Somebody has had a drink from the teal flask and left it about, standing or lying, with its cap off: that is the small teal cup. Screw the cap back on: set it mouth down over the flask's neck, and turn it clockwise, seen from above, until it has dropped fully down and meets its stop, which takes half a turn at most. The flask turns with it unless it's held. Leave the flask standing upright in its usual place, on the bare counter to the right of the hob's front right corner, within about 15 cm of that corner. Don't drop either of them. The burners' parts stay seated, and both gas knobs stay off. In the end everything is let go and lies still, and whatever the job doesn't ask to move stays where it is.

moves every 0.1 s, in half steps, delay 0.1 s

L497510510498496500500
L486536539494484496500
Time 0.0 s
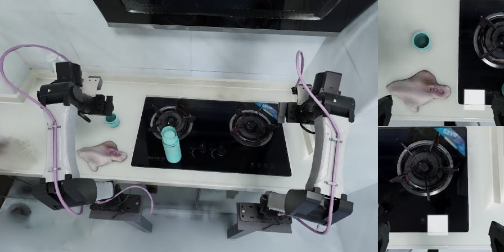C559 R597660359503587549600500493090 L423661366502588547600499497090

L472576576490466495500
L458622609483446491500
L449654625486432493500
L445672625490422497500
L449676611496418500500
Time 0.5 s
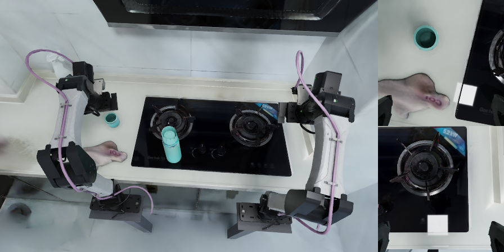C559 R597660359503587549600500493090 L418683380497594533598496520090

L453664591502420504500
L460634567506430506500
L469586548510446507500
L478538531512466507500
L485508521510480505500
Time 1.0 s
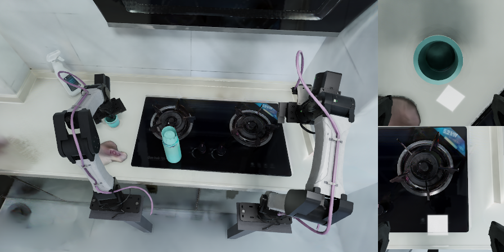C559 R597660359503587549600500493090 L411714393484596524582499558090

L491500511506488504500
L494502502502492504500
L496502498500494504500
L496504496
L498504496
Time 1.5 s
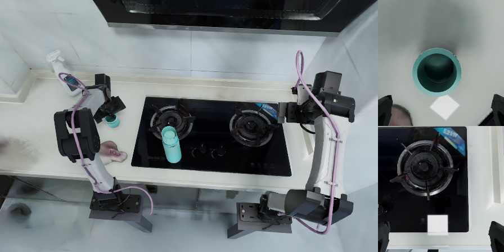C559 R597660359503587549600500493090 L410714395482595526579498561090

L500504496
L500502498
L500504498
L500502498
hold
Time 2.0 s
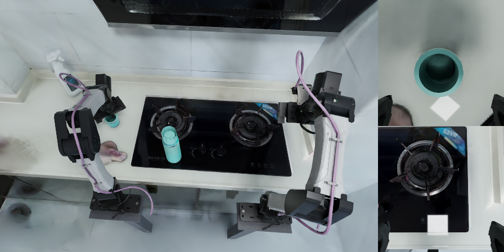C559 R597660359503587549600500493090 L410714395480595526578499562090

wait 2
L500510498
L500518496
L496536498
L492548504
L487556515
L483558523
L482552529506502500500
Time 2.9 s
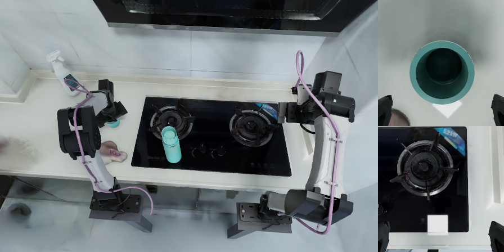C559 R597660359503587549600500493090 L410723393481596523578501562090

L478546529508502500500
L480534527508502500500
L483524523506502500500
L489514519506502500500
L491508515506502500500
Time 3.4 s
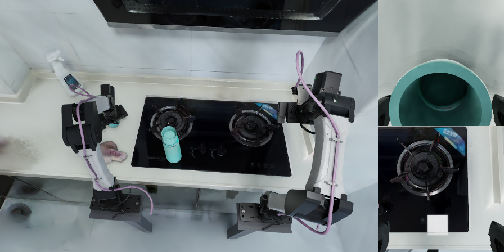C559 R597660359503587549600500493090 L408732396480595523578501563090

L491502513
L492500508
L492500504
L492502502
L492500502
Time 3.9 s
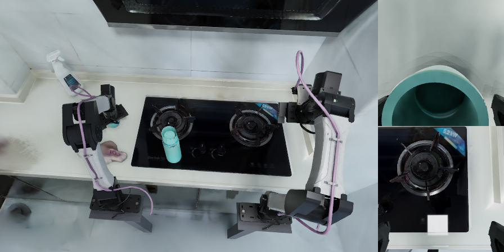C559 R597660359503587549600500493090 L408733397480595525578500563090

L494500502
L498502502500502498460
L502500502500502498460
L502500502500502498460
L502500502500500498460
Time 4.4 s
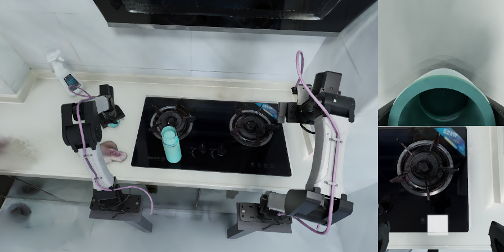C559 R597660359503587549600500493090 L407733397480595525579500562066

L502500502500500498460
L500500500500500498460
L500492500
L500486500
L500466500
L500448500
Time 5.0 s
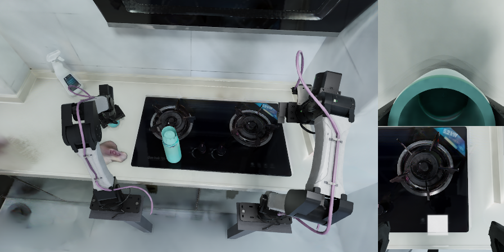C559 R597660359503587549600500493090 L407733397481595525579499562066

L500428502
L498408504
L498398504506500504490
L498396502506500504490
L498414500506500504490
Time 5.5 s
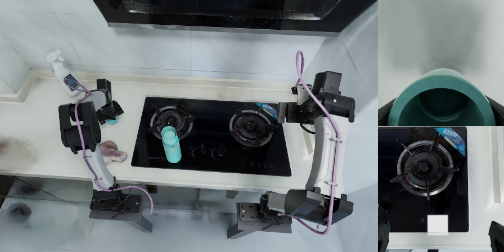C559 R597660359503587549600500493090 L407724398482596523579499562066

L498432496
L498450494
L498458498
L498458502506500504490
L496458506508498504490
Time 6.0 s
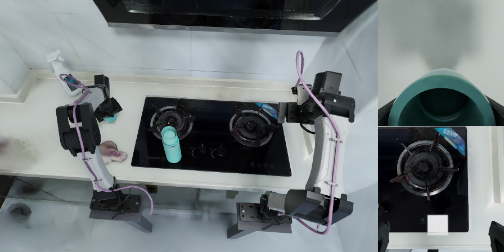C559 R597660359503587549600500493090 L407719397483596522579500561066

L496458508508498504490
L496458508508498504490
L496462508508498504490
L496476504506498504490
L498492500
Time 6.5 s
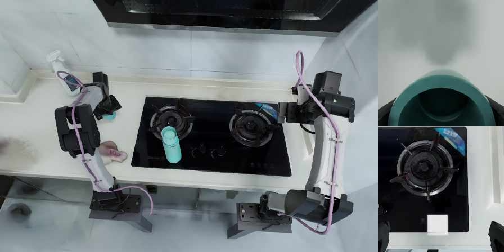C559 R597660359503587549600500493090 L407715398482595525579499561066

hold
L498506498
L500506498
L500506500
L502506500
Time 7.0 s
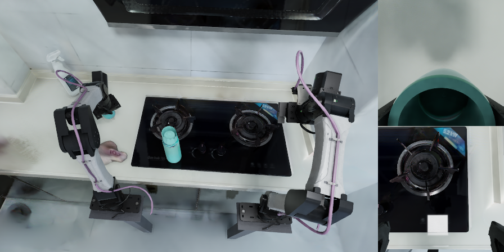C559 R597660359503587549600500493090 L407713398481595526579499562066

L502506500
L502506500
L500506500
L500506500
L500506500
R495500516504492500500 L510504503502500496490
R488502531508484500500 L518502505503498490490
R475502558514472497500 L535500510505496482490
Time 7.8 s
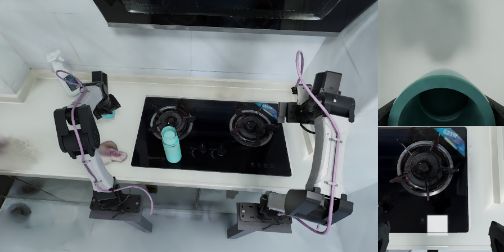C559 R597660360503587550600500494090 L407713398481595526578499563066

R465506578520460497500 L549498515507496476490
R455508589524454497500 L561496518508494469490
R453506591526452496500 L567492520510494467490
R449500591530450496500 L567488520508494465490
R447496589532450494500 L567484520508492465490
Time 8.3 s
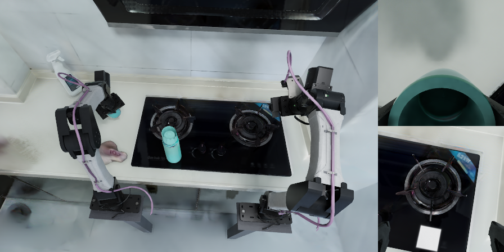C559 R591661373493581558599497516090 L414714399491596528574487566066

R443496584532450494500 L567480520508492463490
R441496582532450494500 L569482518506492464490
R439494578534450494500 L571482514504494464490
R438496574534450492500 L573478514504494464490
R434496568534450492500 L573478512504494462490
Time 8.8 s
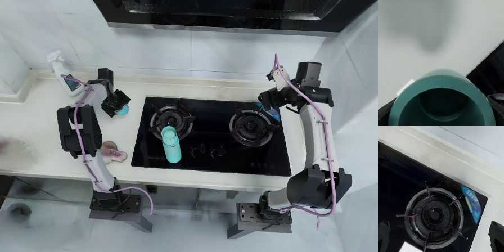C559 R582661387478571567590488542090 L424711402506595532567472569066

R434494564536450492500 L571476510502494462490
R431494560536450492500 L571474508502494462490
R431494556536452492500 L571470508502494462490
R429494550538452492500 L572468506500496462490
R429494546538452492500 L572464506500496460490
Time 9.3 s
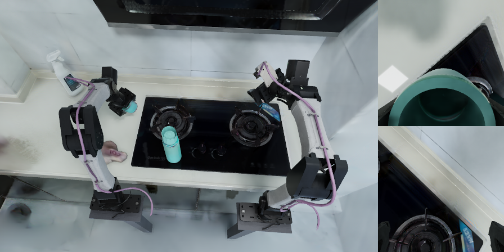C559 R571661398463559571574473561090 L435709403522592533557461572066

R428494540538452492500 L572460506500496460490
R428494538540454492500 L572462502498496460490
R426496532540454492500 L572460498496498460490
R426496529540454492500 L574458498496498460490
R425494525542454491500 L572456498496498460490
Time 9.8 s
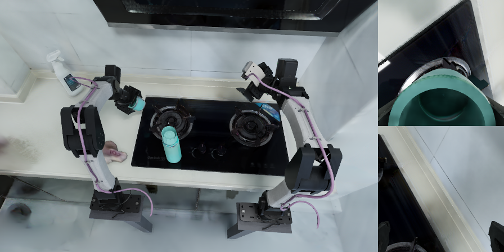C559 R559661405447547571554455571090 L445705404537587532545452576066

R427496520542456491500 L572456496494498460490
R427498514542456491500 L570452494494498460490
R426500510542458491500 L570450492492500460490
R428500506544458491500 L570448490492500460490
R428502502544458491500 L569446488492500460490
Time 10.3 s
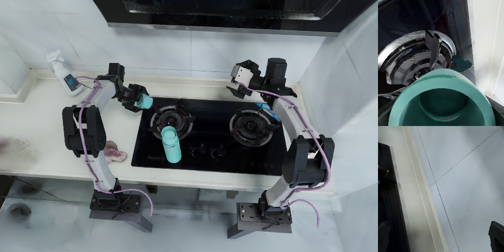C559 R547661408433535566534435568090 L455700403552580530533449579066

R430502498544458491500 L567446486490502461490
R432504494544460493500 L567442484490502461490
R433506488544460493500 L565438484490502461490
R433506484544460493500 L565440482488502461490
R435506482546460493500 L563438480488504461490
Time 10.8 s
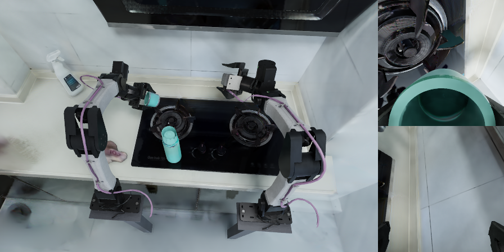C559 R535661408420523556515418555090 L465695402564572526522450584066

R435508478546462493500 L563434478488504461490
R436512474546462495500 L561432476486506461490
R438514472546464495500 L561432474486506461490
R442516467546464495500 L558428472486506461490
R444516465546464495500 L556430471484508461490
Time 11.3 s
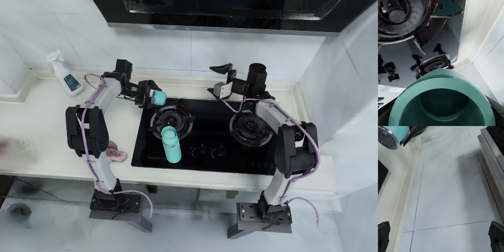C559 R524662405410513543502406533090 L474689399575562520513455588066

R446516461546464497500 L554426471484508461490
R447518459546466497500 L552422469484508461490
R449524455546466497500 L552424467482510461490
R453522457546468499500 L548426465482510463490
R464520466534476500500 L538434472488510469490
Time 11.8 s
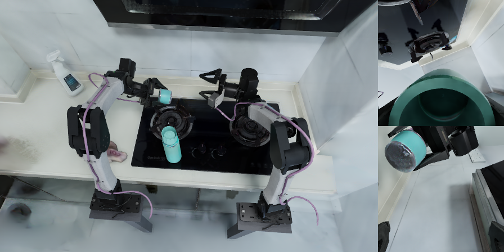C559 R515664398404505526496400505090 L481682396585551513508464593066

R472518470530478500500 L532438472488508473490
R476518471526482498500 L528442472490508475490
R476520471524482499500 L529440474490508475490
R478524473518484499500 L527440474493510476490
R481524479512488499500 L523444477497510478490
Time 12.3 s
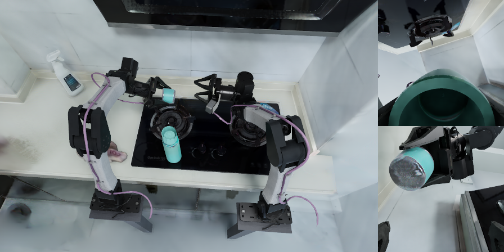C559 R510665393401501516497401485090 L485678394589545508505472596066

R485524481510488499500 L521444477497508480490
R485524481510490499500 L521450477495508480490
R483526481510488499500 L521448477495508480490
R485526483508490500500 L519448477497510480490
R487524487504492498500 L517450479501508482490
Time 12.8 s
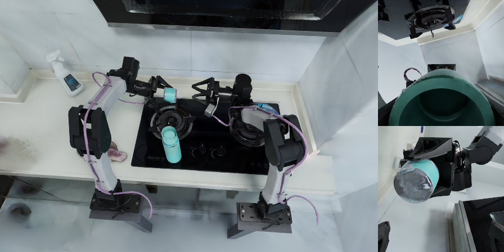C559 R508666390401499510498403475090 L487676393591541506505475597066

R491522490 L513454481501508484490
R494520494 L513458481501508486490
R494520494 L511458481503508486490
R494520494494498498500 L511460483503508486490
R494520496494498498500 L509462485503506488490
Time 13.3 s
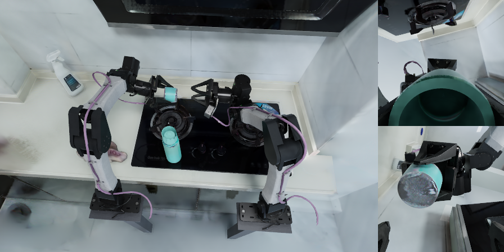C559 R507666389400499508499404472090 L488674392592538504505476597066

R494518496494498498500 L507472488503506490490
R496514498 L504484492502504494490
R500510500 L502496498
R500504500
L500506502
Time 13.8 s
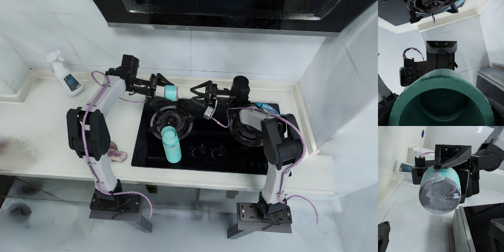C559 R507669389400500507498403474090 L489669390594533502507474596066

L500508502
L498508502
L500508502
L500508502
L498506502
L498506502
L500506502
R492500500 L500506502
R484500501 L498506502
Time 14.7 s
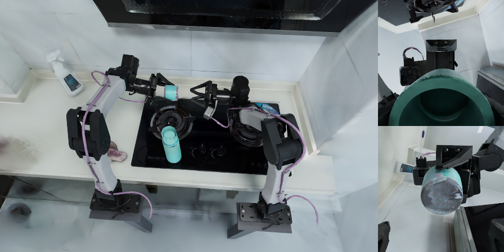C559 R507669389400500507498403474090 L489669390594533502507474596066

R466498502 L498506502
R450496505 L500506502
R437490512 L500506502
R431484518504504502500 L500506502
R435484520504506502500 L500506502
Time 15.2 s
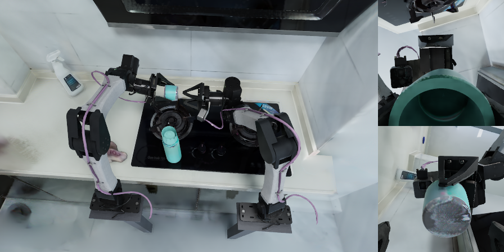C559 R498671387400501503498403477090 L489669390594533502507474596066

R439484522504508502500 L500506502
R453486521504508502500 L500506502
R463484520504508502500 L500504502
R477484519504508502500
R485484519506508502500
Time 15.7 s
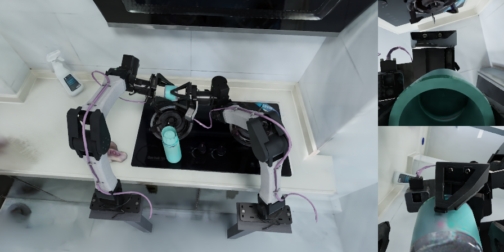C559 R487671388400501503498403477090 L489670390594533502507474596066

R491484517506508502500
R495484514506506502500
R495484512506506502500
R497482512506504504500
R497482512506504504500
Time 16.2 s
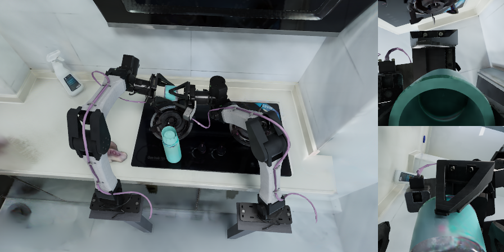C559 R486671389400502505497403477090 L489670390594534502507474596066

R497484510506504504500
R498488506506502502460
R500492502504502502460
R500494500504500502460
R500496500502500502460
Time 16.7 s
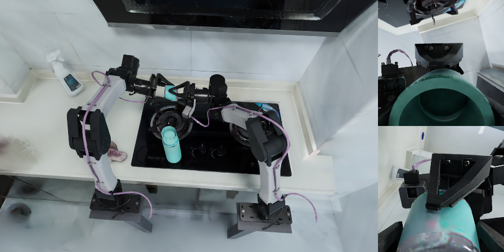C559 R486669390400501506498403475066 L489670390594534503507474596066

R500498500502500500460
R500496500502500500460
L500498498500500498525
L500498498500500498525
L500498498500500500522
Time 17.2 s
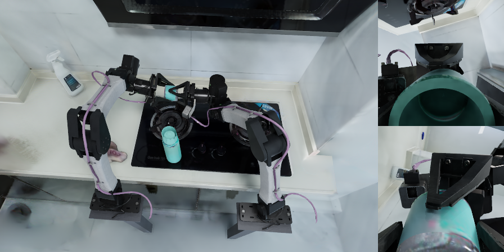C559 R486669390400501506498403475066 L489670390594534503507474596078

hold
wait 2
L494496498
L488494497
L470488498
L458480499
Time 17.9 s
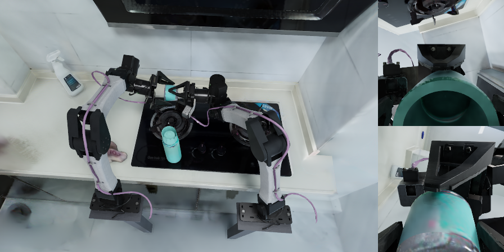C559 R486669390400501507498403474066 L489670390594534502507475597089

L444476501
L442484499
L452494495
L459496492
L467494492
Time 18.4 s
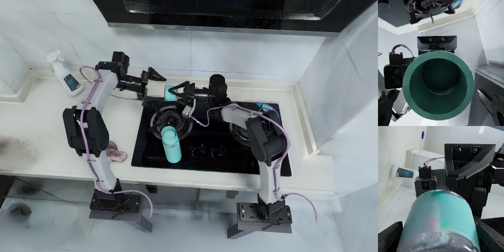C559 R486669390400501507498403475066 L480666391594534503506473596089

L470494494
L472494496
L474494496
L474496498
L474496498
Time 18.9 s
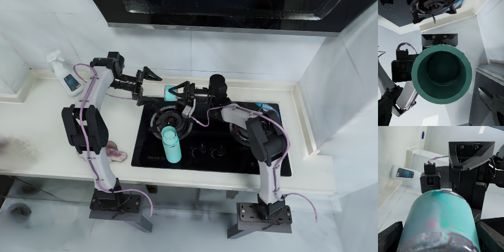C559 R486669390400501507497403475066 L476664390594534502507473596089

L478496499
L484498499
L488500499
L490500501
L490500503
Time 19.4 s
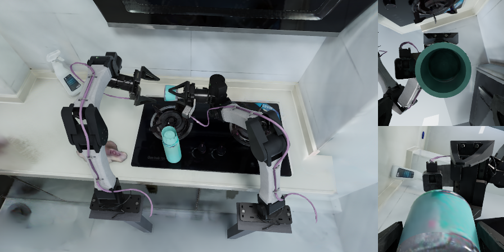C559 R486669390400501507497403475066 L474664389594535502508473596089

L490500503
L492500502
L496500500
hold
hold
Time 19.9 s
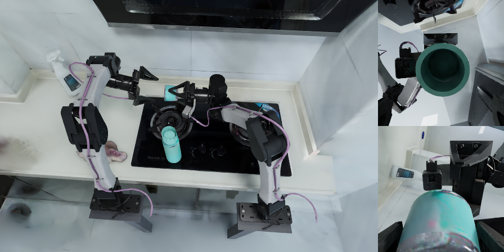C559 R486669390400501507497403475066 L473664390594534502507474596089

hold
hold
R508488500494504498490
R514478499488510495490
R530462494477518489490
R544446491469526484490
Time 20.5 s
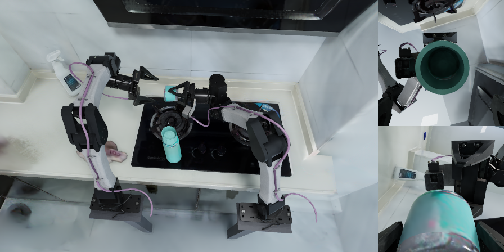C559 R486669390400503508495402478066 L473663390594534502507474596089

R557448483463530480490
R565470476457532477490
R572498470450534473490 L500522492496502500500
R580520465446536469490 L499542484492504500500
R580536459448534469490 L498568468488506503500
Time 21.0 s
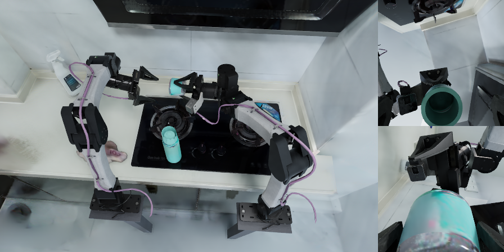C559 R494652384403514521485401494066 L473664389594534502508474596089

R577540455452530469490 L497584458486508505500
R570544458456526473490 L497580458488508505500
R569548452458524472490 L497574454492510504500
R573546444460524474490 L497574448494512506500
R571544442462522474490 L497572444494512506500
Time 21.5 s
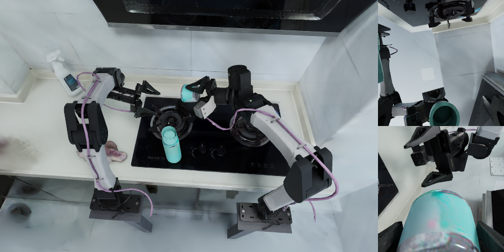C559 R506652375411533531471406517066 L473678382594533494512486598089

R572542436465522476490 L496568440494512508500
R572544434465522476490 L498564436494512508500
R574548429464522474490 L498562432494514508500
R574550427464520474490 L498556428494514506500
R568550432467518476490 L498546430496514506500
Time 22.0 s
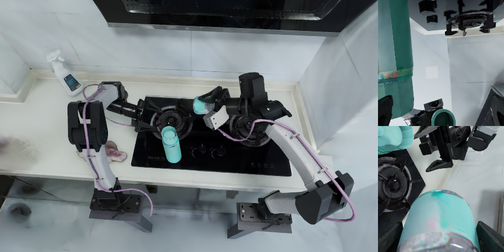C559 R517652362419548534463413533066 L473691372593533486517495598089

R561552440469516480490 L498540434498514506500
R551550449471514482490 L499530442500512506500
R542546461475512485490 L499520452502512506500
R534542468479510487490 L499514456502510506500
R531538474481510489490 L500510460502510504500
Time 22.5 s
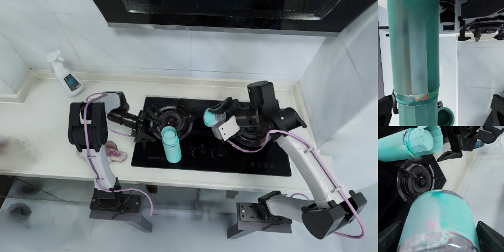C559 R526655352427559534457421545066 L473698363593532481521499598089

R527534476483508491490 L500510460500510504500
R525532478484508493490 L498510462500510506500
R523530481486508493490 L498510462498508506500
R521530481486508493490 L500510462496508506500
R521528481486506493490 L500508464498508506500
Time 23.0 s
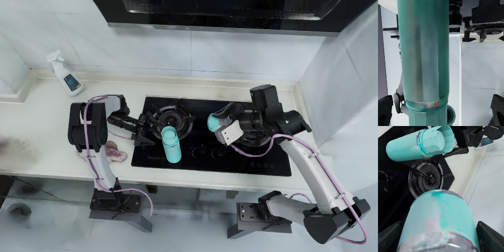C559 R529657348430563533455425549066 L472701360593531479522500597089

R517528485488506495490 L500504468500508506500
R513526489488504497490 L498502472500508506500
R512524495490504497490 L498500474500508506500
R510524497490504497490 L499500476500508506500
R508522498492504498490 L499500476500506506500
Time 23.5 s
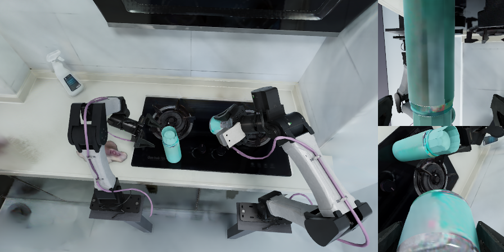C559 R531657346432565533455427551066 L472701358592531478523500597089

R508522498492504498490 L499498476498506506500
R506518498492504498490 L499498480498506504500
R504510498 L499498488
L501500490
L502500492
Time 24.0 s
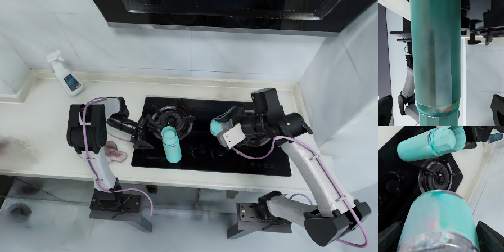C559 R532660346433567531455429554066 L472701356591534476525499597089

L502500496
hold
hold
hold
hold
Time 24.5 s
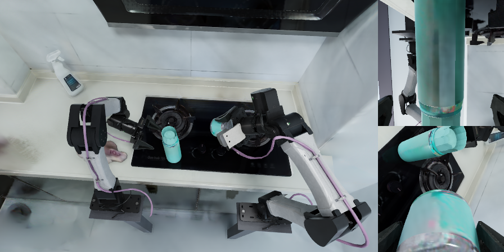C559 R532660346433567531455429555066 L472701355591534475526501597089

L508502498
L516504495
L535510488
L549512489
L560514494506494498500
L564516504506492496500
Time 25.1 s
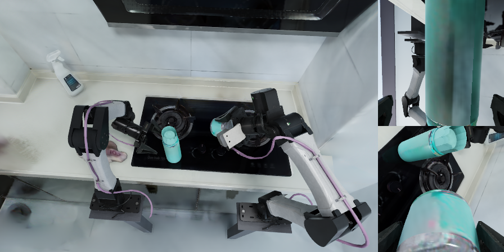C559 R532660346433567531455429555066 L477704350589534471530503595089

L563518512506490496500
L561516516506490494500
L551510519506490494500
L541504522506490494500
L532498526506490492500
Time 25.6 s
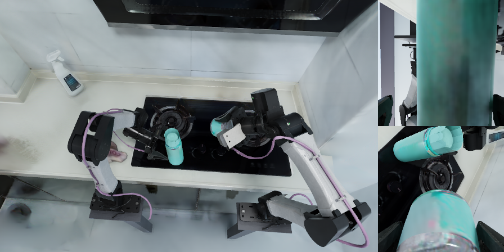C559 R532660346433567531455429555066 L488709346589536471530504595089

L524492525506492492500
L515488523506494492500
L511486519508494492500
L509486515506496492500
L509486513506496492500
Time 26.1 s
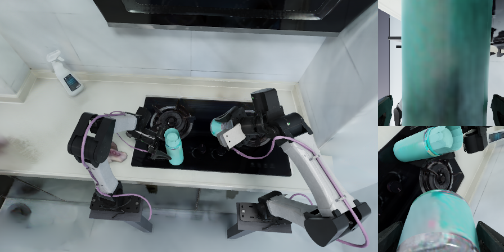C559 R532660346433567531455429555066 L490710348589537474527504596089

L509486513506498492500
L507488512506498492500
L504490508504500494460
L502494504502500496460
L500498502502500498460
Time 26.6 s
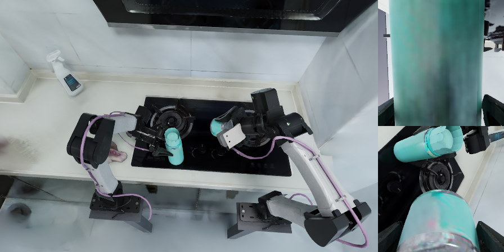C559 R532660346433567531455429555066 L491708349591534475526501597069

L500498502502500498460
L500498502500500498460
L500498500500500498460
L500492500
L500484500
L500466500
L500448500
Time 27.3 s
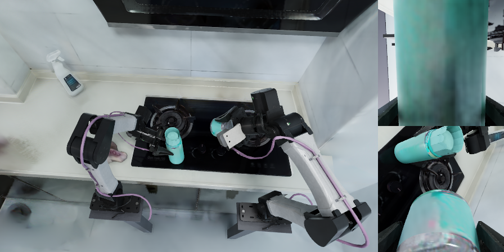C559 R532660346433567531455429555066 L491708349591534475526501597067

L500434502
L500428504
L500440502
L500454498
L500470498
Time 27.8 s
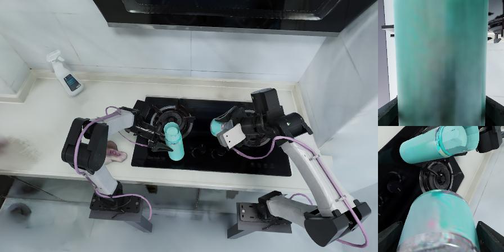C559 R532660346433567531455429555066 L491699350591534476526500597067

L500480498
L500482500
L502482502
L502482504
L502482504
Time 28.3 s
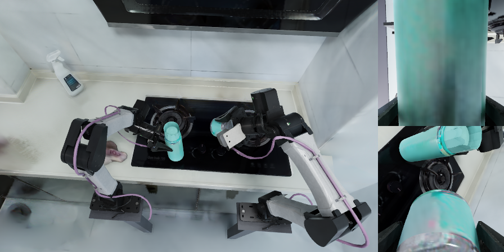C559 R532660346433567531455429555066 L491698349591534475526502597067

L500486504
L500490502
L500494500
hold
hold
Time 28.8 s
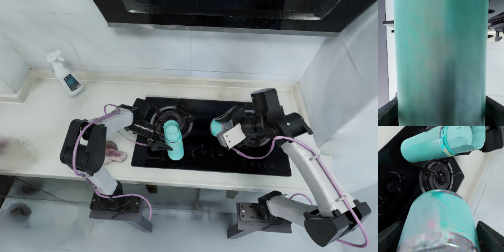C559 R532660346433567531455429555066 L491696349591534475526502597067

hold
L500492492504502506490
L499488484507504514490
L497484478512506527490
L494490474514508539490
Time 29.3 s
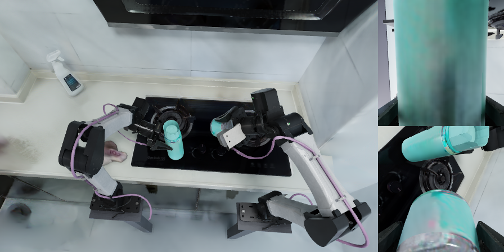C559 R532660346433567531455429555066 L491693348590535475527499596067

L493500480515508549490
L489512489513506555490
L490520503512504559490
L489524513512502561490
L492524527512500561490
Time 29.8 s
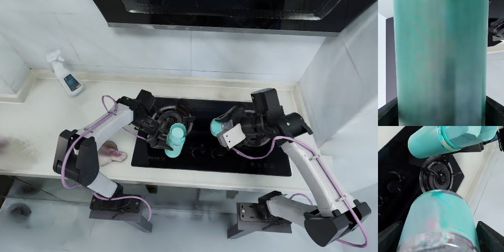C559 R532660346433567531455429555066 L493687345577559475536493593067

L494532536512498563490
L501542548512496565490
L505546556514496565490
L507546558516494559490
L503544556515494553490
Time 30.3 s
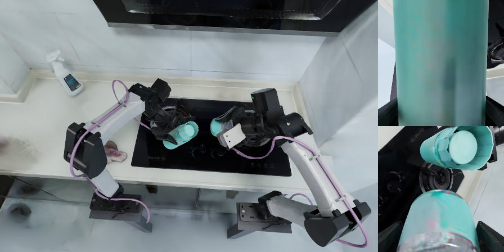C559 R532660346433567531455429555066 L498687351558578478542494591067

L497544548515492545490
L495540542512492541490
L490536533510492533490
L492534531510492529490
L492534531510492525490
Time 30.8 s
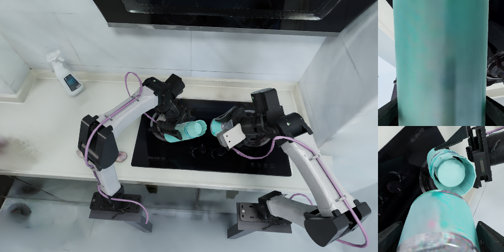C559 R532660346433567531455429555066 L501689356545588483543496590067

L496534532510494525490
L498534534510494525490
L498534534512494525490
L496534530509494523490
L491532525509494521490
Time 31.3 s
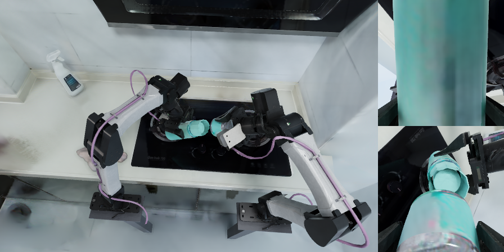C559 R532660346433567531455429555066 L503690359540591486543496590067

L487528523507494520490
L487528521507494518490
L487526521507494516490
L489528521507494516490
L489524519507496514490
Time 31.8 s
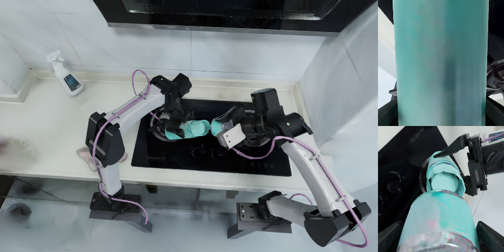C559 R532660346433567531455429555066 L503691360536592487542496591067

L493518516507496510490
L495508512506498506490
L496504508
hold
hold
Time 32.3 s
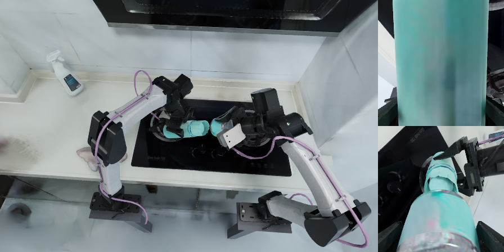C559 R532660346433567531455429555066 L502694362532594490541496591067

hold
hold
hold
hold
hold
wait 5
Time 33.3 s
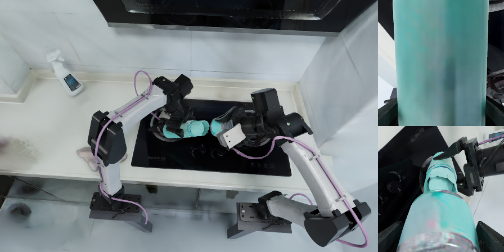C559 R532660346433567531455429555066 L502694362531594490541496591067

hold
R496504502
R494508504502498502490
R489520509
R481526515504498506490
R473526520507498510490
R469522524509498511490
R465516522509498513490
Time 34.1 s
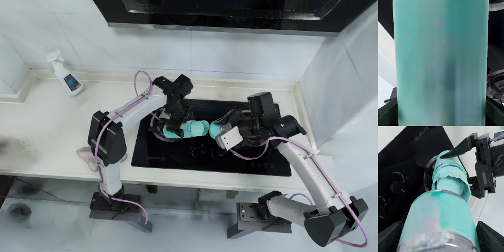C559 R531667347433568530455431556066 L502694362532594490541496591067

R465510522509498513490
R465506520509498511490
R467502518509496510490
R469502518512492505490
R471506518514490501490
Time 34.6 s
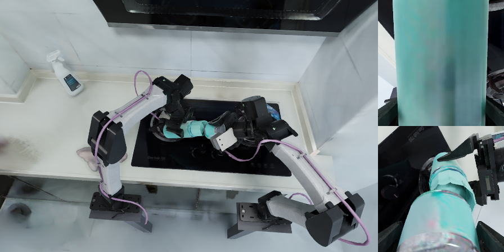C559 R527671349430564532457427553066 L502694362532594490541496591067

R473508516518486497490
R473508516520484493490
R479506515518486495490
R481508515520484493490
R481512513521482491490 L502496500
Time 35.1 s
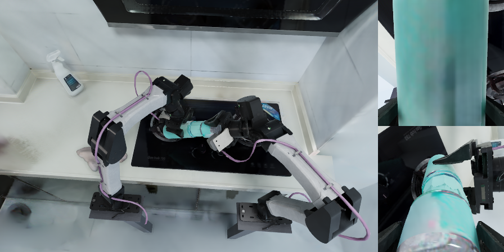C559 R523672351429562532452423543066 L502695362531594490541496591067

R483514511517486491490 L502496500
R485514511515488491490 L502496500
R489512511514490493490 L502496500
R490510509510492493490 L502496500
R492510508506496496490 L502496500
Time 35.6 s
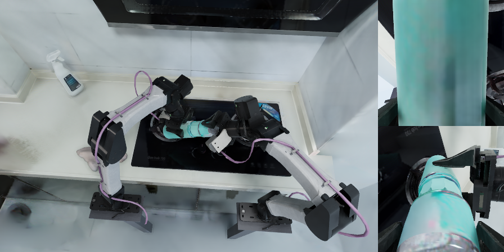C559 R521673352428562532446422532066 L502695362531594490541496591067

R492508508 L502496500
R494508508 L502496502
R494506508 L502496502
R496506506 L502496500
R498504506 L502496500
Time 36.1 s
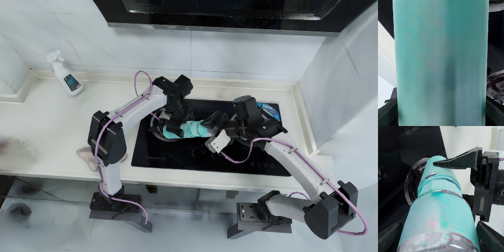C559 R521674352428563531445422530066 L502695362531594490541496591067

R500502504
R500500504
hold
hold
hold
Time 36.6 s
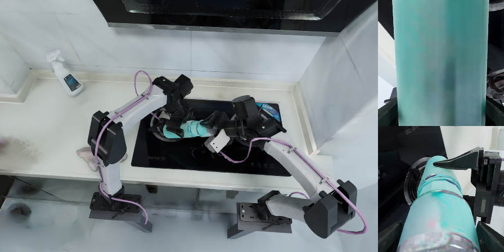C559 R520674352429563531444422529066 L502694362532594490541496591067

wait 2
R496504502504506498490
R492508504508510498490
R492506504506506506490
R498502504503500514490
R500496502495492512490
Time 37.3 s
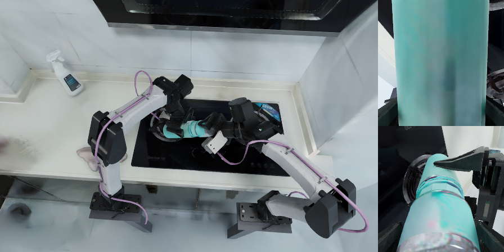C559 R519676353430562534444422527066 L502694362531594490541496591067

R498496498486486507490
R496496498488490497490
R496496498489496487490
R498496496497506488490 L502500498
R500498498505512490490 L504500496
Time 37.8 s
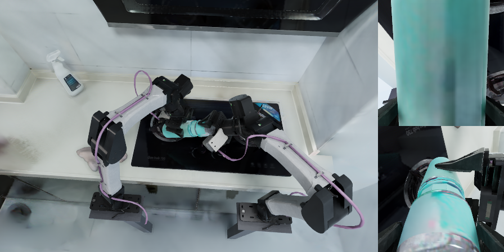C559 R519676354429564529443423529066 L501694362531595491539496592067

R500498500510512501490 L504500496
R500498502511510513490 L504500498
R498498502503500518490 L504500498
R498496500495492516490
R496492500488490507490 L494502504
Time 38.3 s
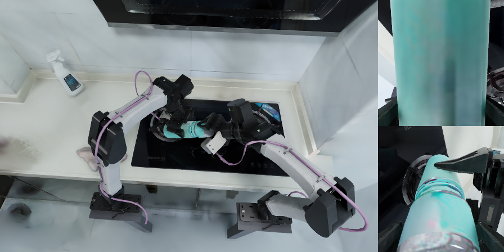C559 R518677353429562534444422527066 L502694362532594490541496591067

R494492500486488499490 L494502502
R494492498491496490490 L496502502
R496494496497504488490
R496500494502504496490 L500502496
R492504498502502506490
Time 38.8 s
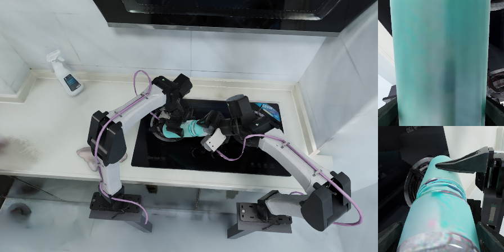C559 R517677355430565531442424529066 L502694362533594489539496592067

R496502500500502508490 L496504500
R498498500500502508490 L492504502
R498494496 L496502500
R498494496
R500494496
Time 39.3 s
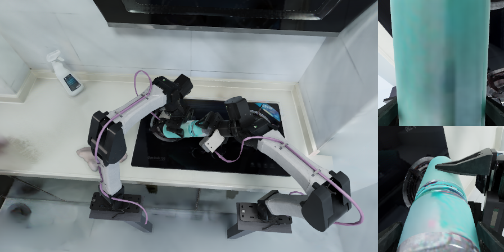C559 R516678355430564532443423528066 L502694362532594490540496591067

R500494496
R500492496
R500492496
R500494496
R500494496
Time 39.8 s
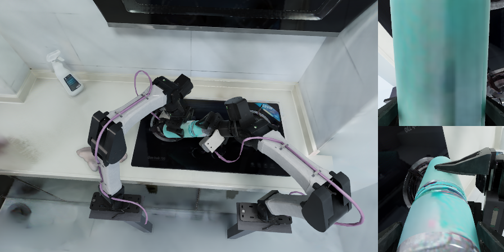C559 R516678355430563532444423529066 L502694362532594490541496591067

R498494498
R498494498
R498494500
R498494500
R498494500
R498494500
R498496500
R498496500
R498496500
R500496500
R500496500
R496498502
R494500504
R490506507
R487508509
R485512513
R483514517
R481516517
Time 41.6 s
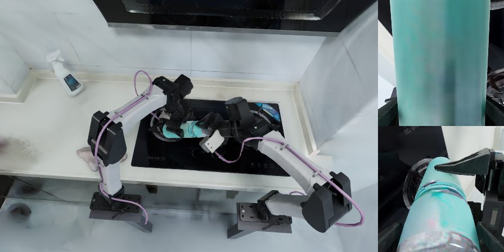C559 R516678354429563531444423530066 L502694362532594490541496591067

R483514515471528514490
R487514513438556528490
R489512511410578541490 L506498496
R489512511397590546490 L506498496
R489514511389596549490 L506498498
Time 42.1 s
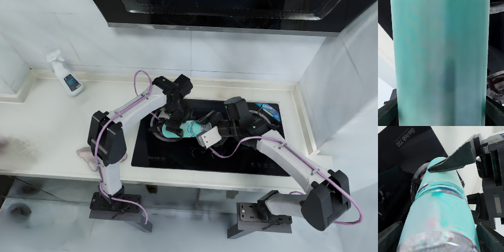C559 R515679355428562531465429561066 L501694362531595491541496591067

R491516511385600551490 L504498498
R490516509383600551490 L504498498
R492518508381602551490 L504498498
R492518506381602551490 L504498498
R492518506381602551490
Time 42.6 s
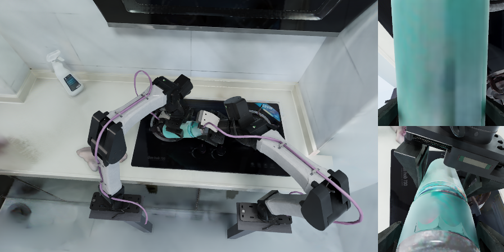C559 R515678356427561532528484595066 L502694362532594490541496591067

R494518506381602551490 L498500504
R494518506381600551490 L496500506
R492518504381600551490 L496500506
R492518504381600551490 L496500508
R492516504381600553490 L497500510
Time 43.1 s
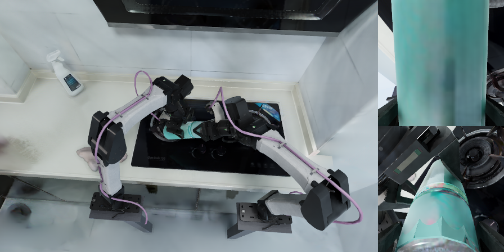C559 R516679357428561534569555548066 L502694361532594488541497591067

R492516502381600553490 L498500508
R492516502412572539490 L498500508
R492514502443546523490 L498500508
R492514502471524512490 L500500508
R492514502482514507490 L500500506
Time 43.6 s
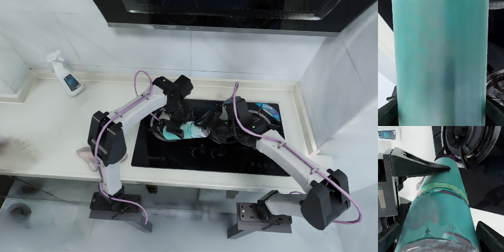C559 R516679357429561534559579481066 L502694360532594488540498591067

R490514503488508505490 L502500506
R490514503492506502490 L502500506
R492512502494502500490 L502500506
R494512500 L504500506
R498510500 L508498504
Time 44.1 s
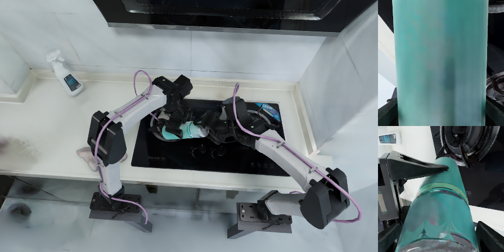C559 R515680357429561534556579476066 L501694361530595489540498591067

R500510498 L508498504
R502510498 L510498503
R502508498 L510498501
R502508498 L510498501
R502508498 L510498503
R502508498 L510498501
R502508498 L510498501
R502508498 L510498501
R502508498 L510498501
R502508498 L510498501
R502508498463530514490 L510498501
R502506498430558530490 L510498501
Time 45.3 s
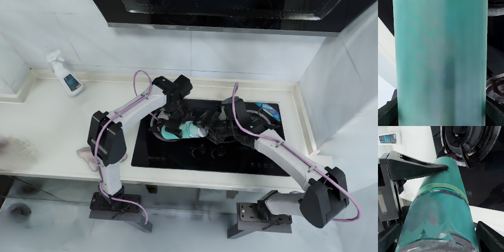C559 R514680357428561534556579476066 L500695361529595489541498591067

R504506498434558530490 L510496503
R508502502445548525490 L517494511504498492490
R508500504461534518490 L519492515506496492490
R508498504469528516490 L517492515506494492490
R506496504475524514490 L517490515506494492490
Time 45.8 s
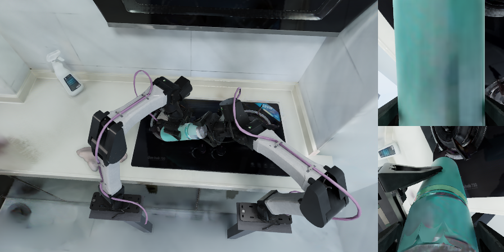C559 R514681356429562533545576453066 L499695359527595486543501590068

R506496502479520511490 L517492515506494492490
R502496500483514511490 L515492511504494494490
R498496494489508509490 L510492507502494494490
R496496492492502506490 L506492504500496496490
R496496492492502506490 L506492504500496496490
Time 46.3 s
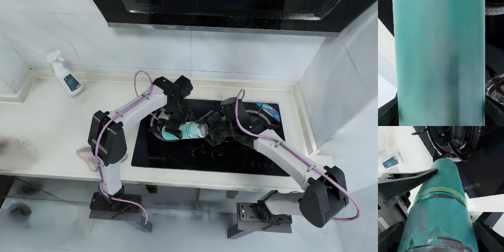C559 R515682357431563535538573444064 L500695361529595488543498590068

R496496492492502506490 L506492504
R496496492494502506490 L506494504
R496496492494502506490 L506492504
R496496494494500506490 L506494504
R498496494494502506490 L506494504
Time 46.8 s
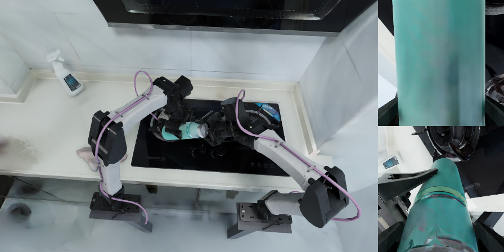C559 R515682357431563535538573443064 L500695361529595488543498590068

R496494494494500506490 L506494504
R496496494494500506490 L506494504
R496496494494500504490 L506494504
R496496494461528520490 L506494504
R496494494428558536490 L506494504
R496494494432556536490 L506494506
R496494496450542527490 L504494506
R496494496463530520490 L502496506
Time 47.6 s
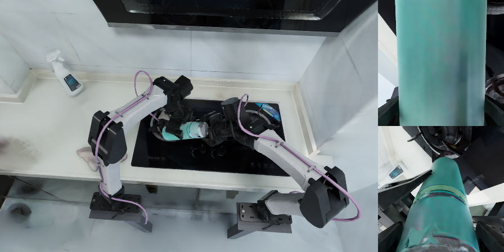C559 R515682357431563535522565427065 L501695361530595488539499592069

R494496496473520516490 L498500502504506500490
R492496494481514513490 L494502500502506502490
R490494493487506509490 L492504496502508504490
R485494489492500508490 L488506493500508506490
R485494489494500506490 L486506493500508506490
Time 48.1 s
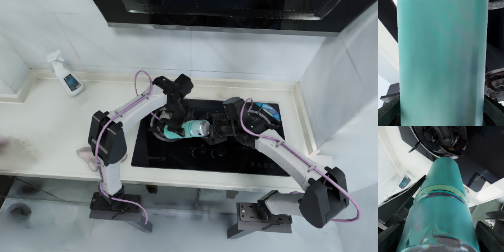C559 R517682358432564536510557418065 L503694362533594490537497593067

R485494489494498506490 L486506493500508506490
R485494489494498506490 L486506493500508506490
R485494489494498506490 L486506493500508506490
R485494489494498506490 L486506493500508506490
R485494489494498506490 L486506493500508506490
R489490487494498506490 L486506493500508506490
R493486484494498506490 L486506493500508506490
R493486484494498506525 L486506493500508506490
R493486484494498506525 L486506493500508506490
R491486485496496506522 L483508491500510508490
R495492486506492498500 L454522473493512522490
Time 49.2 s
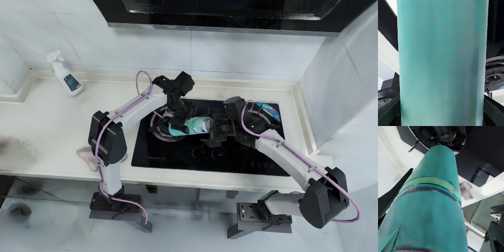C559 R516681358430562535503552415089 L508692365541591494536489593067

R499496486510488493500 L446526467490510527490
R499498486511486491500 L446524467490510527490
R499498488511486491500 L448524465488508527490
R501496490513488491500 L452524465487504525490
R504494496515488491500 L456520469485502521490
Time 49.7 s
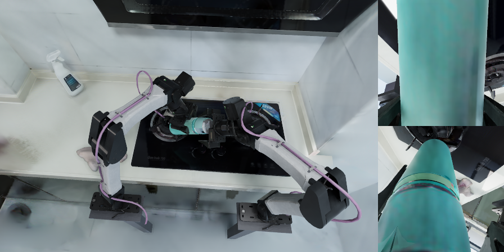C559 R515681356429562533502549413089 L507692365540592495541488591067

R506492502517490491500 L460518472487498519490
R504492506518490493500 L464516474487498517490
R503490510520490493500 L471514478487496513490
R501488512520492495500 L479508481489496509490
R499486514520494497500 L487504485490498505490
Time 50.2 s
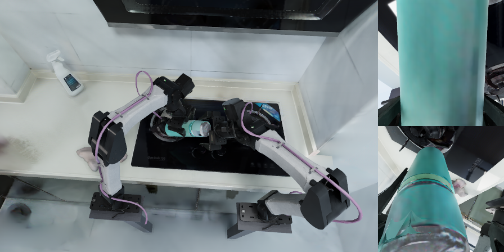C559 R516682354430564530505547412089 L503694363533594493542492590067

R499486516518496499500 L495502486492498502490
R499486514514498499500 L501500490
R497488512510498501500 L504500494
R499490510506500502500 L506500496
R498496508 L506498498
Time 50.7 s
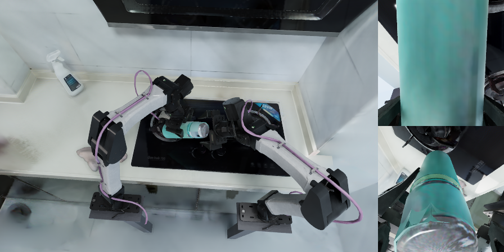C559 R516681355429563532509553416089 L501694362531595490541496591067

R500500504 L506500498
L506500498
L506500498
L504500500
hold
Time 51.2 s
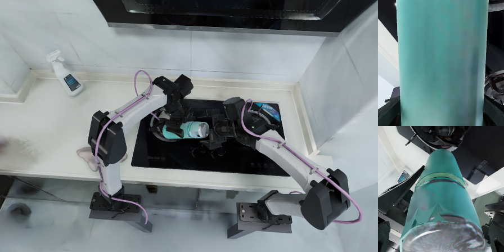C559 R515680355429562533509555417089 L502694362531594490540497591067

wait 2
R502506500
R502506500
R502508500
R502508500529474486500
R502508500562448470500
R502508500590424457500
R504510500603412450500
R504510498609406447500
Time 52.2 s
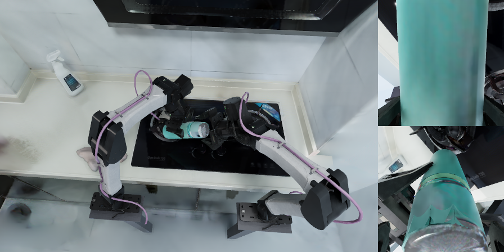C559 R515680356429561533533572438089 L502694362531594489540497591067

R502510498613402445500
R502510498615400445500
R504510498617400443500
R504510498617400443500
R504510500617400443500
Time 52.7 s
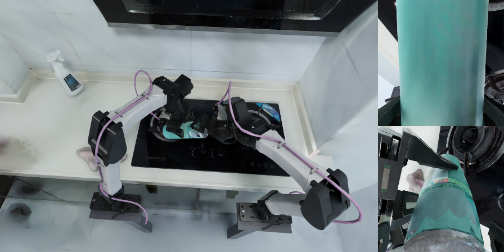C559 R515679356428561533569570520089 L502694362531594489540497591067

R504510498617400443500
R502510498617400443500
R502510498615400445500
R502510498615400445500
R502508498615400445500
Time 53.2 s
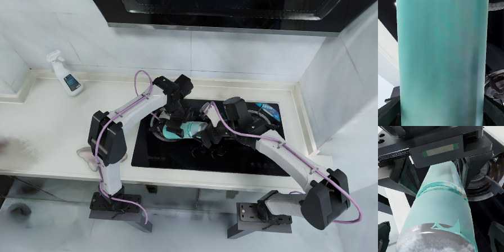C559 R515679357428561533548509587089 L502694362532594490540497591067

R502508498615400445500
R502508496615400445500
R502510496615400443500
R502510496615400443500
R502510496615400443500
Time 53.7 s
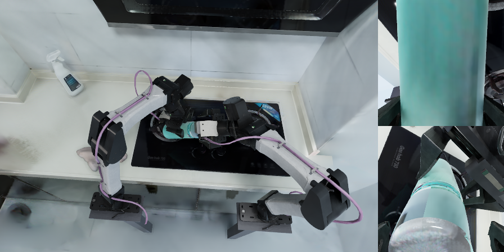C559 R515679356429562533486441580089 L502694362532594490540497591067

R502510496582426459491
R502510494551452475491
R502510494523474487482
R502510494510486493482
R502510494504492496482
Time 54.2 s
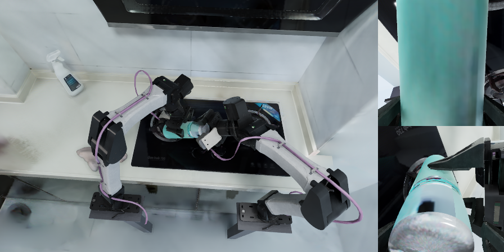C559 R515679356429563533450423539071 L502694362532594490540496591067

R496504496504494500482 L500504498
R496504496502494500482 L498504498
R496504496502496500491 L498504498
R496502496500496502491 L498504498
R494506496498498502491 L500504496
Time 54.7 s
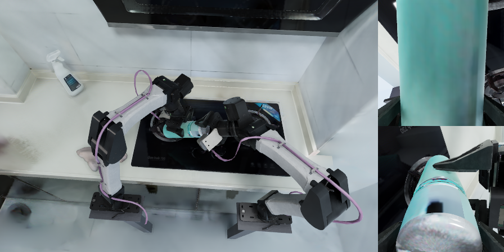C559 R516680356430563533448423537064 L502694362532594490540496591067

R492508498 L500502496
R490508501 L500502496
R488510503 L500502496
R490510503465528516490 L502502496
R492510500432554530490 L502502494
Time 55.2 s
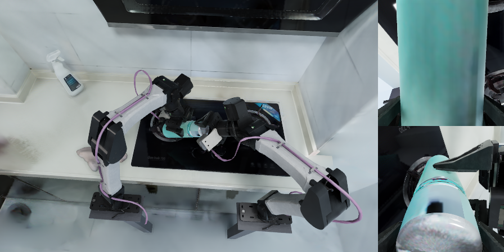C559 R515680357429562533449422537064 L501694363531595491540496591067

R492508500404580544490 L504500494
R496504504381602553490 L508498500
R503502512367618560490 L517494511508498492490
R507500516346638567490 L521492521511496489490
R509498521324658577490 L524490527513494489490
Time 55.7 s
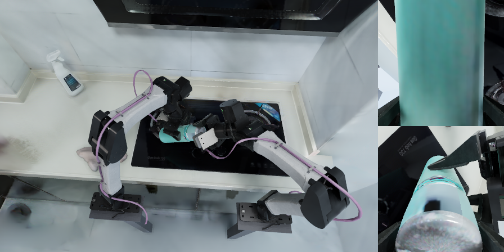C559 R512681353427562528463430561064 L498695358526595483543504590067

R509496523299680588490 L524488529513494489490
R509496523307674584490 L524488529513494489490
R509494523317668581490 L524488529513494489490
R507492524326660579490 L524488529513494489490
R499486520348640573490 L517488519510498491460
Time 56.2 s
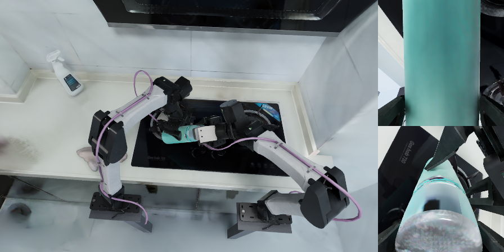C559 R514683354430565529485446583064 L499696359528595485542502591066

R493482516364626570490 L515488511508498494460
R487476513392602563490 L510492505504502494460
R474462508425572555490 L502500492498508498464
R470452504458542543490 L489510485494510506476
R468450506484520531490 L477516477491508513493
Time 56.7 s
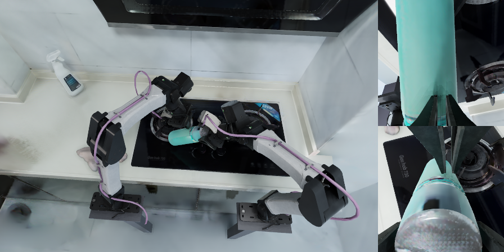C559 R518688356434569531545503589064 L506692365539592496537489592000

R472452508495510524490 L466518474489508517500
R475452510501504520490 L464520474487506519500
R477452511505502518490 L464520474487504519500
R479454511509500515490 L467520476487502517500
R481456515511500513490 L471518480489500515500
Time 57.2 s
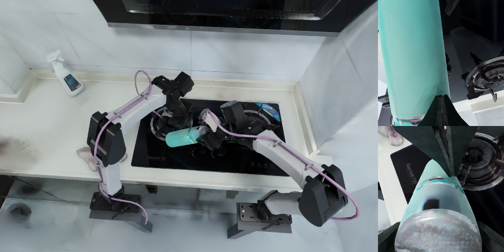C559 R517687355432568529549512587064 L505692364537593494540489591000

R485458519513500511490 L477516483489498513500
R487458521515500511490 L483514485490498509500
R489460521517500509490 L489512487490498507500
R491464521516500507490 L495510488492500504500
R493466520514500507490 L499510488492500502500
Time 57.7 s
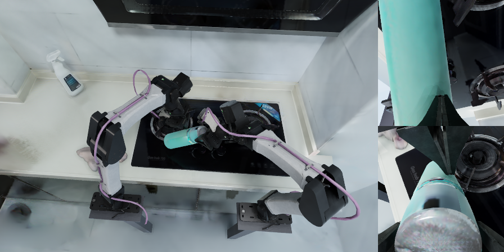C559 R516686354431567528548514586064 L502693363533594493540493591000

R493468520514500507490 L501508488494500500500
R493470518514500507490 L503506488
R491472517514500505490 L503504488
R491474515512500505490 L503504488
R493476514512500505490 L503504488
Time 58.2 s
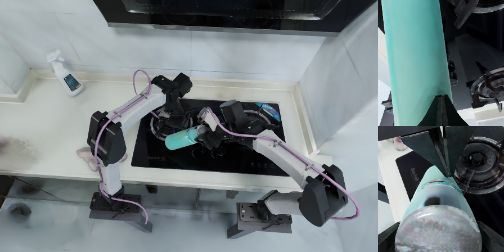C559 R515685355430566528548514587064 L501693364532594493540494591000

R495478516512500505490 L503504488
R493480514512500505490 L503504488
R493480514512500505490 L503504488
R493482512510500505490 L503504488
R495484512510502505490 L503504488
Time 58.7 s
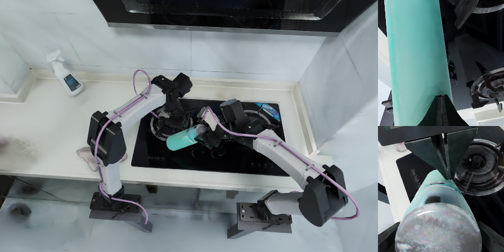C559 R515684355430566528547513587064 L501693364532594493540494591000

R495486512508502506490 L503504490
R495488512508502506490 L503502490
R495490512508502504490 L503502490
R495492512506502504490 L506502492
R495494512506502504490 L506500494
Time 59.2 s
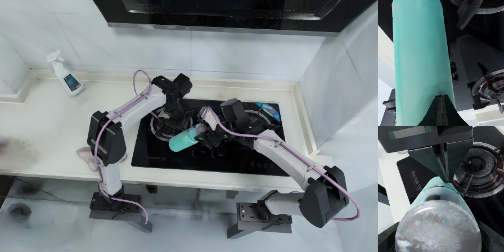C559 R515683355430565529547512587064 L501694363531595491540495591000

R495494512506502504490 L506498496
R497496512506502504490 L506496496
R497496512506502504490 L506496496
R497496512506502504490 L506496496
R497496512506502504490 L506496496
R495496512506502504490 L506496496
R495494512483522513490 L506496496
R497494512459542524490 L506496496
R495494510440560534490 L506496496
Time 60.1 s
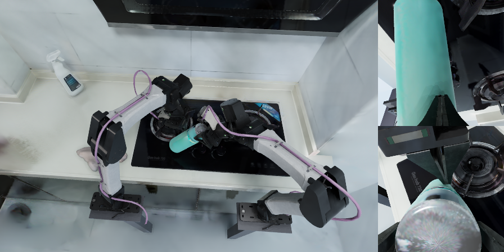C559 R515683355429564529550517585064 L501694363531595491540496592000

R495494510428568538490 L506496498
R495496510448552529490 L506496498
R497496510467534520490 L506496498
R497496510487518511490 L504496498
R497498512494510506490 L504496498
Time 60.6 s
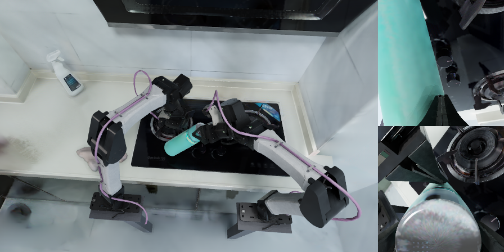C559 R515683355429564529567548556064 L501694363531594491540496592000

R497498512500506504490 L504498498
R497498512502504504490 L502498498
R497498512
R497498512
R497498512506502502490
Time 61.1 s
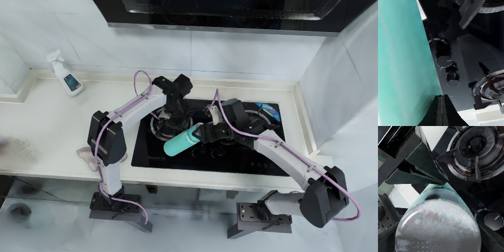C559 R515683355429564530568551553064 L501694362532594491540496591000

R497498510506502502490
R499498510506502502490
R497498510506500502490
R499496510 L502496500
R499496510483522513490 L502496500
R499496510457542523490 L502496500
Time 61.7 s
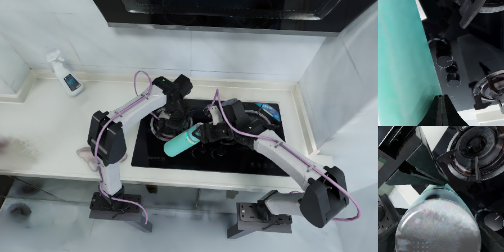C559 R515683355429563530568552552064 L501694362532594491540496591000

R499496510438560532490 L500496498
R499496510428568536490 L498496498
R499496510446552527490 L496496496
R499496510467534518490 L496496496
R501498510485520509490 L494498496
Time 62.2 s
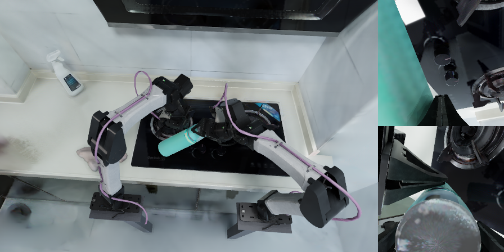C559 R514683355428563530568573511064 L502694363533594491540495591000

R501498512492514504490 L494498496
R503498512498510502490 L494498496
R503496512500508502490 L494498496
R503498512500506502490 L494498496
R503496512502506502490 L494498496
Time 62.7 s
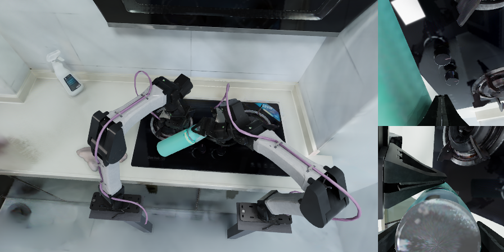C559 R514683354428563529566575504064 L502694363533594491540495591000

R503498512502506502490 L494498496
R503496512502506502490 L494498496
R503498514502506500490 L494498496
R503496514502506500490 L494498496
R503496512502506500490 L494498496
R503496512479526511490 L494498496
R503496512455546523490 L494498496
R503496514436564530490 L494498496
R503496514426572534490 L494498496
R505496516443558525490 L492498494
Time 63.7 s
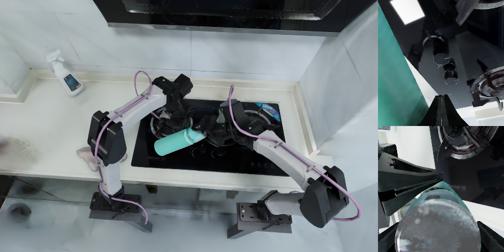C559 R514683354427563529558578476064 L503694363534594491540494591000

R507496518467540516490 L490498495
R507498520484526507490 L490498495
R509498519494518502490 L490498495
R509498521498514500490 L490498495
R509498521500514500490 L490498495
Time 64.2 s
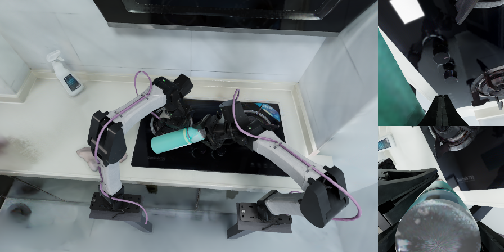C559 R513683353427562528546575452064 L503694363534594491540494591000

R509498521502512500490 L490498495
R509498521502512498490 L490498495
R509498521504512498490 L490498495
R509498521504512498490 L490498495
R509498521504512498490 L490498495
R511498521504512498490 L490498495
R511498521504512498490 L490498495
R511498521484528507490 L490498495
R511498521465544514490 L490498495
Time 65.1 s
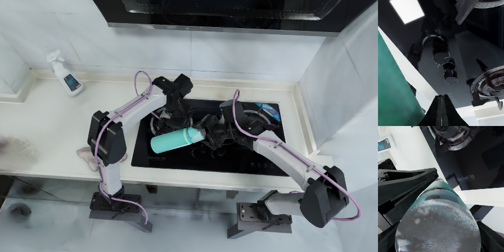C559 R513683353427562527545574450064 L503694363534594491540494591000

R511498521449556521490 L490498495
R511498523443564523490 L490500495498500506500
R514498525457552517490 L488500495498500506500
R516500527475540510490 L486500493496502508500
R516500529490528503490 L485500491496502508500
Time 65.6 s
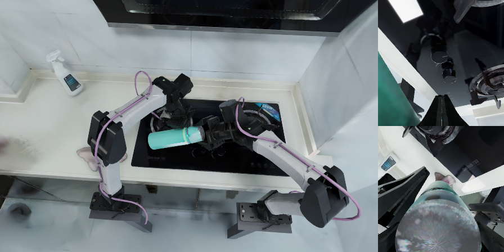C559 R512683352426562526524560423064 L504694363535593492539493592000

R516500529498522498490 L485502491496502508500
R516500527502518496490 L483504491496502508500
R518500527504516496490 L483504491496502508500
R518500527504514496490 L483504491496502508500
R518500527506514496490 L483504489496502508500
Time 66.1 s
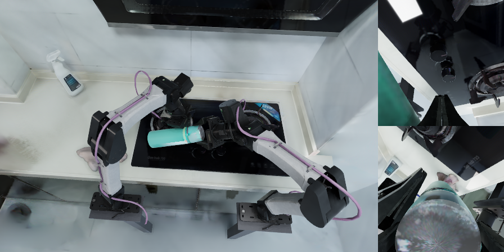C559 R512682352426562526519556420064 L504693364536593492539493592000

R518500527506514496490 L483504491496502508500
R518500527506514496490 L483504491496502508500
R518500527506514496490 L483504491496502508500
R518500527506514496490 L483504489496502508500
R518500527506514496490 L483504491496502508500
R522498525506514496490 L483504489496502508500
R526494525506514496490 L483504489496502508500
R526494525506514496526 L483504491496502508500
R526494525506514496526 L483504491496502508500
R525500519502512494518 L484504493498502508500
R514516501493506490500 L496502508
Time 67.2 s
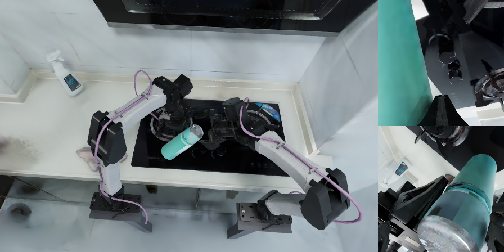C559 R514679356426559534513562422089 L501694360531594487540499592000

R503524486488500493500 L509496523512500495500
R496524474486494495500 L510496533516498495500
R492524468484490497500 L510494537516496495500
R492524468484490497500 L510494535514496495500
R492524468484490497500 L508494534514498495500
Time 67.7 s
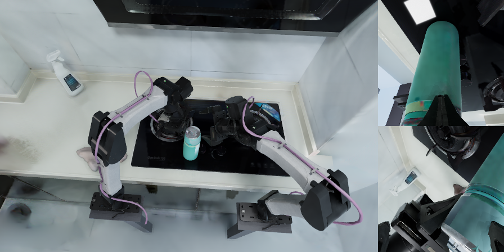C559 R517679360430559541510564424089 L501695358529594484542502591000

R494520472486492497500 L506496528512498495500
R497516480488494499500 L503496522508498498500
R501514490492498496500 L497498512
R508514498494502496500 L492500504
R512514499496504494500 L486504499498498506500
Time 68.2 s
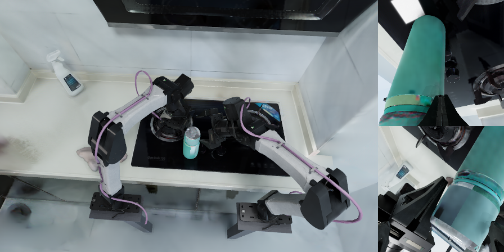C559 R514679356427560533514560421089 L503693362534594491542494591000

R512514501498504494500 L488506497496498506500
R512514501498504494500 L488506495496498506500
R512514501498504494500 L488506495496498506500
R510514501498504494500 L490506495496498506500
R508512500498504494500 L490504497
R506510500 L492504498
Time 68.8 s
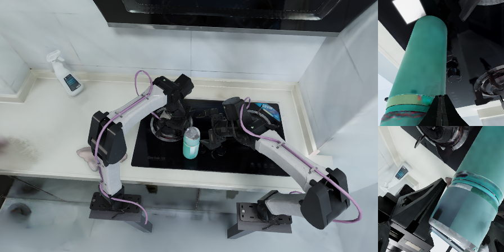C559 R515680356428561533514559421089 L503693361533594489542496591000

R506508500 L494504502
R504504500 L498504502
L498502504
hold
hold
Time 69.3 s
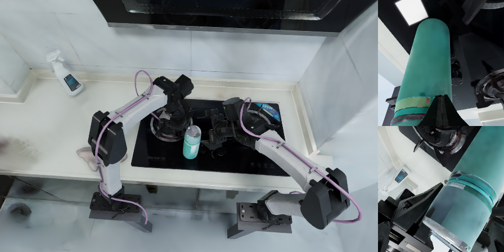C559 R516681356430562534514559420089 L502694361531594489541497591000

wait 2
R502500498
hold
R502498496
R502498496531472486500
R502498496560446472500
R502498498588424461500
R502498498601412454500
R502498498609406451500
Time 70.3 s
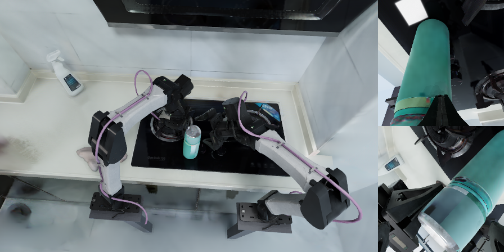C559 R516681356430563533538573443089 L502694361531594489541497591000

R502496498613402449500
R502496498615400449500
R500496498615400449500
R500494500615400449500
R500494498615400449500
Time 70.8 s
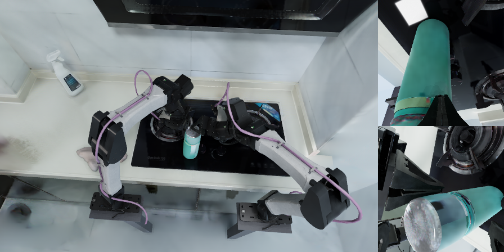C559 R516681356429562533570567524089 L502694361531594489541497591000

R500494498615400449500
R500494500615400449500
R500494500615400449500
R500494500615400449500
R504504498615402443500
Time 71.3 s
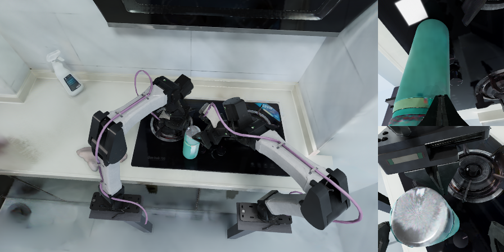C559 R514679356426560532546508589089 L502694361531594489541497591000

R510518495613404439500
R514532495610406435500
R516542493608408431500
R510532495608406435500
R506516498611404441500
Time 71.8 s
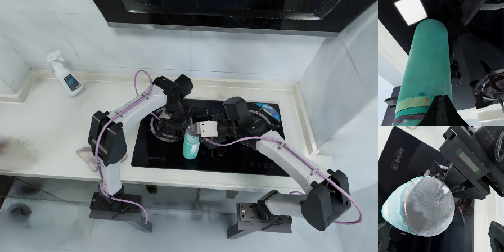C559 R515678356427561532485440578089 L502694362532594490541496591000

R502510498580430459491
R502508498549456475491
R500508498523476487482
R500508498512488493482
R500508498506492496482
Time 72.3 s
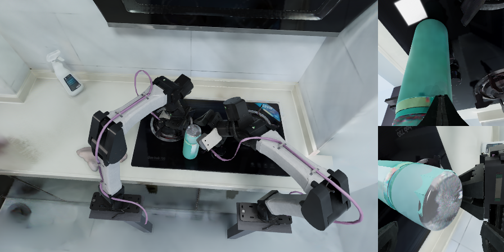C559 R515679356429562533450422539070 L502694362532594490541496591000

R500508498502496498482
R500506498500498498482
R500504498498498500482
R500502500498500500482
R500502498498500500482
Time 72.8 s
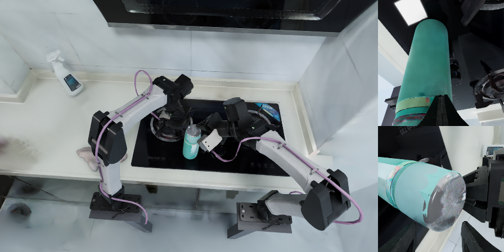C559 R515680356429563532448423536036 L502694362532594490541496591000

R498498500498500502482
R494492502502500504483
R494492502500500504486 L504500496
R498498498498500502489 L510500493
R498500496496500500491 L511498491
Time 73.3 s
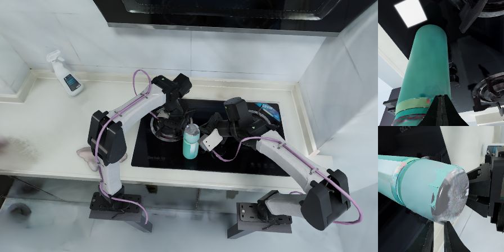C559 R516680356429562533448422535006 L500694363530595491539497592000

R496504494 L515498491500504494500
R498506494 L517498491500504494500
R498506494 L514498493500504494500
R498506494 L512498493
R498506494 L512498495
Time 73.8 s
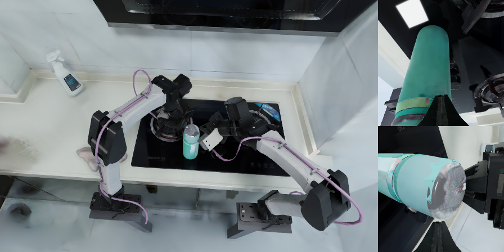C559 R516679357429562534449422535000 L500694362530595490540497592000

R494508496 L512498495
R492510498 L510498495
R490512499 L508498496
R488516499 L508498496
R488516499467526514500 L508498496
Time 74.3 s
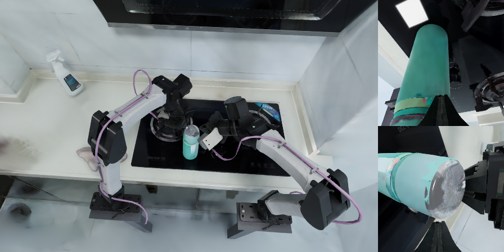C559 R516679357429562533449422536000 L500694362530595490540497591000

R488514499434552530500 L508498498
R488514497408574544500 L508498498
R488514495395586550500 L508496498
R486512493387592555500 L508496500
R488510493385594557500 L508496500
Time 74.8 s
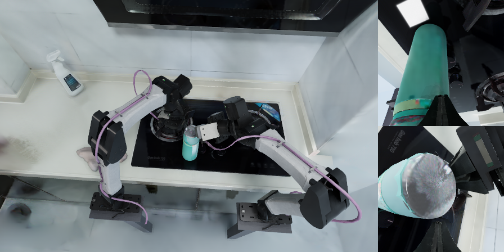C559 R516680358430563534484440578000 L500694362530595489541498591000

R485506491385594559500 L508496502
R484502493385594561500 L508496502
R484498493419568545500 L506496502
R484496495452540531500 L506496502
R484494495479516519500 L506496504
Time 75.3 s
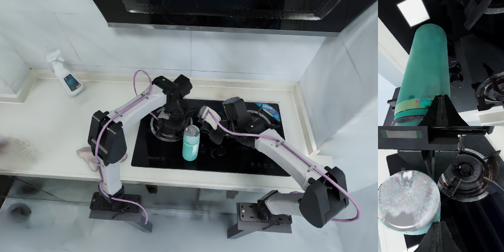C559 R517682358431564534544500590000 L500694361530595488541498591000

R484494495493504512500 L506496504
R484494495499498510500 L506496504
R482492495502496508500 L506496504
R482492497504494508500 L504496504
R484492497504494508500 L504496504
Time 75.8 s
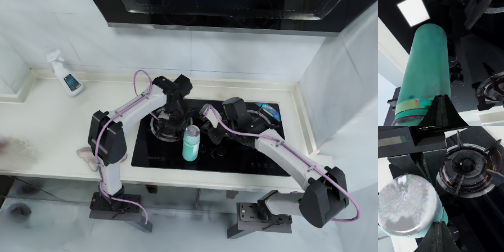C559 R517682358431564534551510585000 L501694361530595488542498591000

R484492497506492506500 L504496504
R482492495506492506500 L504496504
R482492495506492506500 L504496504
R482492497506492506500 L504496504
R484492497506492506500 L504496504
R490492497506492506500 L504496504
R496490498506492506500 L504496504
R510484497506492506500 L498496506
R522478495504492504500 L490494509500498494500
R525466486504492502500 L471490512498498492500
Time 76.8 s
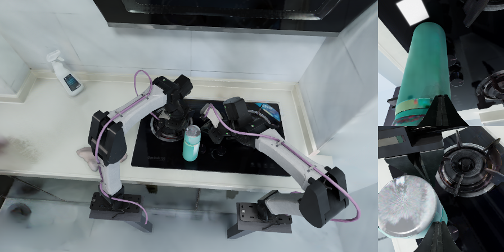C559 R518682358431565533551511585000 L502694361532594488542497591000

R527452480506492498500 L443490515496496492500
R521434481508492492519 L419488515494496492514
R515420483509494485519 L403486514491496490511
R501426482505494476540 L408488502487500483540
R491444479500496462540 L417494487482504475533
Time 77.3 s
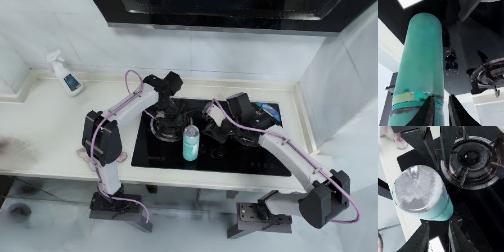C559 R520676354433569527548512587024 L498692364546587485540495592019

R487470481493498452540 L426498476478504469540
R493486484489500447537 L434496472476504465536
R512496493494506460524 L449492477485504477525
R516502499494506462512 L461492476484504475519
R516506503496506462500 L468492474483504477512
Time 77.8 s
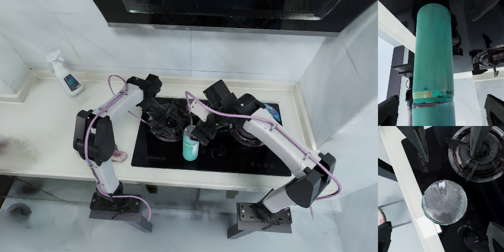C559 R513671350450585518545507589087 L491692362565572475540496592080

R504498508498504468500 L467498476481502479507
R504498508500504472500 L471500480479500477500
R512496505501504476500 L479508479472500474500
R513490509503504484500 L479512481473500480500
R513488509505502490500 L481514483471500478500
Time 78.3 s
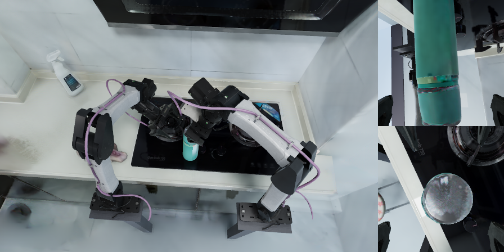C559 R511673350467593513546504589089 L492691360578555469541493591089

R515488509506502494500 L483510483470500474500
R513484509508502498500 L479508483473500482500
R509484511510502499500 L477508485475498485500
R507484512510502501500 L475504485477498489500
R505484510508502502500 L473504488480496497500
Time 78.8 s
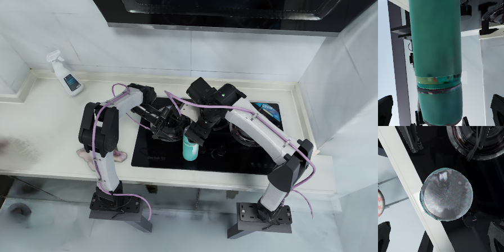C559 R512674350471595512547504588089 L494692359585537463542493590089

R502484508508500504500 L471508488480496503500
R502484506506500504500 L469508490482496507500
R502488504 L467508490483496509500
R500488504 L467508490483496511500
R500490502 L467510490483496511500
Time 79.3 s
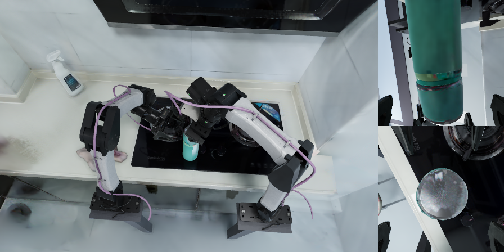C559 R512673351471595514547502588089 L495691359587532463542491590089

R498494502 L471510490483498511500
L481510485485502511500
L489506485489502511500
L493500488492502508500
L496498494
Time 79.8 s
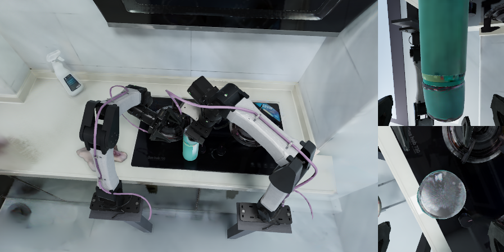C559 R512671351470594515547501588089 L491693358587533462541499591089

L498496496
L500496500
L500496502
L500494502
L500494502
L500496502
L500496502
L502496502
L500496502
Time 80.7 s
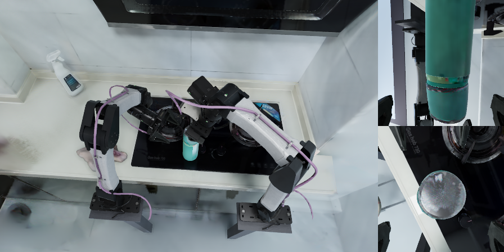C559 R512671351470594515547501588089 L491693357586534461541502591089

L500496502
R498508500 L500496502
R496514502 L500496502
R490530505
R489544509
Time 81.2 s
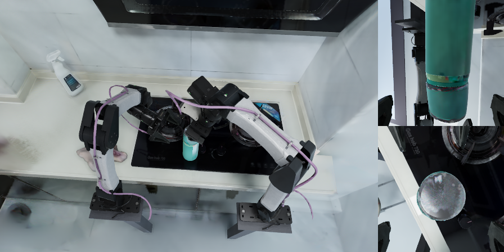C559 R512672351469594516547501588089 L491692357586534461541501591089

R485554511
R479558513
R477556513
R475556514
R477546511
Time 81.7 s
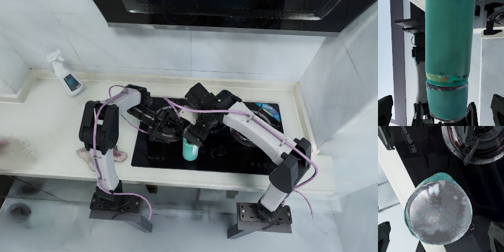C559 R510681353470594515547501588089 L491692357586534461541501591089

R479542509
R482534505
R486530503
R490524501
R494522498
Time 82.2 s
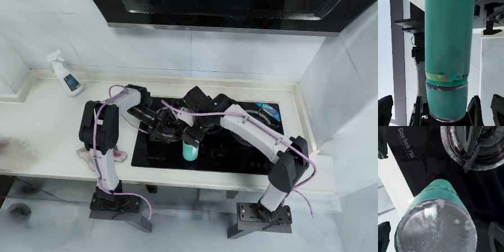C559 R507685354468593517546500589089 L491692357586534461541501591089

R496522496496502496500
R498522496496502496500
R498522496494502496500
R498518496496502496500
R498512496496502498460
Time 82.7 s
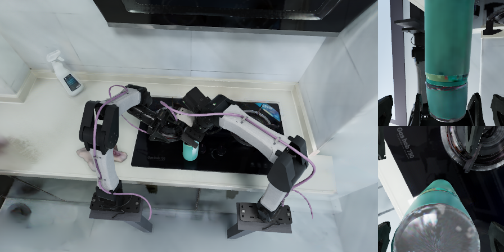C559 R507687354469594516547500588089 L491692357586534461541501591089

R500504496498502498460
R500500500500500500460
R502500500500500500460
R502500500500500500460
R502500500500500500460
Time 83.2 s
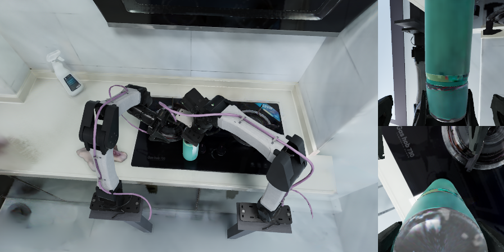C559 R507688354470594515547501588066 L491692357586534461541501591089

R500496498
R498490498
R494474494
R492460492
R489440491
R490422493
R490422495504500506490
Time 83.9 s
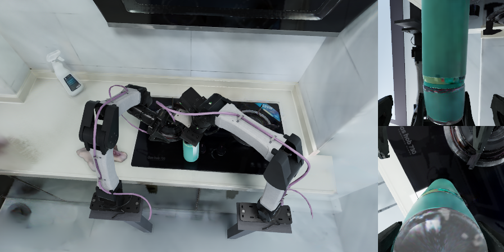C559 R506684353473595513547501588066 L491692357586534461541501591089

R494434494504500506490
R498458494
R500472496
R498476500
R494474504504500506490
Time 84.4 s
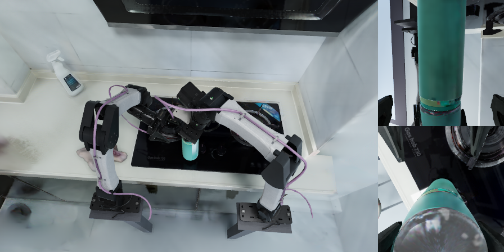C559 R506679352473595513548502588066 L491692357586534461541501591089

R492470504506500508490
R490470507506500508490
R492474504506500508490
R494480502504500506490
R498490500
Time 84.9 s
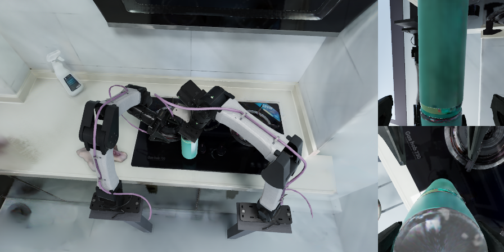C559 R505677352471595514548501588066 L491692357586534461541501591089

R498490500
R498492500
R500492500
R500494500
R500494500
R500494500
R500494500
R500494500
R500494500
R500494500
R500496500
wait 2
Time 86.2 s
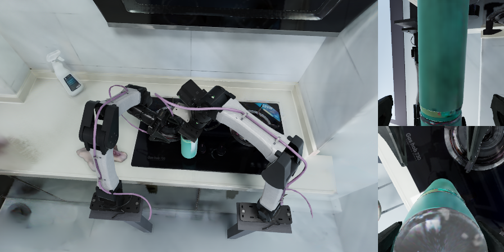C559 R505676352471594515548501588066 L491692358586534461541501591089

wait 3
L506502498
L512506495
L525512488
L537518480
L550524471
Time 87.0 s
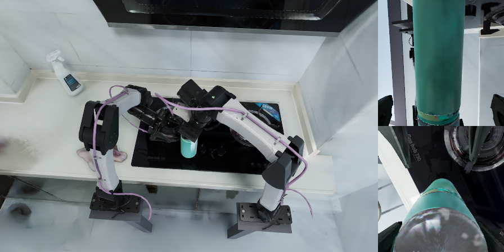C559 R505676353470594515548501588066 L492693358586534462540499592089

L556526473
L557524479
L551522485
L542518491
L536516492
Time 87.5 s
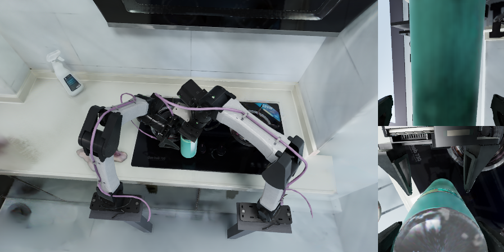C559 R505676353470594515548501588066 L501697352585534461542500591089

L532514492
L527510490
L523508491
L521508491
L521510489
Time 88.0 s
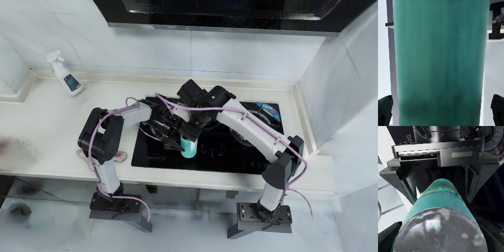C559 R505676352470594515548501588066 L506699351586534462540500592089

L519510489
L515508489
L511506491
L510506491
L508506492
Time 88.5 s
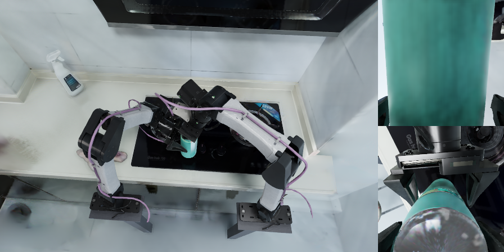C559 R505676352470594515548501588066 L508700351586534462540501592089

L505506490
L505506490
L503506488
L504504492
L502502496500500500460
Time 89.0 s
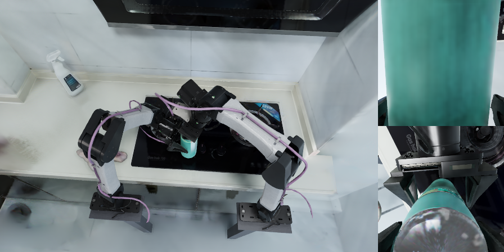C559 R505676352470594515548501588066 L509700350586534462540501592089

L502502500500500500460
L500502500500500500460
L500500500502500500460
L500502500500500500460
L500502500500500500460
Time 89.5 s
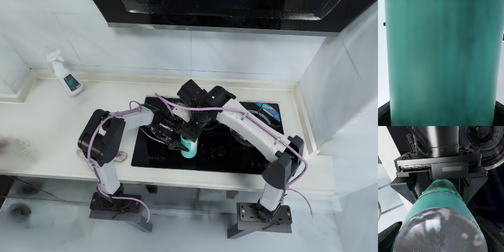C559 R505676352470594515548501588066 L509700349586534462540501592069

R500500500500514500490
R500500500500528500490
R500500500500540500490
R500498504500552500490
R500498508500550502490 L500500504
R501500512498548504490 L498502506
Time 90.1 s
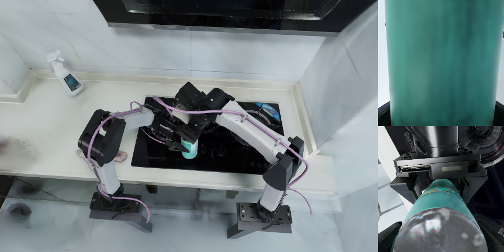C559 R505676350473595518551498586066 L509700348586532460543499590069

R499500516496544506490 L497502510496496506490
R499502516496544506490 L497502510496494506490
R499500516496544506490 L497502510496496506490
R499500516496544506490 L497502510498496504490
R499500516496544506490 L497502510496496504490
R497500514496540506490 L497502510496496504490
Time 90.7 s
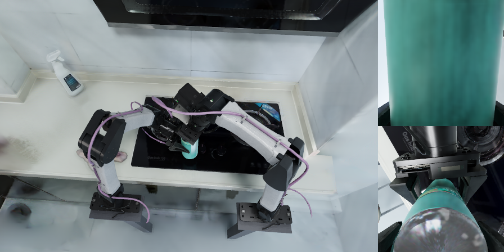C559 R505676350474595519553498585066 L510700348586532460543498590069

R497500514496536506490 L496502508496496504490
R499502510496532506490 L496502506496496504490
R498502508496528506490 L496502504494496502490
R498502504496520504490 L496504502
R500504502496514502490 L498504498
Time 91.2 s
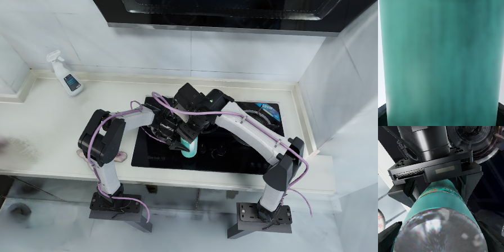C559 R505675352474594522562499578066 L510700349586533461542498591069

R500504500496510500490 L498504496
R502504496 L500506494
R502506494498494496490 L500504492
R504506492498488496490 L499504490
R504506492498488496490 L499504490
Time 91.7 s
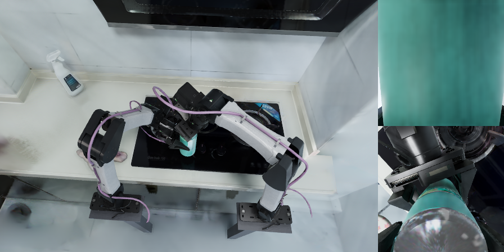C559 R505675353474594524571501570066 L509699350587533462540500592068

R504506492498486496490 L499504490
R504506492498496496490 L500504492
R504504492498506496490 L500504492
R504504492500514496490 L500504492
R504504494500520496490 L500502494
R506502494500520496490 L502502496
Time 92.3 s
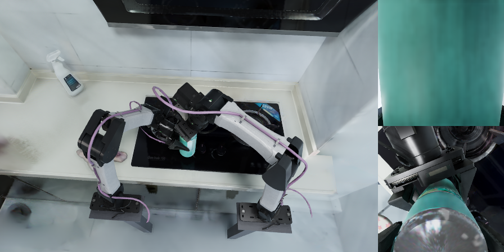C559 R504676353475594524572502570066 L509700350586533462540500592068

R508500496500516496490
R508500498500514498490
R506500498500512498490
R506500498500510498490
R506500498500510498490
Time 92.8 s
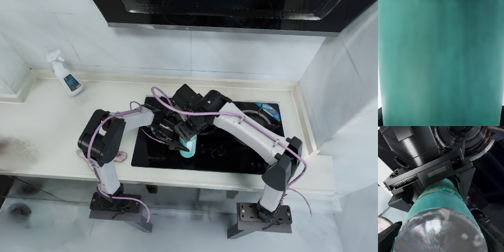C559 R504676353476594524574501567066 L509700349586533462541500591067

R506500500500510498490
R506500500500508498490
R506500502500508498490
R504500502500508500490 L498498504
R504500502500506500490 L498498504
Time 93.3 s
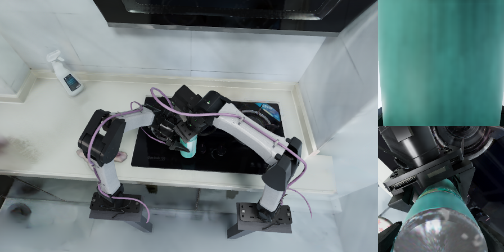C559 R504676352477594525575501566066 L509700348586533461542499591067

R504500502 L498498504
R504500502 L498498504
R504500502500520500490 L498498504
R504500504500534500490 L498498504
R504500502500528498490 L498498504
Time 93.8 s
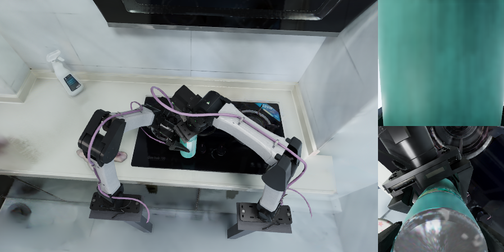C559 R505676352479594527580501560066 L510700348586532461542500591067

R504502502500518498490 L498500504
R504506504500514498490 L498504506
R504506504498512498490 L498504506
R504506504498512498490 L498504506
R504506504498512498490 L498504506
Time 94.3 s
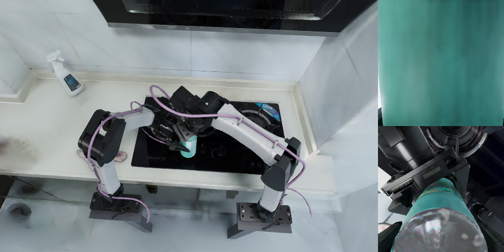C559 R504675352480594528582500558066 L510699348586531460542499591067

R504506504500510500490 L498504506
R504506504500510500490 L498504504
R506506504500510500490 L498504504
R504506504500510500490 L498504504
R504506502498508500490 L498504504
R504504502498508500490 L498502502
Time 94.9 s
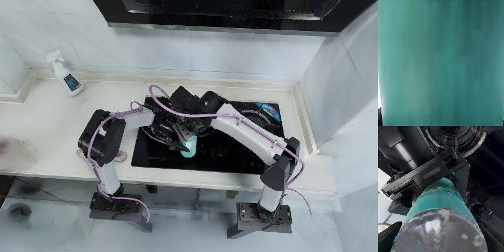C559 R504675352481594528582500557066 L510699348586532461542498591067

R504504502498508500490
R502504500498508500490
R502504500498508500490
R502504500498508500490
R504502500498508500490
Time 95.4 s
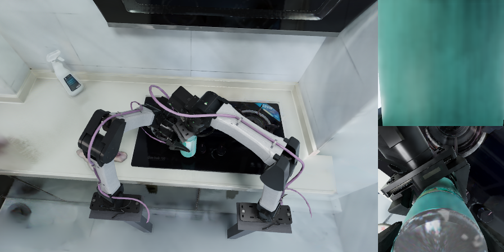C559 R504675352481594528582500557066 L510700349586532461542498591067

R502502500498508500490
R502502500498506500490
R502502498498506500490
R504500498498506502490
R502500498498506502490
R502500500498506502490 L500498498496500502523
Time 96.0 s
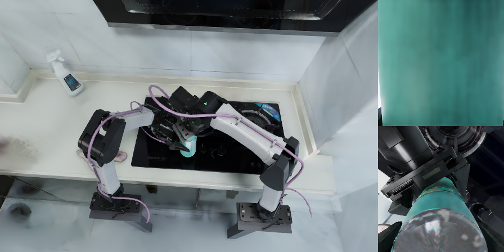C559 R504676352481594528583500556066 L510700349586533461542498591067

R502500498498506502490 L500498498496500500523
L500498498498502498520
R488490493500478504490 L517490479517516483500
R478480495502468508490 L525486474525522478500
R478480495504466506490 L523486479527522476500
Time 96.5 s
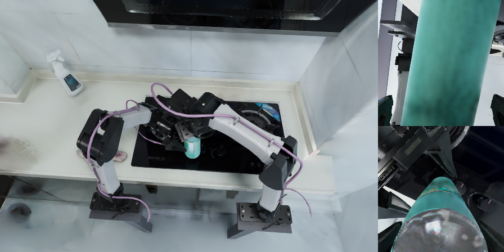C559 R508678353489595529592498540066 L507702352586538465532515594089

R478480495504468506490 L508484492527518476500
R482482497504468504490 L492482502525514478500
R486478499506472504490 L469478516523510483500
R492474498506476502490 L449476523519510487500
R504466498506482500490 L432474530517508489500
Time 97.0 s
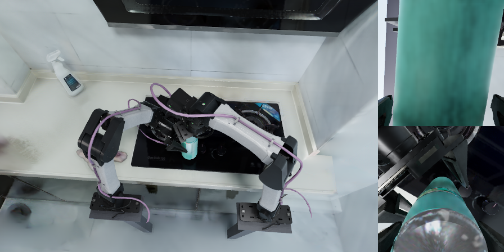C559 R505678352484595527589502546066 L507699351586535462537509592089

R514460497506488498490 L423474523515510491500
R538460492504492496490 L423472515513510491500
R560460490502498494490 L422472509513512491500
R586466491502504492490 L440480498512514493500
R602472490502508492490 L453486491512514495500
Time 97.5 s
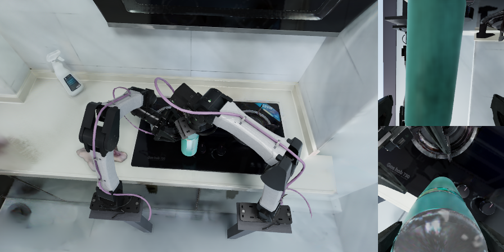C559 R508672353482594529589503545066 L494693360587533465535506593089

R589486489502506492490 L469494484512514495500
R591500489499508490490 L479498485512512495500
R590506495497510488490 L483502489512510497500
R590510497497510488490 L487504491512510497500
R596506498499512490490 L488504493514508497500
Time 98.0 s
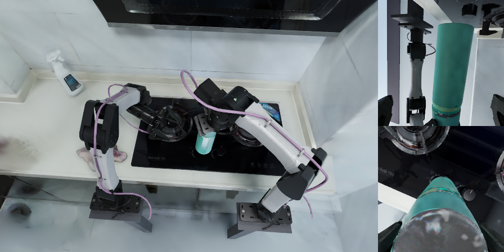C559 R525667353485594532594504533066 L490691359587532462537507592089

R598506494499512490490 L488504495514508497500
R598504494500510492490 L490504497514508497500
R596506494499512490490 L494504496512508497500
R596510492497512490490 L498502498510506495500
R592512491495510490490 L500500498510504495500
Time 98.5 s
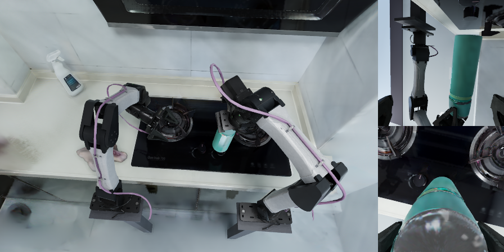C559 R543666354490593535599504515066 L489692359586534461540504592089

R594512490495510490490 L500500500506502498500
R591512489495510490490
R587512487495510490490
R587514485493512490490
R589514485493512490490
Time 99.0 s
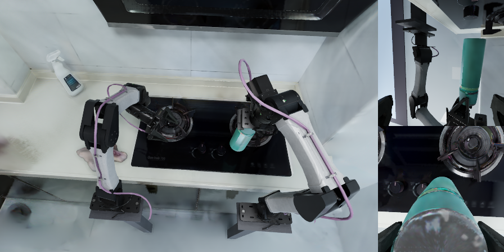C559 R562666354498593537600504495066 L489692358586534461541501591089

R587514485491512490490
R587516483492512492490
R585516481492514492490
R579518479492512492490
R577516479492512494490
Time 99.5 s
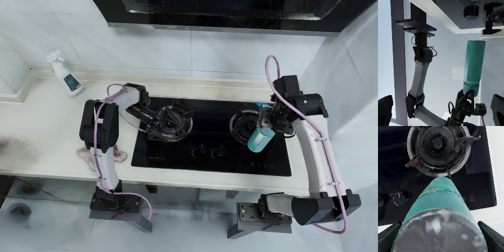C559 R582667353507593536596504471066 L489692358586534461541501591089

R579518477492514494490
R569518478492512494490
R569520476492514494490
R573518476494516496490
R565516480494514496490
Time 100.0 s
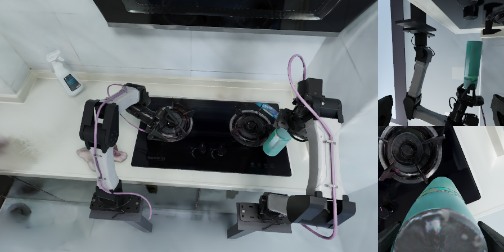C559 R596668349514594532588503453066 L489692358586534461541501591089

R569516482494514494490
R571518482496516496490
R563518486494512496490
R571524482494516496490
R573526482492516496490
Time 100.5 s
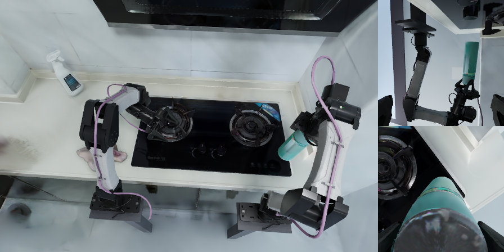C559 R611669344521594529575504434066 L489692359586534461541501591089

R567528486492512496490
R571532482490514497490
R573536480492514498490
R569534480492512498490
R567538480492512498490
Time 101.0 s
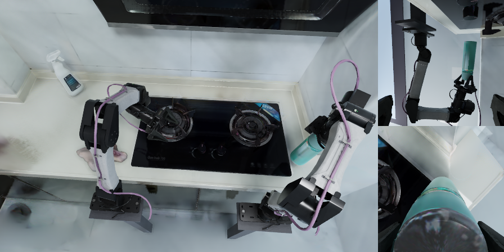C559 R625671340526594524559504420066 L489692359586534461541501591089

R557536485492506498490
R551536485492504498490
R543532487492502498490
R536532492492498498490
R530532494492496498490
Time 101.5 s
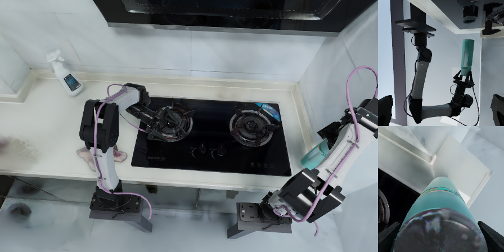C559 R635675336529593520547504412066 L489692359586534461541501591089

R526532492490496501490
R524530493490494501490
R522528493490494501490
R518526493492494500490
R516528493492492500490
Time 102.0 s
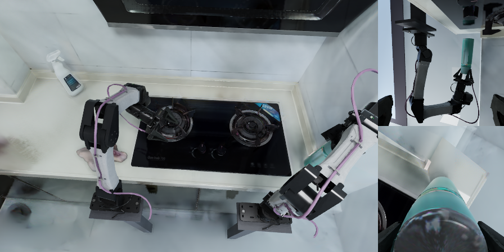C559 R639677335530593519543504410066 L489692359586534461541501591089

R516532493490492501490
R512528495490492501490
R508524498490490501490
R506522498492490500490
R506520498490488501490
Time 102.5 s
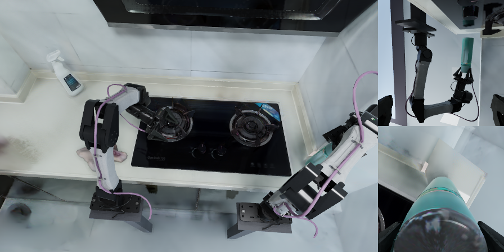C559 R641678334531593518541504409066 L489692359586534461541501591089

R504520498490488501490
R504520498490488501490
R504518496492490500490
R504512496494492500490
R504504496496496498490
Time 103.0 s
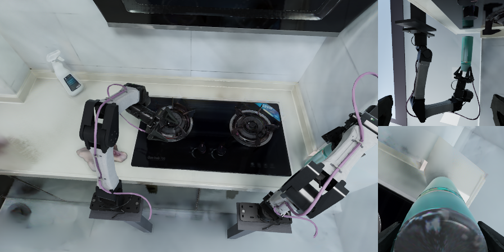C559 R641681334529594517544502410066 L489692358586534461541501591089

hold
hold
hold
hold
hold
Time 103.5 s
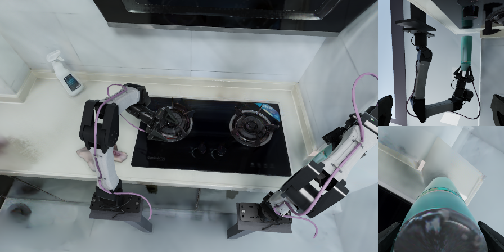C559 R642681334530594516545501411066 L489692358586534461541501591089

R498506500
R496512500
R496524500500500502490
R498532500500500502490
R498530500
R500526504
R500518504
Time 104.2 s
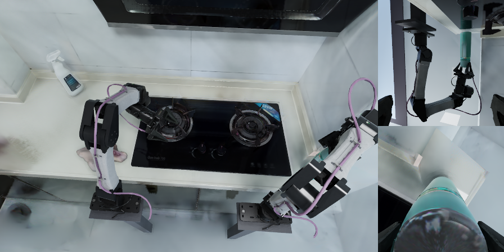C559 R641688333527595514545500411066 L489692358586534461541501591089

R502512506
R502506506
R500504504
R496504500
R496504500
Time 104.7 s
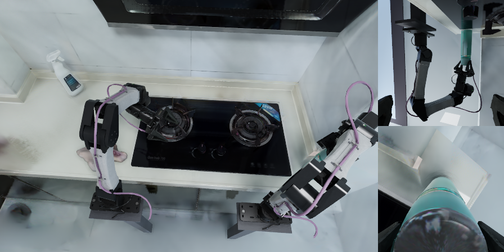C559 R642690333529595515545500411066 L489692358586534461541501591089

R496504500
R496504500
R496500500500500502507
R496496500
R496496500500500502524
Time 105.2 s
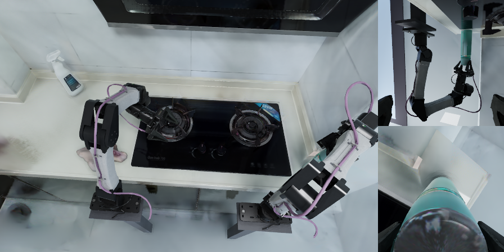C559 R641690333529594515545500411066 L489692358586534461541501591089

R498496500500500502524
R496496498500500502515
R494498498
R492498496
R492498496
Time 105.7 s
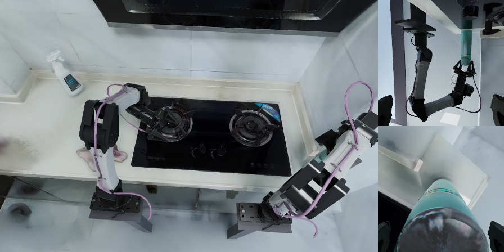C559 R642690334530594516545500411089 L489692358586534461541501591089

R492492494
R490484497
R492466496
R492452496
R490442495
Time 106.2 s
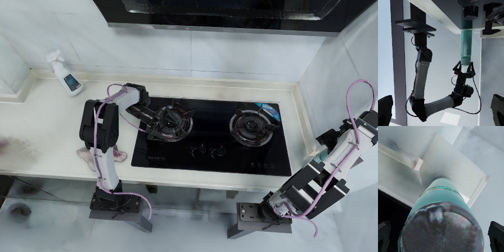C559 R642687334530594516545501411089 L489692358586534461541501591089

R483440491496500506500
R479440487494500508500
R475442485494502508500
R475460485493502510500
R477476487493500510500
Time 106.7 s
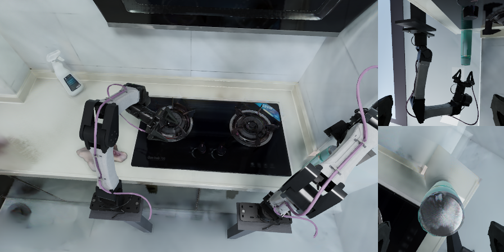C559 R641672333533593518545501411089 L489692358586534461541501591089

R481496491493500510500
R486506495493500510500
R488508497494500508500
R492506500496500506500
R494504502
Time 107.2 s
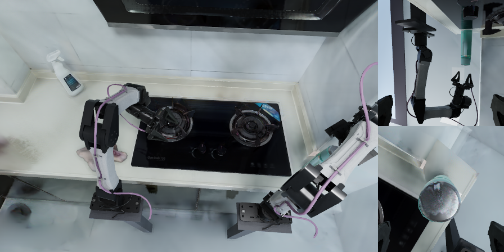C559 R640669332531594516545501411089 L489692358586534461541501591089

R494504502
R496504502
R496502500
hold
hold
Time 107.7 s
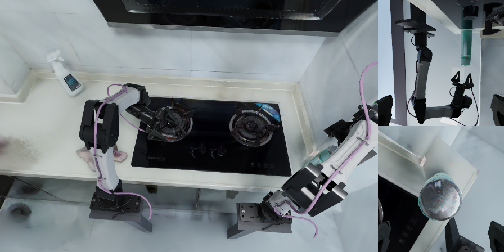C559 R639670332529595515546500411089 L489692358586534461541501591089

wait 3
L498504498508504502500
L498510496514510503500
L494518494526518504494
L492526494539526508494
L490530495545534509493
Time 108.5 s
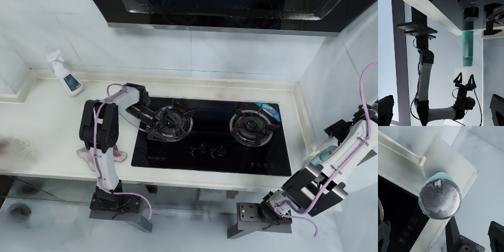C559 R639670332529595515545500411089 L488693358584536460544497590086

L490532497551536511500
L490530501553540511494
L488532503553540511500
L486530507553542509495
L485530509553542509500
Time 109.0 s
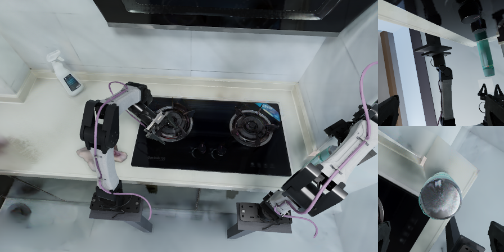C559 R639670332529595515545501411089 L486698357574550456560479577077

L485528513553544511494
L483528515553544511500
L483526519553544511494
L481526521553546511500
L481524525553546511495
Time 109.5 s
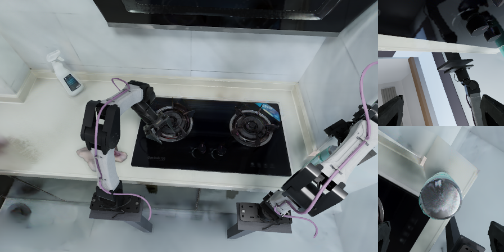C559 R639670332529595515545501411089 L483703358561565455576466555069

L482522529553548511500
L480518531551548511495
L480516535551548511500
L478516537551548513494
L480514539549548513500
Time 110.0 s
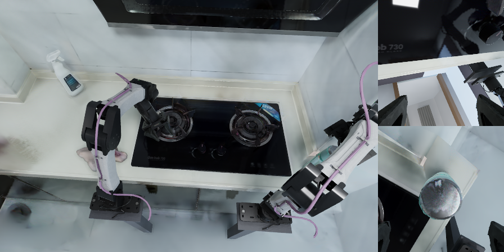C559 R639670332529595515545501411089 L479707360546578459588461526062

L481510543549550515494
L481508547549550515500
L479506549547550515494
L479504549547550515500
L479500553547552517495
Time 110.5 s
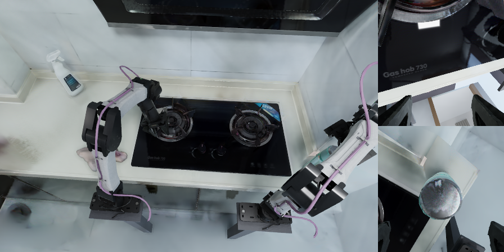C559 R639670332529595515545501411089 L475709365531589467594466494053

L481498555547552517500
L482494559545552519494
L482490561543550519500
L487490553537540516500
L491490549533534514500
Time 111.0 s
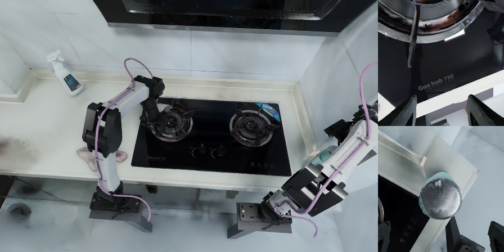C559 R639670332529595515545501411089 L471709370515597478591478464045

L493488547531532512500
L495486546529530512500
L497484546529528512500
L497484546529528512500
L499484544527528512500
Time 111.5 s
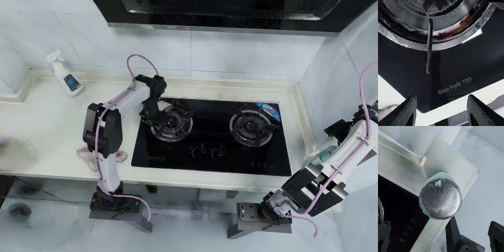C559 R639670332529595515545501411089 L468709374505599486585488449045

L499482544527524510500
L502484540522518507500
L504486534520512503500
L508486532516510503500
L508486530516508501500
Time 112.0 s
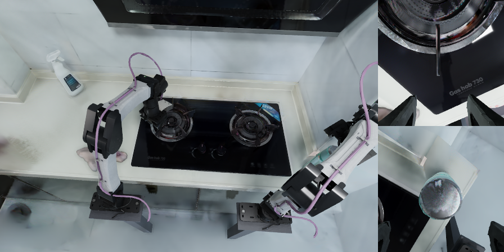C559 R639670332529595515545501411089 L467708376501600490581494442045

L508488528514506501500
L508490526514506501500
L507490524512506501500
L507492518510504501500
L505496510506502500500
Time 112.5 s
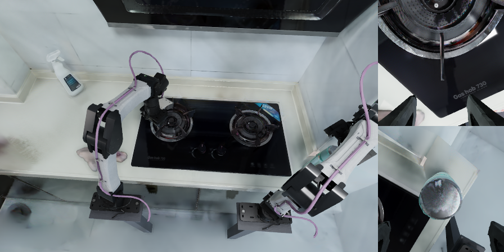C559 R639670332529595515545501411089 L468707379500600495579497439045

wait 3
L498500496
L498502496
L498502496
L498502496
L498504496
L498504496
L500504496
L500510496
L500516496
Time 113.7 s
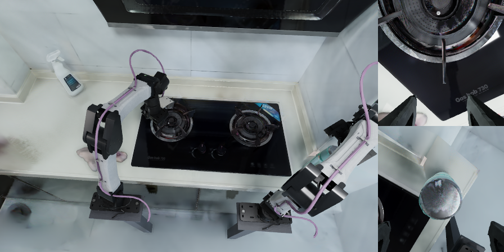C559 R639670332529595515545501411089 L468706380500600498579499438045

L502534498498498500493
L504548500500496500493
L506558502502496500492
L508564504
L511562509
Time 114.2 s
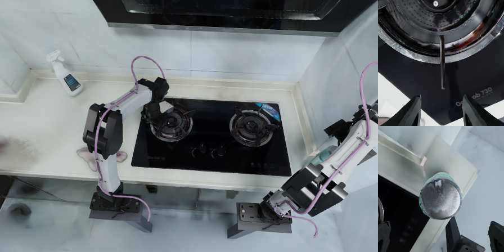C559 R639670332529595515545501411089 L467715377499600496579498439035

L511562511
L509556511
L509556510
L506546508
L506540504
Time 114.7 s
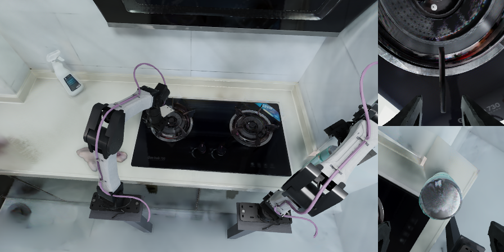C559 R639670332529595515545501411089 L468721379501600499579499439035

L504532502
L504528500496496502500
L504526498494496502500
L502526496494496502500
L502526496494496502465
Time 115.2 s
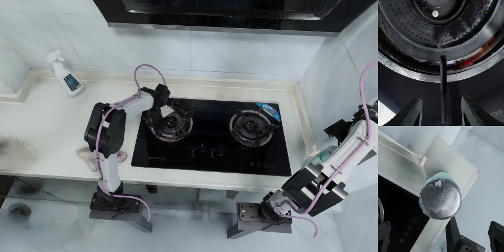C559 R639670332529595515545501411089 L469722379501600500579499439035

L502524496494496502465
L502520496494498502485
L500518496494500502500
L500518496
L500518496
L498518496496502504496
L496518498496504504496
L490518501496510504496
L484518505496516504496
L480518507496524504496
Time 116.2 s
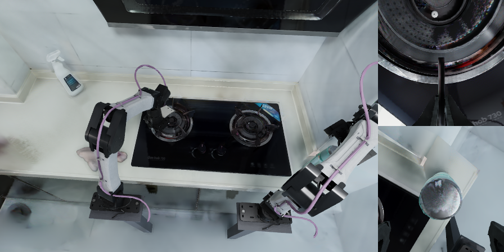C559 R639670332529595515545501411089 L469723379502600500579498439005

L477518509496528504496
L473518512496532504496
L471518514496534504496
L469518516496534504496
L467518516496534504496
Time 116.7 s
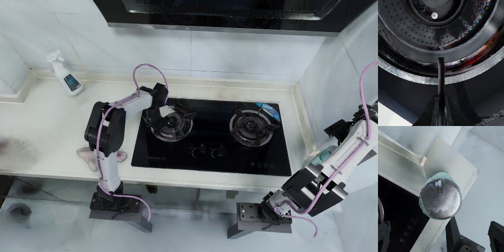C559 R639670332529595515545501411089 L467723381502600500571498429005

L467518516496534506496
L469518516496532506496
L471518512496528506496
L473518510496522506496
L476518505496516506496
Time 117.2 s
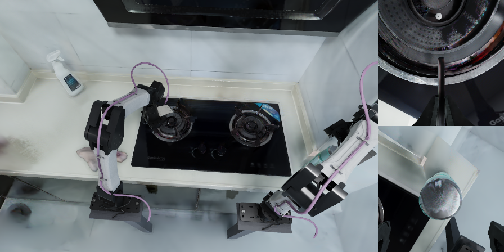C559 R639670332529595515545501411089 L465723384502600500559498419005

L478518503496512506496
L480518503496508506496
L480518501494506506496
L480518501496506506540
L480518501496506506540
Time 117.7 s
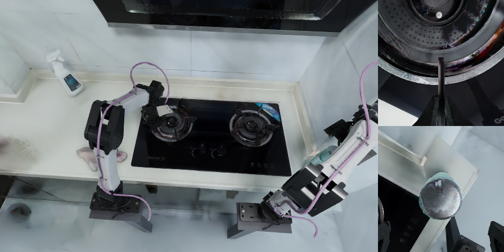C559 R639670332529595515545501411089 L464723384502600499556498417011

L484512501496504504528
L496492504
L504484506
L506484504
L506478504
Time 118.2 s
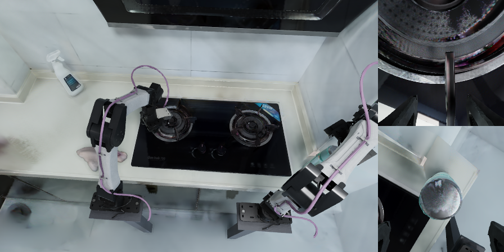C559 R639670332529595515545501411089 L461727384498600496553498415044

L506470504
L504454504504498498509
L504438502504498498509
L496422496504498498516
L487412489502498498511
L477410481500498498518
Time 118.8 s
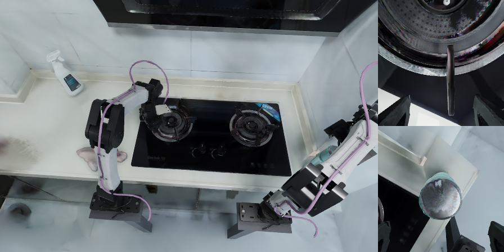C559 R639670332529595515545501411089 L461720385498600497553499415060

L470412476498498498512
L468416472498500498518
L470420470498500498512
L478434473498500498511
L485448479
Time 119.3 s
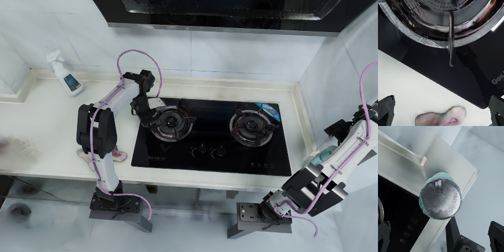C559 R639670332529595515545501411089 L455706383499600498554499416086

L493466484
L497478488
L500482492
L502482494
L502482496
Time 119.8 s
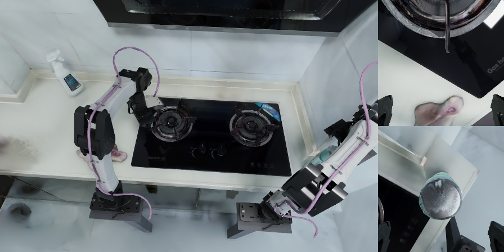C559 R639670332529595515545501411089 L454703381498600496554498416089

L502482498
L502484500
L502490500
L502496500
hold
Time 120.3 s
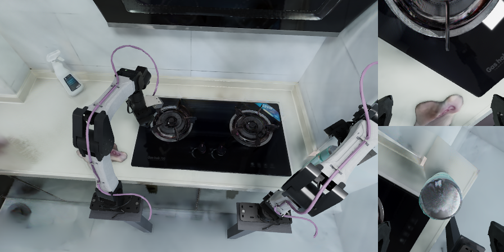C559 R639670332529595515545501411089 L454700381499600498554499416089

hold
hold
hold
hold
hold
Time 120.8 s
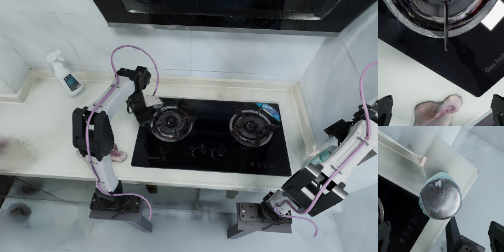C559 R639670332529595515545501411089 L454700380499600497554498416089

hold
hold
hold
hold
hold
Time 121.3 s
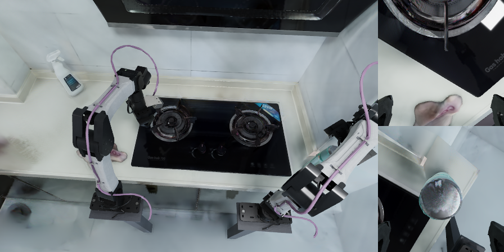C559 R639670332529595515545501411089 L454700380499600497554498416089

hold
hold
hold
hold
hold
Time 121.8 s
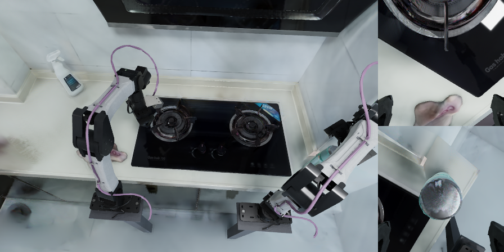C559 R639670332529595515545501411089 L454700380499600497554498416089

done
